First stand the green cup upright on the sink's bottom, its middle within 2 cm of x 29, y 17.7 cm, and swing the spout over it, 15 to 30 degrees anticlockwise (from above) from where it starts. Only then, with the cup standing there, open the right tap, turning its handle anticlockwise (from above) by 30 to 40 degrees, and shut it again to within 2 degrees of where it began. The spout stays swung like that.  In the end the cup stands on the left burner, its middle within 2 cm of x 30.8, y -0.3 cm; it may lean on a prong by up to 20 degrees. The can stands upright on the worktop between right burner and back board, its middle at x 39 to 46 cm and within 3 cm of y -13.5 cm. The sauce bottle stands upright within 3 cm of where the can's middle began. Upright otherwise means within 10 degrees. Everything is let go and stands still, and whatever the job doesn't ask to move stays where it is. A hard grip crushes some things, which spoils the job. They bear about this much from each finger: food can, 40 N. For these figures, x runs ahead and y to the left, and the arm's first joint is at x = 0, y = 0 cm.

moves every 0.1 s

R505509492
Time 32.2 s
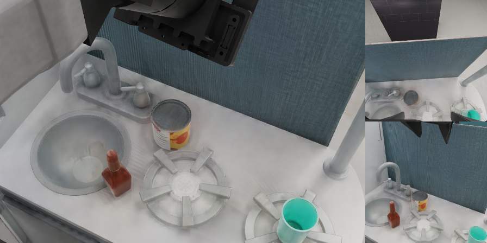C555 R504590338537569562586500448074

R509517484501501500500
R516533470501501499500
R519550460499501500500
R522559456498500500500
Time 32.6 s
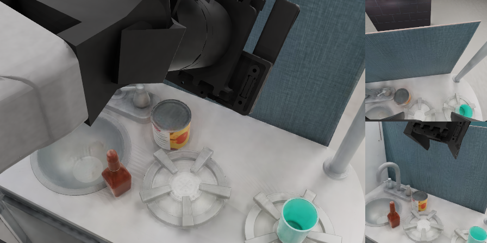C555 R509595330542566562583501444074

R522558459499498500500
R523555461501497499500
R522553462503495497500
R522552462503495497500
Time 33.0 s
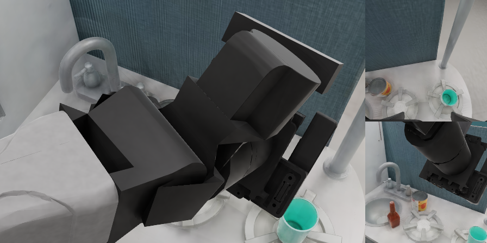C555 R519615312545568559579502438074

R522552463503494496500
R521548471503494496500
R520550477502493497500
R515546493502493499500
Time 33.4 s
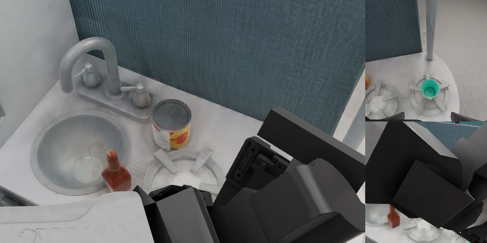C555 R526627301547565560578501437074

R512540505501493499500
R506526510501494498500
R501517507501496498500
R495512505501496500500
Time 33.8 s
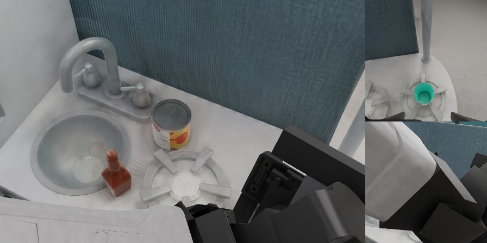C555 R532633302548562562579499439074

R491514503500497502500
R488517501499497504500
R487518501499497505500
R488517500499497505500
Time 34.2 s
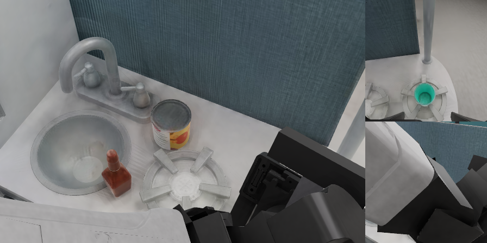C555 R531635302547562563580500440074

R491511500499498504500
R496505500
hold
hold
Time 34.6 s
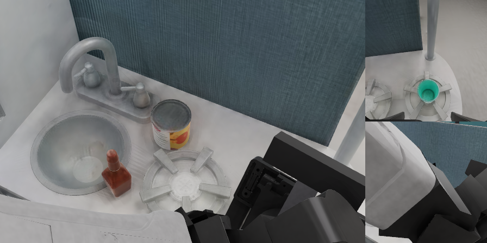C555 R530637302545563563581501442074

hold
R506509507
R513518514
R519524520
R527520522500503497500
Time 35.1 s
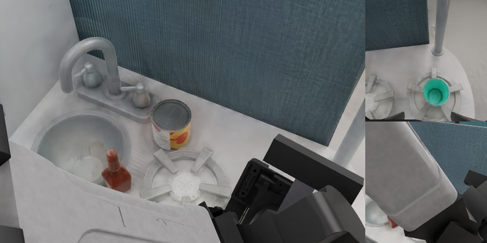C555 R529646307537567564584505446074

R532511520501505494500
R536504519502506492500
R536495514503507491500
R534490511503506491500
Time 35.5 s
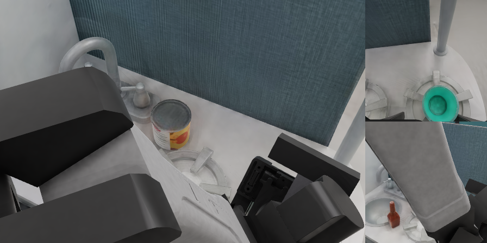C555 R531653311537568564584505446074

R528486507503506492500
R523486504502505494500
R519487502502505495483
R517488502501505496483
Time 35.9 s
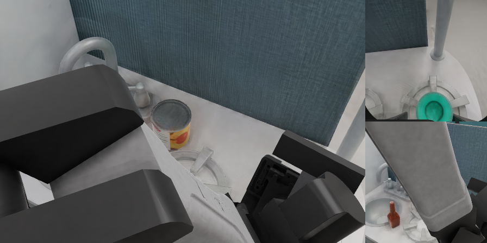C555 R534652312539566564583503445064

R517488501501505496493
R516489502501505496507
R516489502501504496500
R514490502501504497500
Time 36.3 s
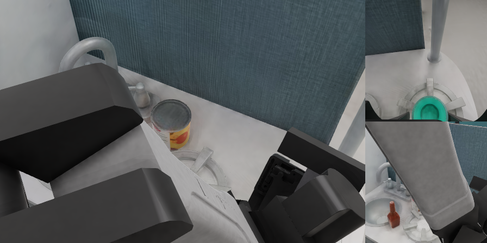C555 R536651313542565563582502443057

R510493501501503497500
R504496500
R501499499500500500484
R499500500500500500484
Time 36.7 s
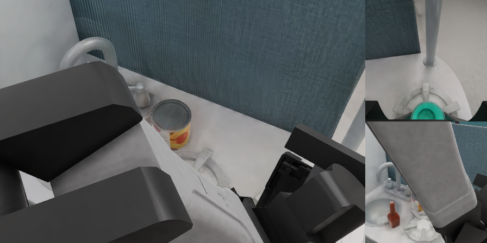C555 R538650313545564563581501441047

R499500500500499500494
R499500500500499500495
R499500500500499500495
R499500500500499500495
R499491500500499500505
R499482500
R499472500
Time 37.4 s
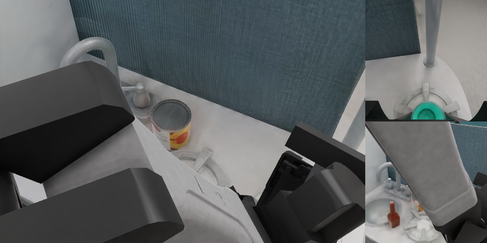C555 R538648313545564563581501441047

R499466500
R497476499
R493491498499500504500
R490504496498500506500
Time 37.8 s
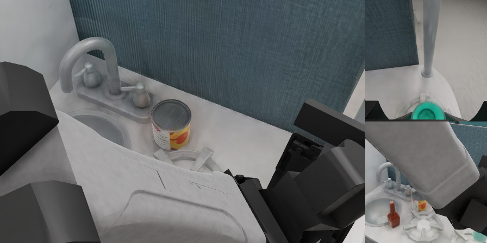C555 R540639314548560564581498441047

R490506496498500506500
R492504497499499504500
R494503498499499503500
R496501499
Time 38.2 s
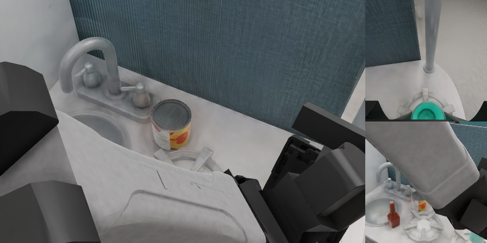C555 R539640313545563563581501441047

R497500499
R499498500
R500497501
R501496502
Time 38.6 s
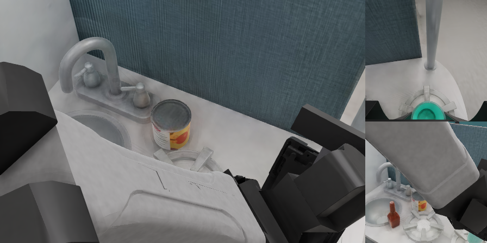C555 R537641313544565562581502441047

R502497501
R501498501
R501498501
R501498501
R502499500
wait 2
R491498508
R481496516
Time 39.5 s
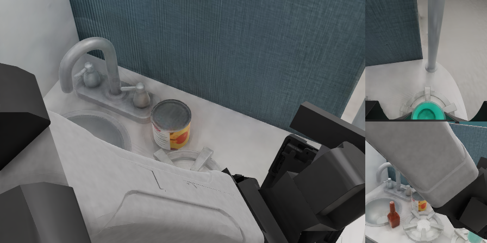C555 R537640313544564563581502442047

R464494527
R449497532
R440503532498504504500
R440506531498507505500
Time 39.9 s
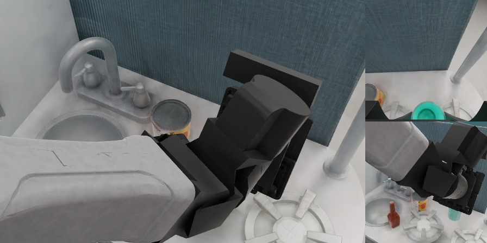C555 R523633327540560569587499450047

R442507529497509505500
R442509526496510506500
R443510522495511505500
R445509521495512505500
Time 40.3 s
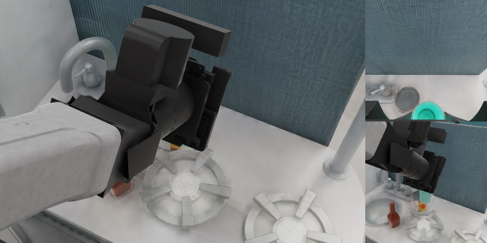C555 R499632343536561570589500455047

R449506519496513503500
R453502520497513502500
R454508514497513501500
R453517507495512501500
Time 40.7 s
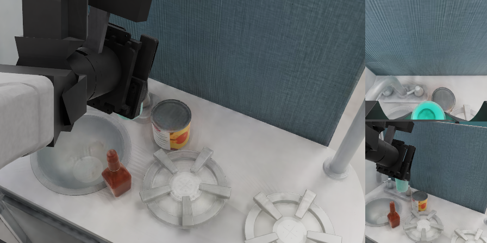C555 R481628352535560571589501455047

R457530494494511501500
R462536485495511500500
R473540481496511499500
R479545477496511499500
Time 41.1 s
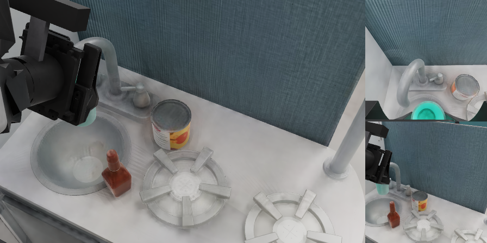C555 R463633352535562570589502454047

R489549480496510499500
R494545487498509499500
R500531493500508499500
R503519496502506499500
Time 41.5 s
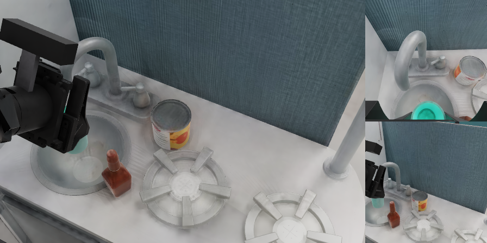C555 R459644348539565565587498450047

R504511496502505499500
R505511495501505499500
R505513492500504498500
R505513492499504498500
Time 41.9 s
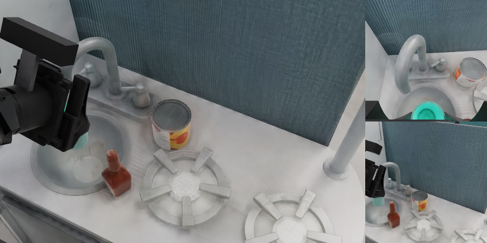C555 R459644349540563566586500448047

R504512492498503498500
R503508495
R501503498
hold
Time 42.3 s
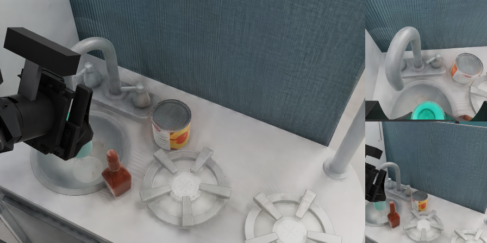C555 R460647347543564564584498446047

hold
hold
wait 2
R499510502
R498520506
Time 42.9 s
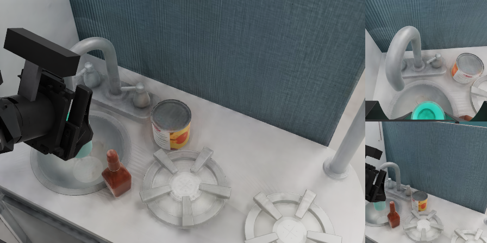C555 R460648347543564564584498446047

R498528508
R498528510
R497522511504500501500
R497517512505500502500
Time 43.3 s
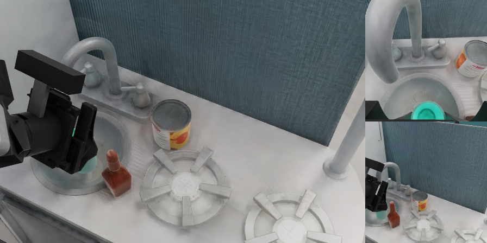C555 R460659347543566561584494446047

R497515511505500502500
R498515510505500502500
R498512508505500502500
R498509507504500501500
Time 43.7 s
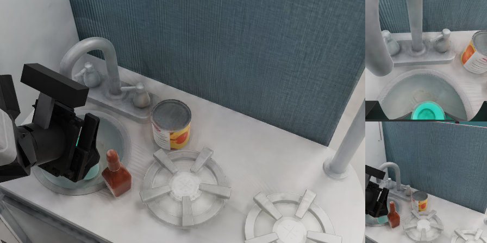C555 R460666348543565562584495446047

R498506508504500501500
R498505508504500501500
R498502507503500501500
R498500506
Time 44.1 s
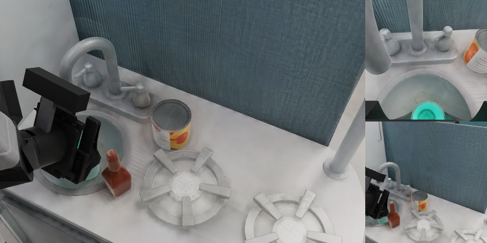C555 R460667349543564564584497446047

R498500504
R498500503
R498500503
R498500503
R499500503
R498500502
R499500502
R499500502
R499500502
R499500502
R499500502
R499500502
R499500502
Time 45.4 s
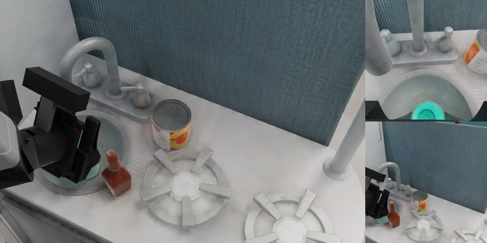C555 R459667349543563564584497446047

hold
hold
hold
hold
hold
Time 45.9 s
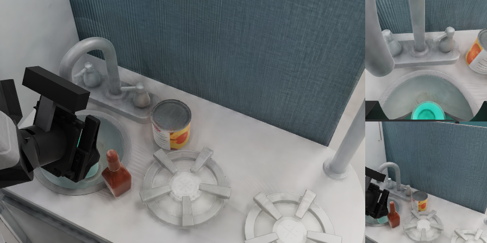C555 R459667350543563564584498446047

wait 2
R500500500500500500514
R500500500500500500510
R500500500500500500507
R501499500500500500495
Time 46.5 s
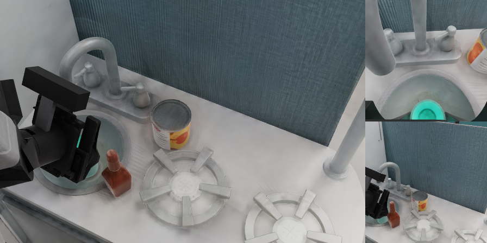C555 R459668350542564565585499447055

hold
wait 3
R501489499
R501478499
R499465497
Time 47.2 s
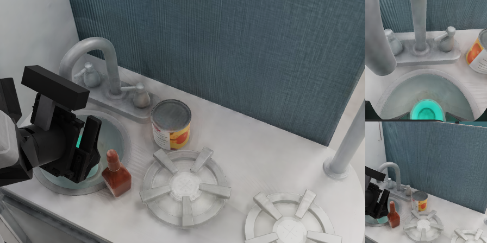C555 R459667349542565564585498447056

R497455495501499499500
R496450496501495499500
R496452495499492498500
R498455505499483496515
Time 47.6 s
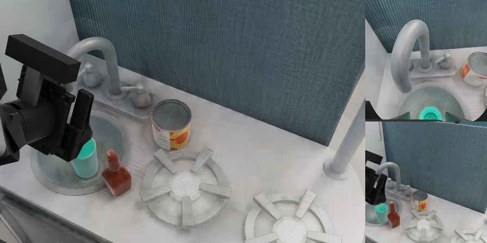C555 R457649351538561570587503450060

R500458516499476495515
R504471523498478495510
R508480526498483496500
R507490525498488496500
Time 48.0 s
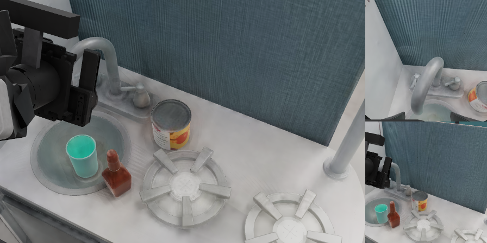C555 R459639360527558577594503465072

R508498523497492497500
R511505509495495497500
R514505498496497498500
R515503489497497498500
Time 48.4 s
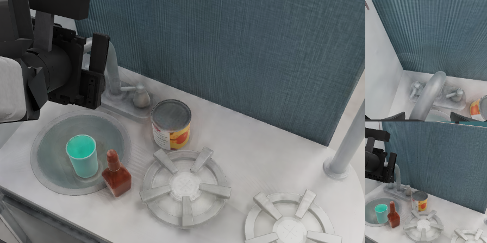C555 R461639364525559577595501468072

R516502486498498498500
R515502483498498498500
R514499483
R513496486
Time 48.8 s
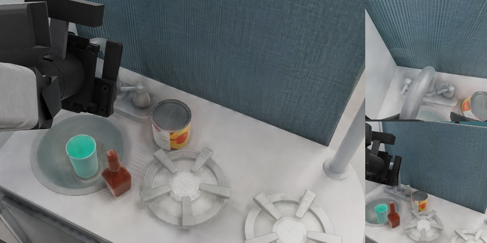C555 R466641361525561575595500469072

R513495487
R510496490
R506496493
R504496495
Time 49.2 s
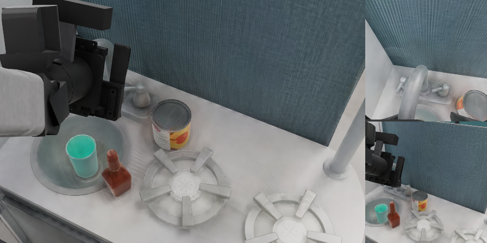C555 R468641360525561575595500469072

R503496495
R503496495
R503496495
R503496496
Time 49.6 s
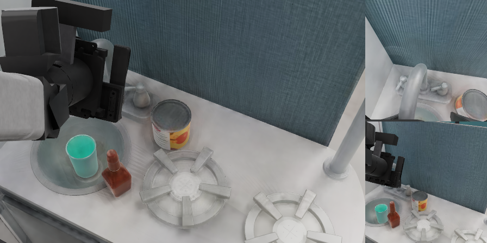C555 R468640358525561575595499470072

R502497498
R501498500
hold
hold
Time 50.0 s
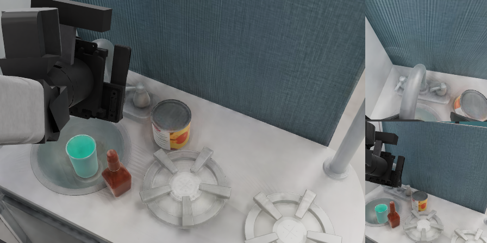C555 R469640358525560576595499470072

hold
hold
R494500489
R487500478
R480499468
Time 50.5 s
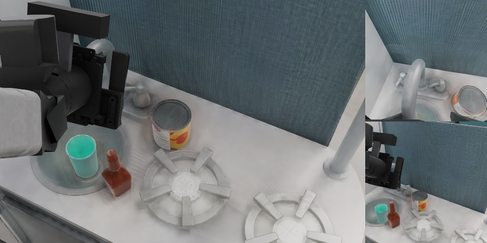C555 R467639354524559577596499471072

R477497465
R495483470497504502500
R515471474493507502500
R542483475490509502500
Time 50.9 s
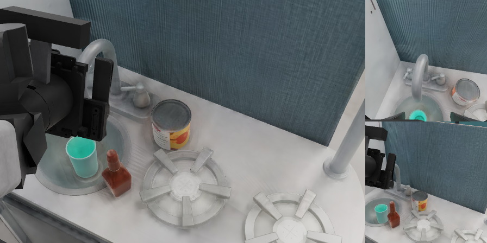C555 R467631347524556579595501470072

R557498477488509503500
R556522478486505503500
R547536482486501503500
R525539497489496504500
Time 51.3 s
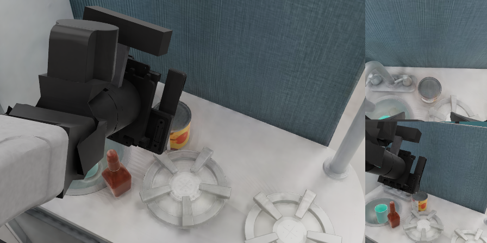C555 R488634342534563570590500457072

R513537509493494503500
R502523513497493502500
R499509512501495501500
R500501509502497500500
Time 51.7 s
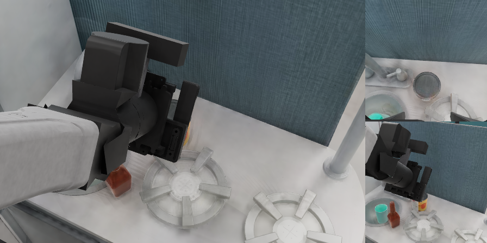C555 R489641343529567568592500461072

R500501507
R500504504
R499505502
R499505501
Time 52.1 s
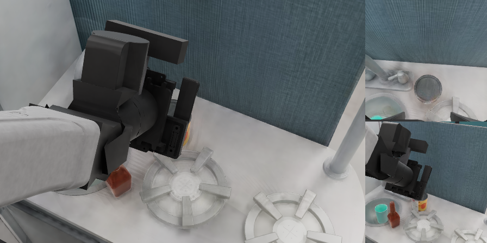C555 R489641344529566569592500462072

R500503501
hold
R500499502
R501498502
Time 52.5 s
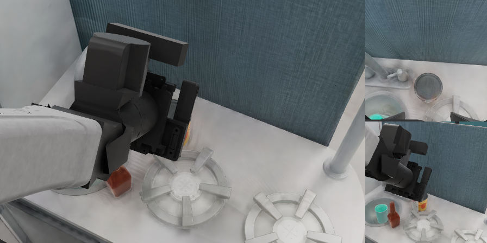C555 R489642344528567569592500462072

R501498502
R501498502
R501498502
R501498502
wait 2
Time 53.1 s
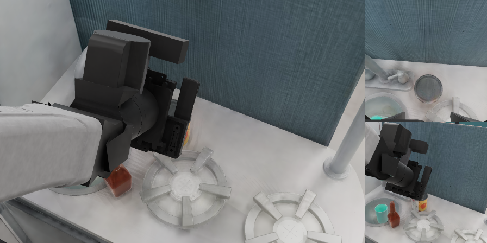C555 R489641344528566569592500462072

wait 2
R505510509
R510521518
R514529526
R515527531
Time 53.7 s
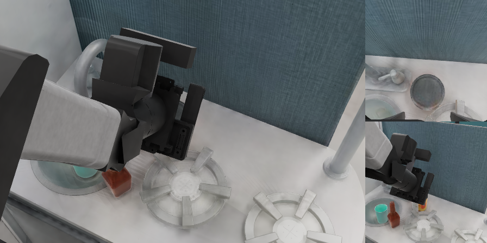C555 R491649347527570566592500462072

R514518532505500498500
R513510533507500497500
R511503526507500497500
R508501519505500498500
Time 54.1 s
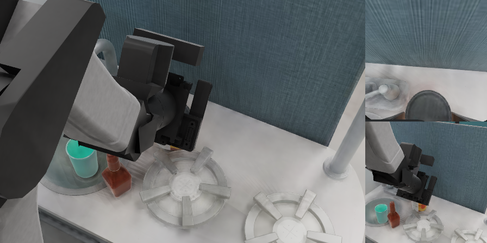C555 R494656355528570566592500462072

R505498510504500498500
R502496504503500499500
R501497501502500499496
hold
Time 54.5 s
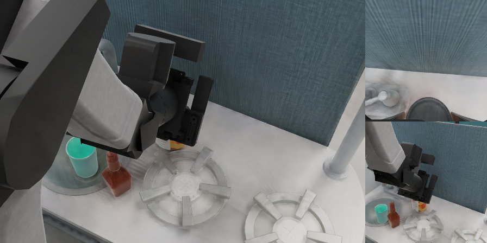C555 R495656358528567568592500462068

hold
hold
hold
hold
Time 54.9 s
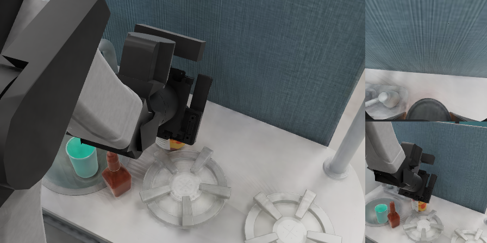C555 R495656358529567569592500462068

hold
R500500498500500500489
R499501497500500500489
R499501497499500501495
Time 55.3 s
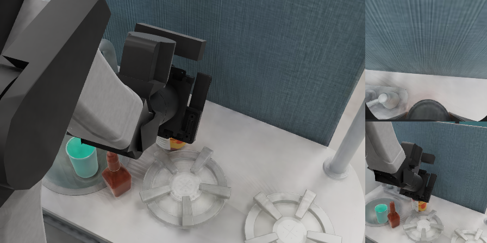C555 R495655358529566569592500462062

R499501497
R499501497
R499501497499500500506
R499490497
R499480497
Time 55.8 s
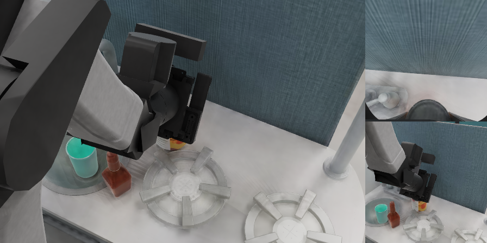C555 R495655358529566569592500462062

R499468497
R499461499
R500472500
R501484502
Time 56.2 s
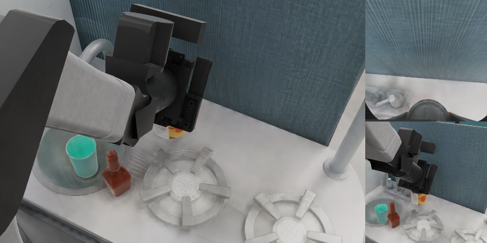C555 R495646357529565570592500462062

R500494501
R500497500
R501495502
R502493504
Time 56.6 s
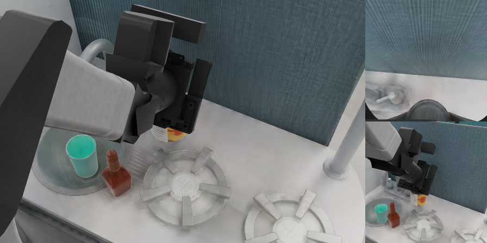C555 R495646356528568568592500462062

R502492505
R502493505
R501495503
R500497501
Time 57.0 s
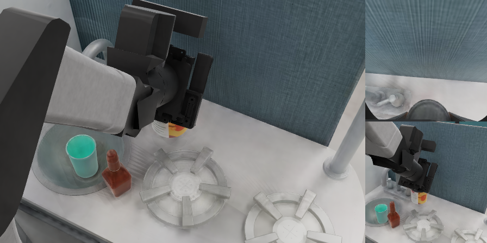C555 R495645357528567568592500462062

R500498501
R500498501
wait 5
R514500496501504500500
R527500492501509500500
R548500485501515500500
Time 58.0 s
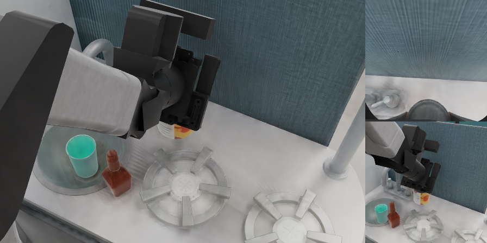C555 R499644356532567567591500458062

R562501481501519500500
R568503478500522500500
R568509477499522501500
R564516475497522503500
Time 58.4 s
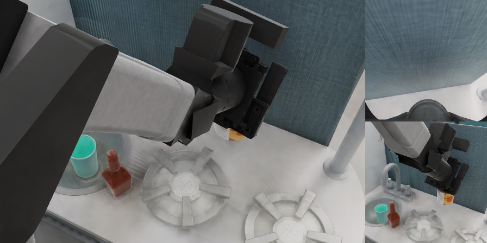C555 R522640352547563562579500439062

R561521473496522504500
R548528476496518504500
R536535480497514505500
R521543485497509505500
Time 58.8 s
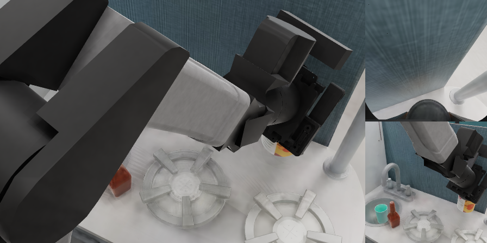C555 R538644346556565551568499427062

R514544490498506504500
R510535496500504502500
R508526500502503500500
R507518501502502499500
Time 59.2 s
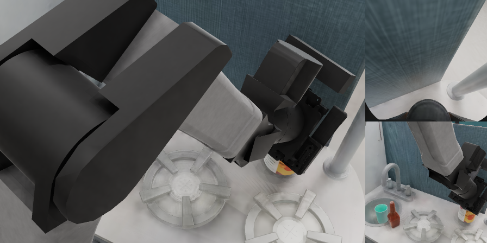C555 R540652344555568549567499426062

R505514500502502500500
R503514498
R502515497
R502515497
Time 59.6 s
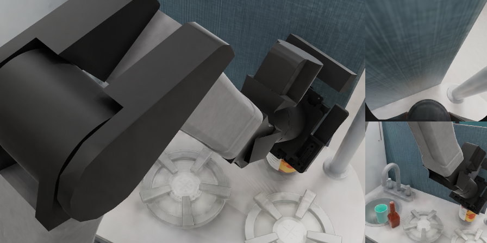C555 R541652345556566549567499426062

R501515497
R500514497
R499508498
R500503499
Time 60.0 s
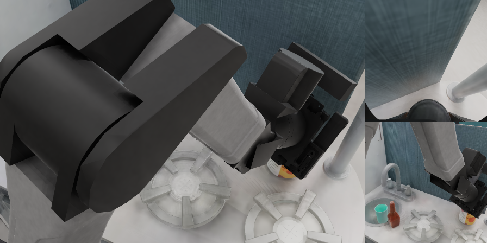C555 R541655344556567548566499425062

hold
R499502499
R497503498
R497503498
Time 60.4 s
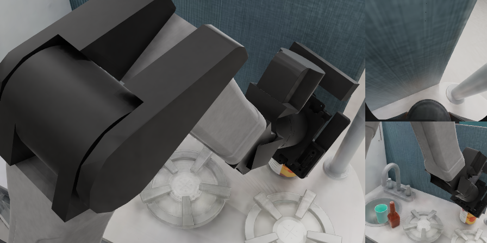C555 R542655344557566549565500424062

R497503498
R497503498
R497503498
R497503498
R498503498
R498502499
hold
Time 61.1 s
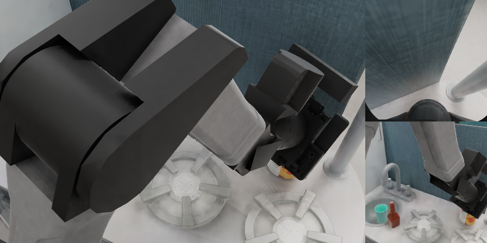C555 R541655344557567548565500424062

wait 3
R500500500500500500514
R500500500500500500512
R500500500500500500509
hold
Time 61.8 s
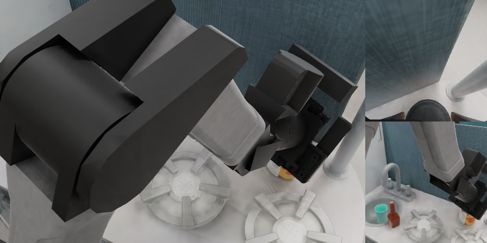C555 R541656344556567548565500424074

hold
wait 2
R493491495
R486481489
R479468484
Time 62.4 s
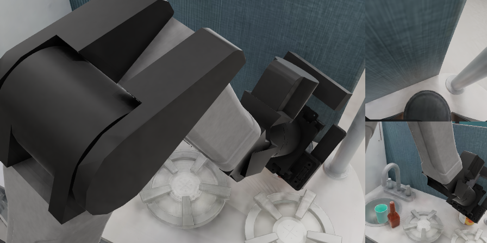C555 R538657340555569547565499424074

R478452484
R473452496505494496500
R465464505506487496500
R452485516506478497492
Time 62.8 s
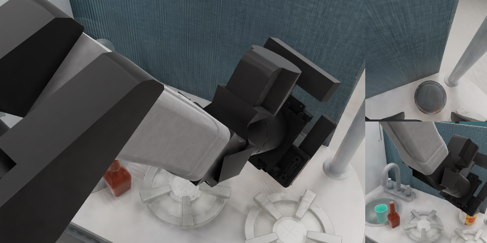C555 R530646338555565553569501427071

R447495526507471497492
R448492535511467494494
R453484542515465491500
R455479546518465490491
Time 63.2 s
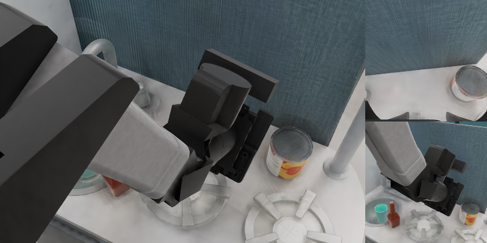C555 R512650343535563569586506450059

R455479547518464489500
R453482546518464490492
R450488542516464491500
R450492538515465491494
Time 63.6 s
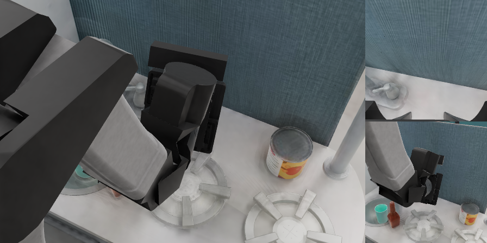C555 R500649353515552584597507478051

R451492537515466491500
R463495532513474492500
R473498527511481493500
R485501524510489494500
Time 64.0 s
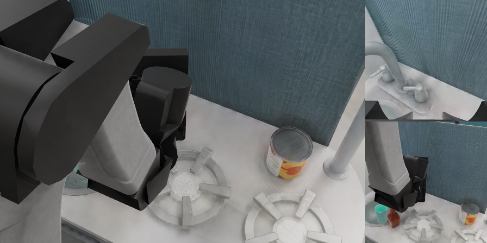C555 R486653360492546589600506506047

R492503524509493494500
R497496521508495495500
R502488520508497495500
R505480520509497494500
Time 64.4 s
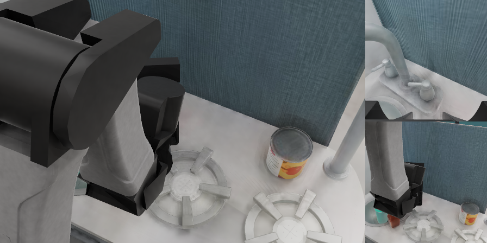C555 R483658361490545589599506509047

R504481519508497495500
R503484516507498495500
R502486515506498496500
R502488512505498496500
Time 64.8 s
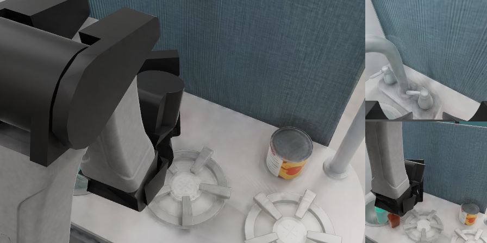C555 R484655364490541591599503510047

R501492508503498497500
R500496503
R499498501
hold
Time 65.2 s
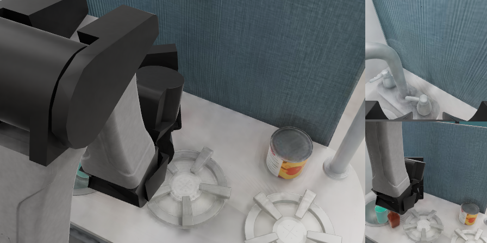C555 R484654365490539591599501511047

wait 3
R499502503
R497505506500499501500
R496508508499498501500
R496513507
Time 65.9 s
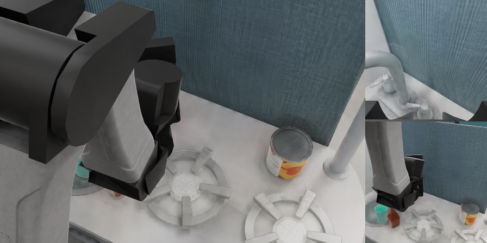C555 R483653368488537592599499513047

R496517504497499502500
R496518501496499502500
R497514499497500502500
R498511499
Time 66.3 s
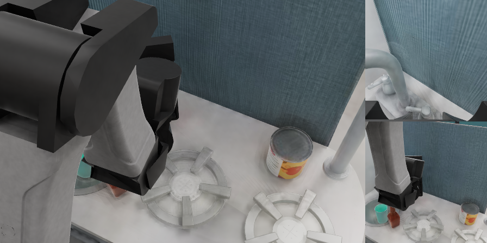C555 R483655370487538591599500514047

R498511497497500502491
R498512497497500502491
R499512496497500502495
R499512496497501502506
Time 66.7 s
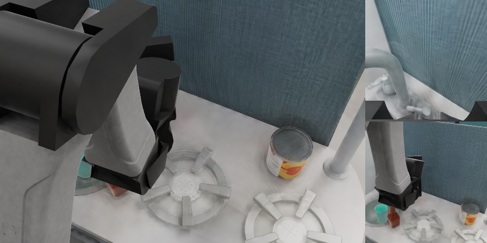C555 R482655370486538591599500515040

R499510496
R500505498
R500502499
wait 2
R500500502
R500500504
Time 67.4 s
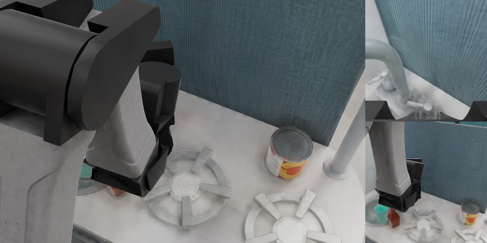C555 R482657369486540590599501515038

R500500504500500500475
R501499503500501500475
R501499502500501500486
R501499502500501500489
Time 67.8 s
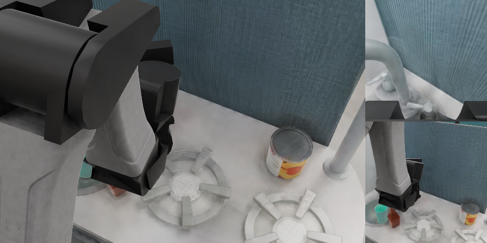C555 R482658369486540590599501515025

R501499502500501500489
R501499502500501500489
R501499502500496500490
R501499502500492500490
R500499502500486500490
R498499502500481500490
R497499502500478500490
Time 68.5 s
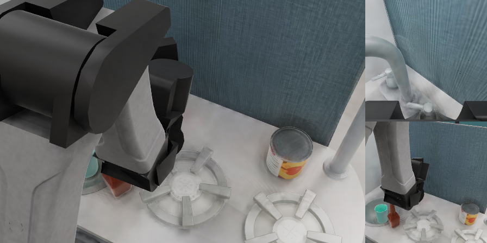C555 R482658369476540588597501526025

R497499502500476500490
R497499502500474500490
R497499502500474501490
R497499502501475500490
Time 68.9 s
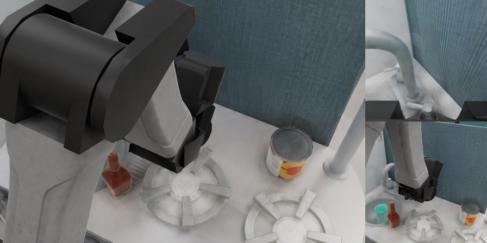C555 R482657369455540580588503548024

R498499501501476500490
R498499502501479499490
R498499501501481499490
R498499502501487499490
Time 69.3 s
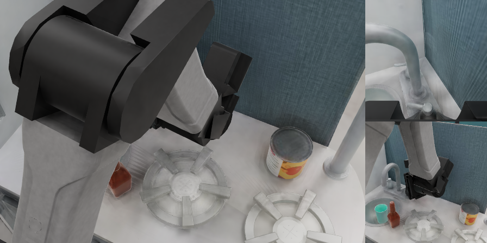C555 R482657369440539570577504564024

R498499502501492499490
R499499502501496499490
R499499502501497499490
R499499502
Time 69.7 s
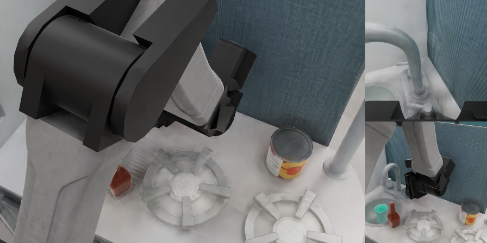C555 R482657369437540567574504567024

R499499502
R499499502
R499499502
R499499502
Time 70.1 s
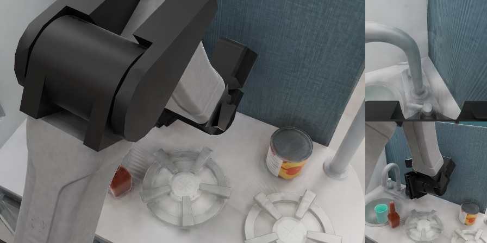C555 R482657369437540567574504567024

R499499502
R499499502
R499499502502497500490
R499499502502496500490
R499499502502495500490
R499499502502496499490
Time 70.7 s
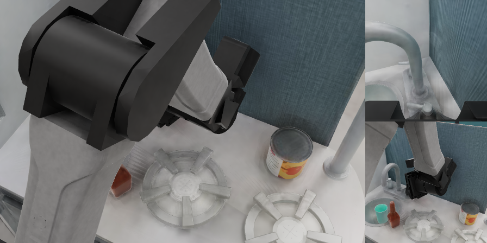C555 R482657369435539565572504569024

R499499502502497499490
R499499502
R499499502
R499499502
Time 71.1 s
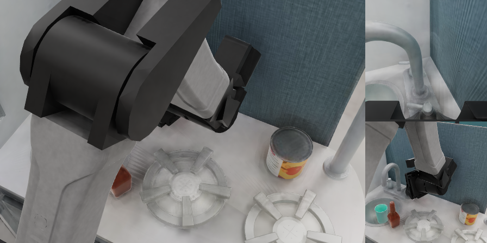C555 R482657369435539565571504570024

R499499502
R499499502
R499499502
R499499502502503499490
R499499502502507499490
R499499502502514499490
R500499502501519498490
R500499503499524498490
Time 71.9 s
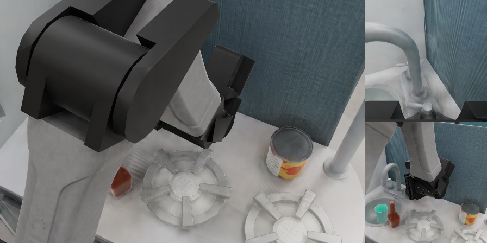C555 R482657369441536572578503562024

R501499503498526498490
R501499503498528498490
R501499503498529498490
R501499503498530498490
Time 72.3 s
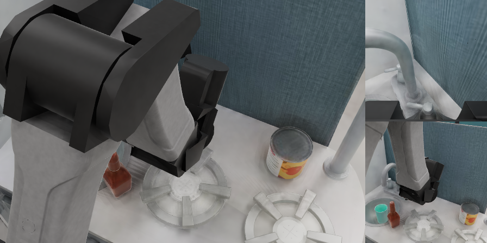C555 R482657369459538583590503543024

R501499502498529498490
R502499502499526499490
R502499502499523499490
R502499502499517498490
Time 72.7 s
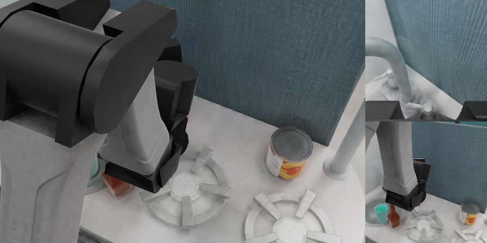C555 R482657369475539589597503525024

R502499502499512498490
R502500502499508498490
R501500502499506498490
R501500502499506498490
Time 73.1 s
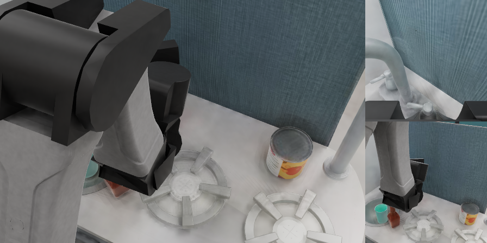C555 R482657369480539590598503520024

R501500502499506498490
R501500502499506498490
R501500502499505498490
R501500502499505498490
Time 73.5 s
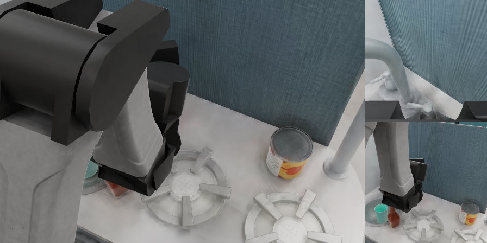C555 R482657369481539590598503520024

R501500502499505498522
R501500502499505498522
R501500501499505499518
R506499499499505499500
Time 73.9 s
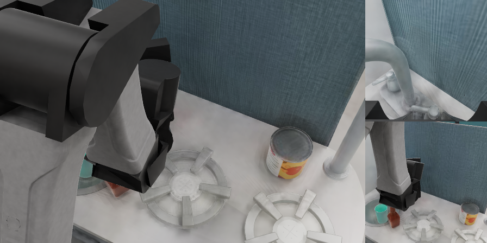C555 R480658370482540590598502519046

R508498499500505500500
R505498498500503500500
R503498499
R504491490
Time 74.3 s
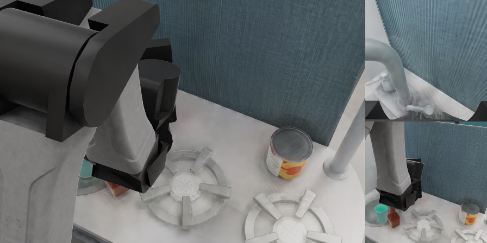C555 R482658370485541590599500516046

R506485481
R511472476
R513460477
R506449477498500501500
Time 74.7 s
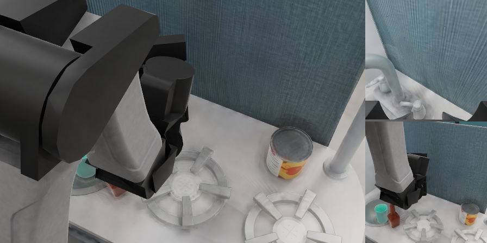C555 R487651366490539592599500511046

R496447472494502502500
R484451462488505504500
R479457454483510505500
R473481439478515507500
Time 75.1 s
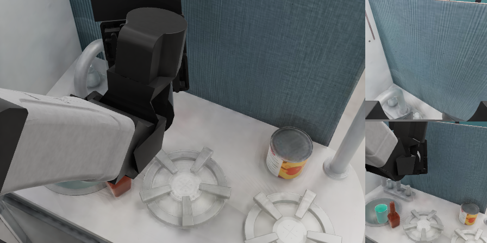C555 R487622360498535594600496504046

R467499428476517509500
R467524419475519509508
R468545412474520509508
R471555415474519509510
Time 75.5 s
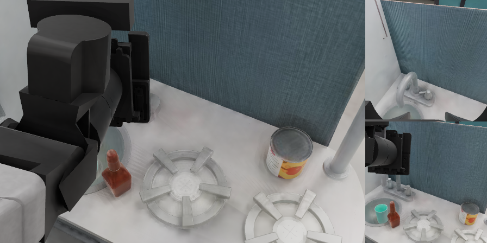C555 R477618341510545589599499490055

R475554420476519508500
R487551447480515505500
R496550470484511504500
R503541484488508503500
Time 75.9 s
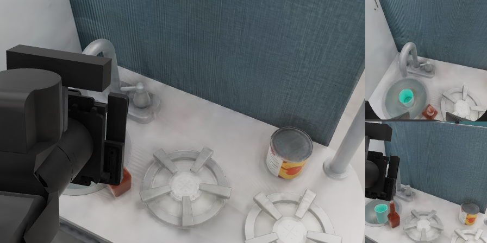C555 R472628328518558580597500478058

R502529489491505502500
R500512495497502501500
R500503499
R498503500
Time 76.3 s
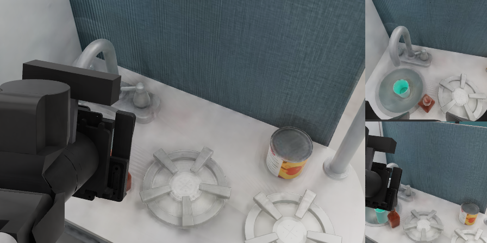C555 R473633326520563575597499474058

R498503500
R498503499
R498504499
R498504498
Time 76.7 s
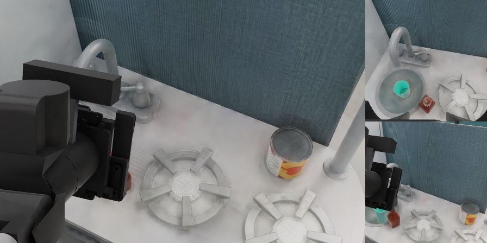C555 R473633326520562575597500474058

R498503499
R499502499
hold
hold
hold
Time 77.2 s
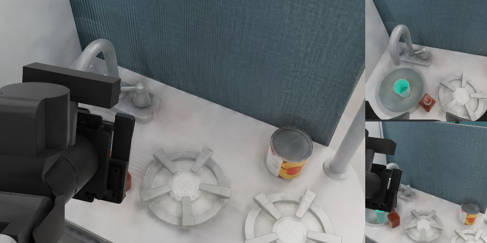C555 R473634325520563575597500475058

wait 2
R502507506
R504514512
R505519518
R506521520
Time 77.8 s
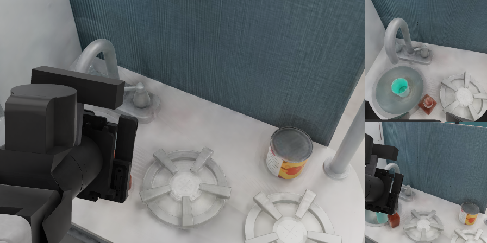C555 R473639327520565574597499475058

R507514522504500499500
R507505524507500499500
R507498522508500498500
R506496518507500499500
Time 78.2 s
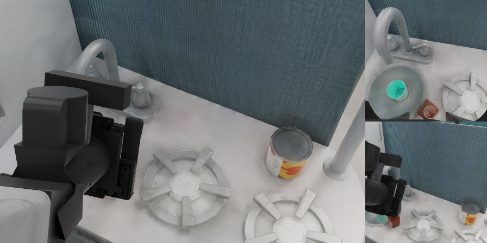C555 R474646331520566572597499474058

R504495511505499499500
R503495506504499499500
R503496503502499499473
R502498501501499500473
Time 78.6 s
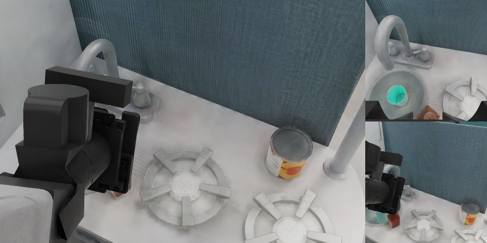C555 R474645333520563575597500474036

R502498501501499500485
R502498501501499499507
R502498501
R502498501
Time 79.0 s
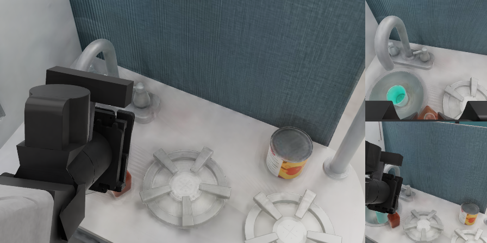C555 R474645333520563575597500474032

R502498501
R501498501
hold
R500499501500500500477
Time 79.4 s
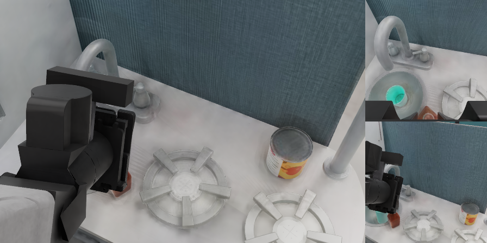C555 R475645333520563575597500475032

R500499501500500500477
R500499501500500500488
hold
R500499501500500500495
R500499501500500500495
R500488501500500500505
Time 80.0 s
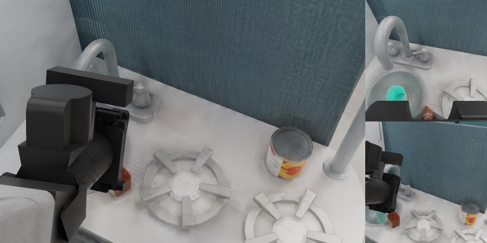C555 R475645333520563575597500475014

R500477501
R500466501
R500461501
R499477497497500501500
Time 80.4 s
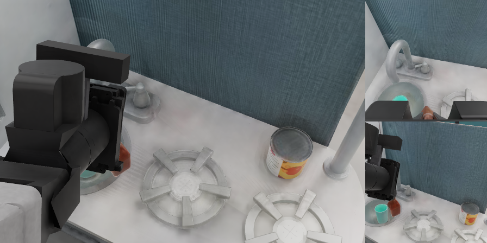C555 R475633336520557579597500475014

R498495492494500502500
R498508489492500502500
R498508491493500502500
R499504494495501501500
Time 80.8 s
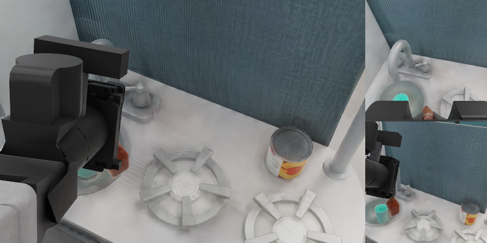C555 R475633335520560577597500475014

R500502496496501501500
hold
hold
hold
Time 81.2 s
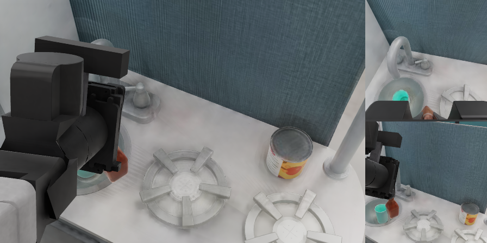C555 R475633334520563576597500475014

hold
hold
hold
R508497510
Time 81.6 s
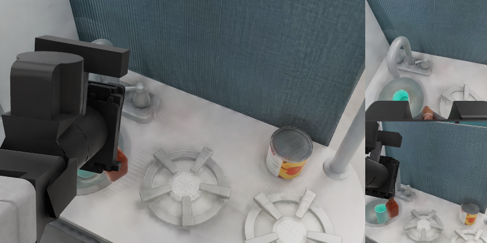C555 R475633334520563575597500475014

R516493519
R528489532
R534485542503499499500
R536488549504498498500
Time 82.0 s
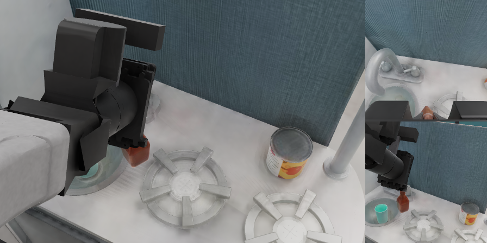C555 R484632342522567571595501470014

R537491553506497498500
R530496547506496497500
R525498540506496497500
R516502529506496497500
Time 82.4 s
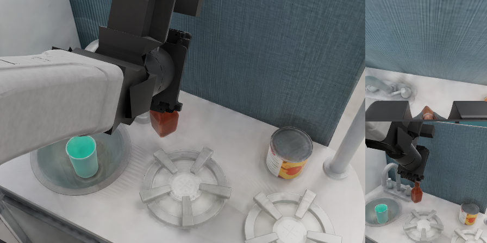C555 R493633353522567571595501469014

R512505523506496497500
R508512516505497497500
R505516513505497497500
R503517510505497497500
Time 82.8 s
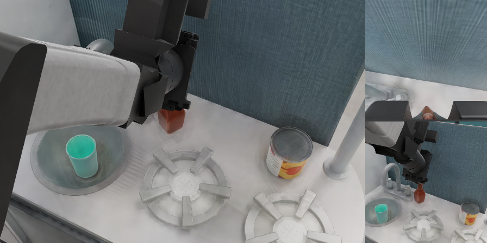C555 R496638358522566572595501470014

R502519507505497497500
R500519503504498498500
R499520500503498498500
R499513499503498498500
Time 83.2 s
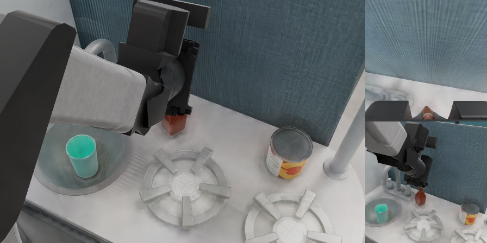C555 R496643359522565573596501471014

R499507499503498498500
R499504499502498498500
R499505498
R498506497
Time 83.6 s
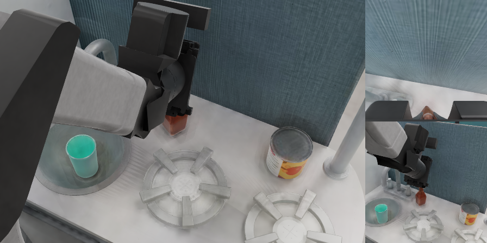C555 R496643360522563574596501471014

R498506497
R498506497
R499504498
R499502499
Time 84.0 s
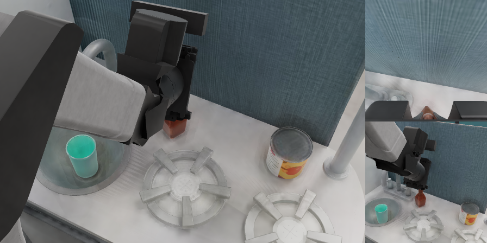C555 R496644359522563574596500472014

hold
hold
hold
R500500500500500501531
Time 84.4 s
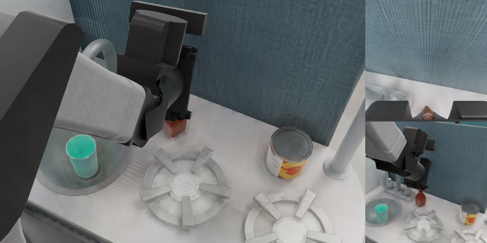C555 R496644359522563575596500472018

R500500499500500501531
R500500499500500500522
hold
hold
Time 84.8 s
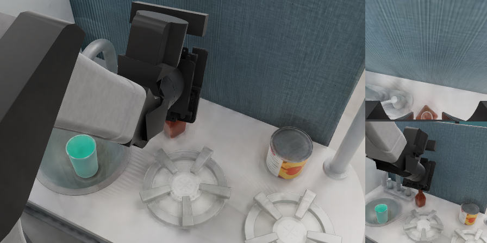C555 R496644359521563575596500473045

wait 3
R497491490
R493483479
R480481470
R470480467
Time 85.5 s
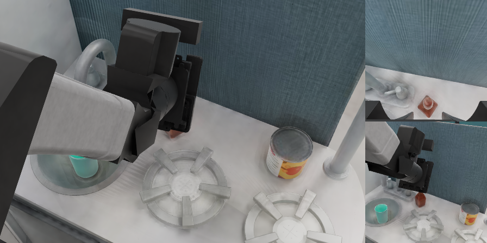C555 R494642354521562575596500473045

R453496467499499501512
R438514467496498502512
R431524466495499502516
R434524467497502502506
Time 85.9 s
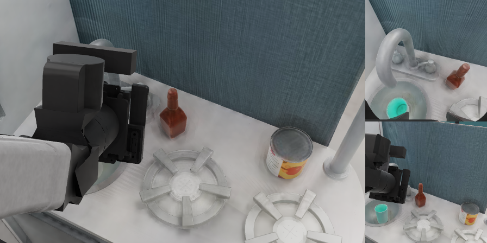C555 R472646341513565574599499483063

R444517474501505501513
R452511483504507500507
R473509501506509500506
R490512516507510501500
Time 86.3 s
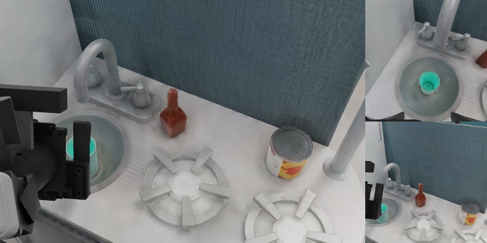C555 R455654333511568573599497487074

R504509517506511501500
R504498516507508501500
R501487517509506502500
R500488514508505502500
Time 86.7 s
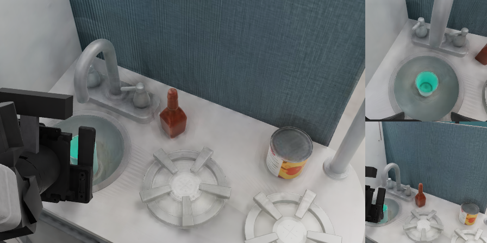C555 R456657335515567573598497482074

R501490511506504501500
R501492509505504501500
R500494507503503501500
R500495505
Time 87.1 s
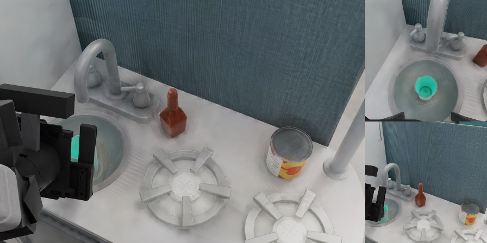C555 R456656336517565574598498479074

R499496504
R499496504
R499496504
R499497503
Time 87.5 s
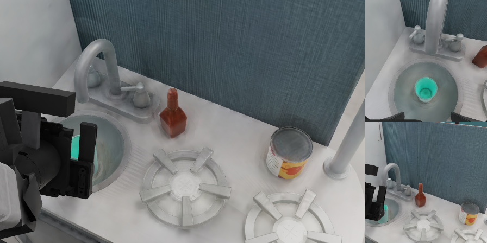C555 R456655337517564575598499478074

R499498501
hold
hold
R500501498
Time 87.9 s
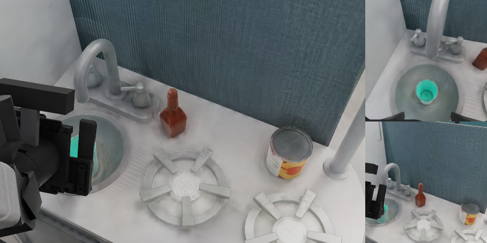C555 R456655338517563576598500478074

R500502498
R500502498
R500502498
R500502499
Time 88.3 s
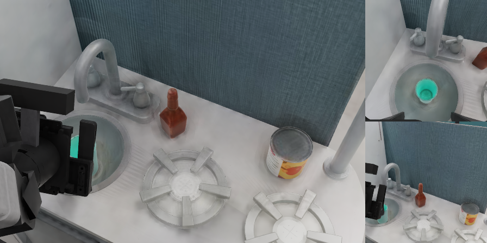C555 R456655337517564575598499478074

hold
hold
R501508508
R502516516
R504523524
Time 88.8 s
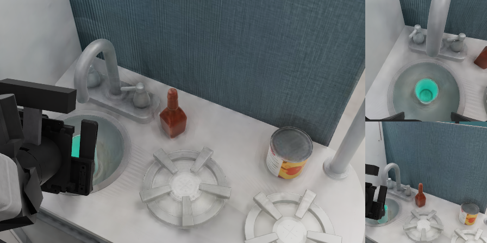C555 R456658339518566573597498477074

R505523529
R504517532505498501500
R502513533507497501500
R501509529507497501500
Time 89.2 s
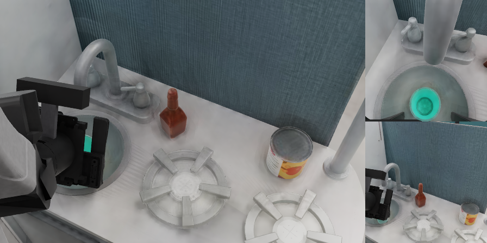C555 R458666346519567572597498476074

R501507523506497500500
R500504515504497500500
R500502510503497500500
R500502505502497500483
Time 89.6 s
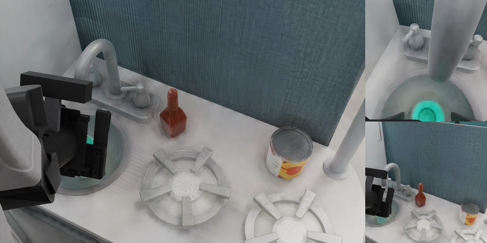C555 R458667350519565574597499477069

R500503503502498500483
R500503502501498500494
R500504502501498500508
R500503501
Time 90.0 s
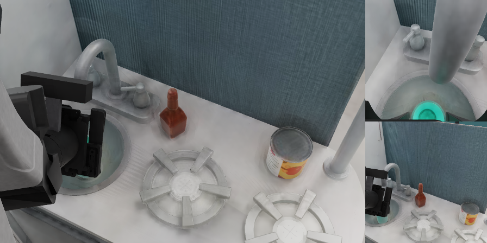C555 R458667350518565574597499478058

hold
hold
hold
R501501498500500500484
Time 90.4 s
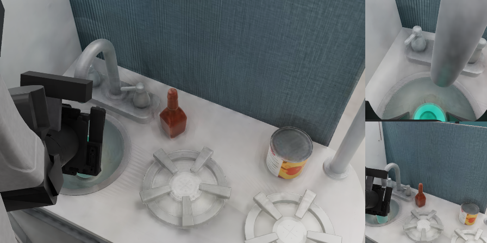C555 R458667351517563575598499479058

R501502498499500500484
R501502497499500500493
R500502497499500500495
R500502497499500500495
R500502497499500500495
R500493497499500500505
R500484497
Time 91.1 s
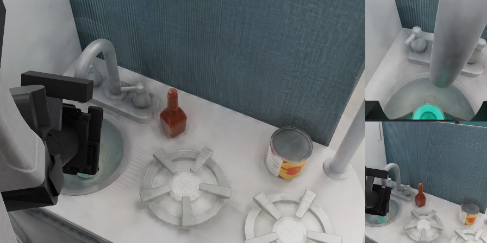C555 R458667351517563575598500479047

R500474494
R499465493
R498462487
R498466480496500499500
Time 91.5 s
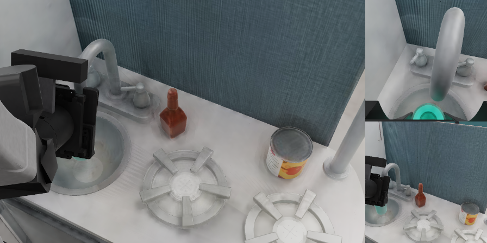C555 R458654353516559579598502479047

R497473475494500499500
R497479473492501499500
R497492475491501499500
R499501480492501499500
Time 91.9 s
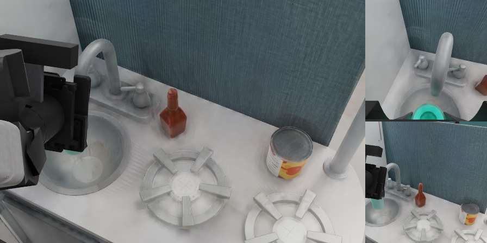C555 R457646349515561578598501480047

R501504485494502499500
R501502490496502499500
R500499493498502500500
R500498494
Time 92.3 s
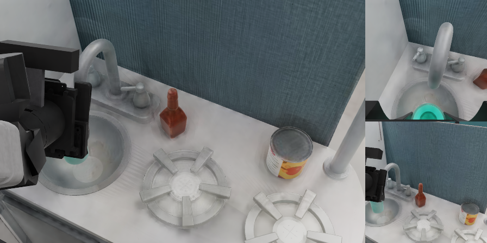C555 R458648347516564575598499480047

R500497496
R500496498
R500499498
hold
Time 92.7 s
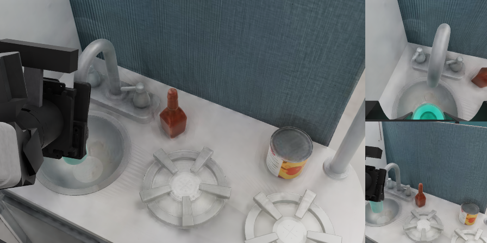C555 R457647346517564575598499479047

hold
hold
hold
R511495494
R523490489
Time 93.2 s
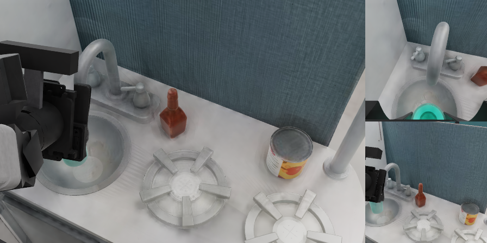C555 R458647346517564575598499478047

R540483482500500500500
R552482478499500499500
R557490476498503499500
R556499476497505499500
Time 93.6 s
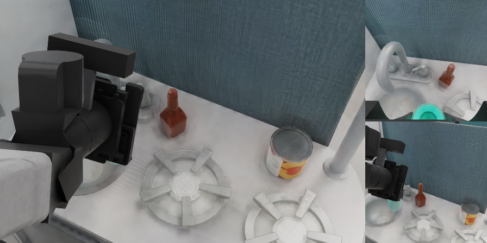C555 R478639340527560575594501466047

R554507477497506499500
R554507480498507499500
R544508486500505499500
R535509493501503499500
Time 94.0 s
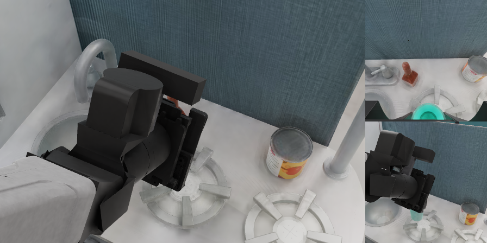C555 R496641333538562569588500452047

R521514500
R515516503502496498500
R508510506503495498500
R506502508504495497500
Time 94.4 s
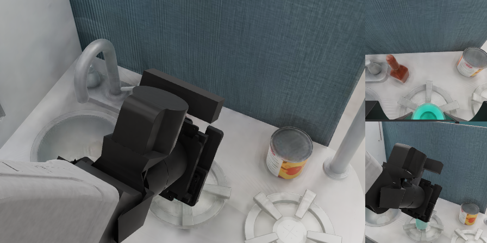C555 R499647331537564567587501451047

R505495510505496497500
R506495509504497497500
R505498506503497498500
R504498506502497498500
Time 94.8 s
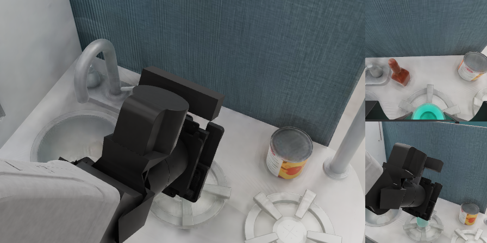C555 R500646332537562569588501452047

R504499504502497498500
R502499503
R502499502
hold
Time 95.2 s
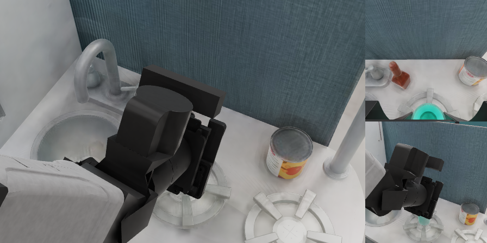C555 R501645333537560571589500454047

hold
R500502499
R500501499
hold
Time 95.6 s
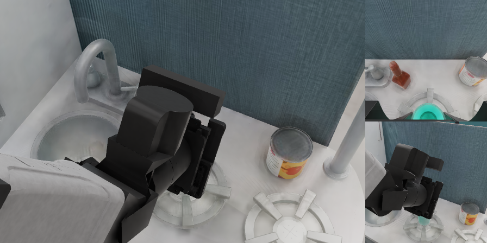C555 R501645333536560571589500455047

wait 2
R499502499
R499503500
R499506500
R499507500
R500507500
R500506501
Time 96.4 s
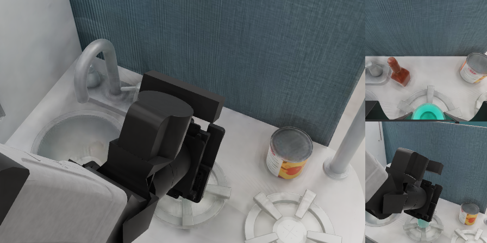C555 R500648333536561571589500455047

R501504502
R501503501
hold
hold
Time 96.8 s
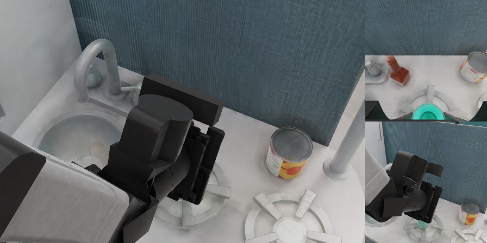C555 R500649333536561571589500455047

hold
hold
hold
hold
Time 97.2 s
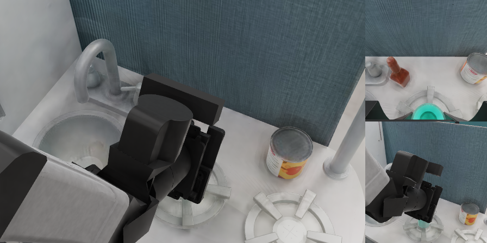C555 R501649333536560571589500455047

hold
R500500500500501500528
R500500500500501500528
R499500500500501501519
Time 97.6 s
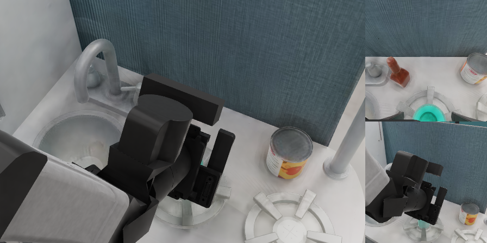C555 R501649333536560571589500455075

hold
hold
hold
R495494492
R491488483
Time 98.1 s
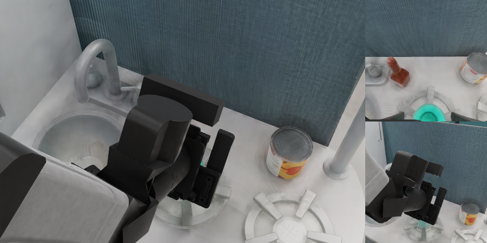C555 R501649333536560571589501454074

R487480475
R484477472
R483475470496500502500
R481476466493500504500
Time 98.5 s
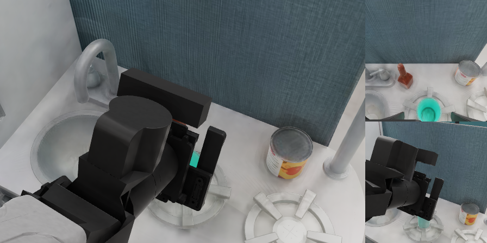C555 R498637329539553575589500454074

R481480467491500505500
R484480471491499505500
R489487480493499505500
R493495486494499504500
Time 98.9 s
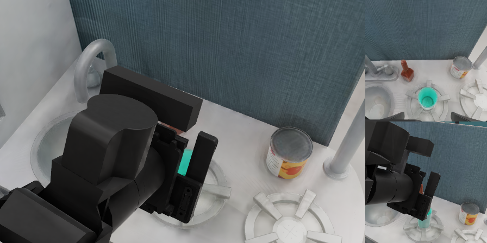C555 R495630321539557572588500452074

R494500491495498503500
R495498495496498502500
R498494499
R499492500
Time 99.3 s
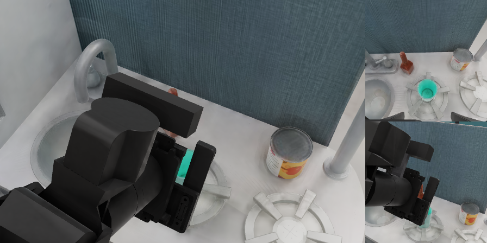C555 R493632319537561570588501452074

R500491502
R500494501
R500496501
R500498500
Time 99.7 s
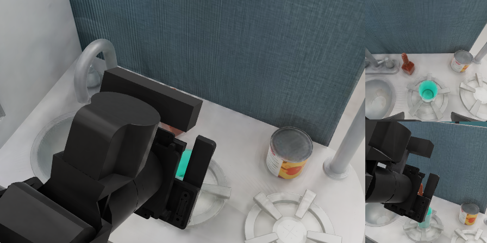C555 R493630319536561570589500454074

R500498501
R501498501
hold
hold
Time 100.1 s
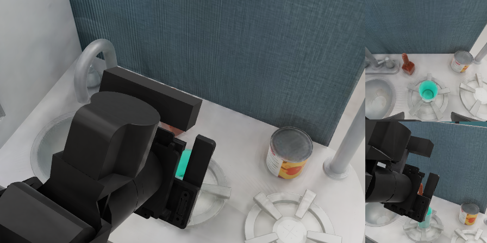C555 R493630319536561570589500454074

hold
hold
hold
hold
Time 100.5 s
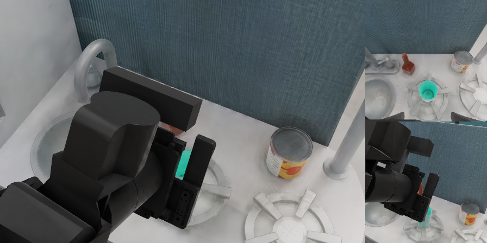C555 R493630319536561570589500454074

hold
hold
hold
hold
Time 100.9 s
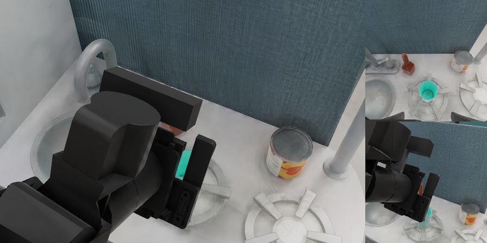C555 R493630319536561570589500454074

hold
hold
hold
hold
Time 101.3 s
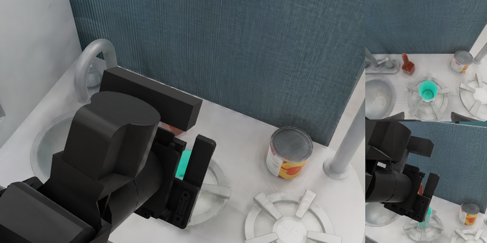C555 R493630319536561570589500454074

done
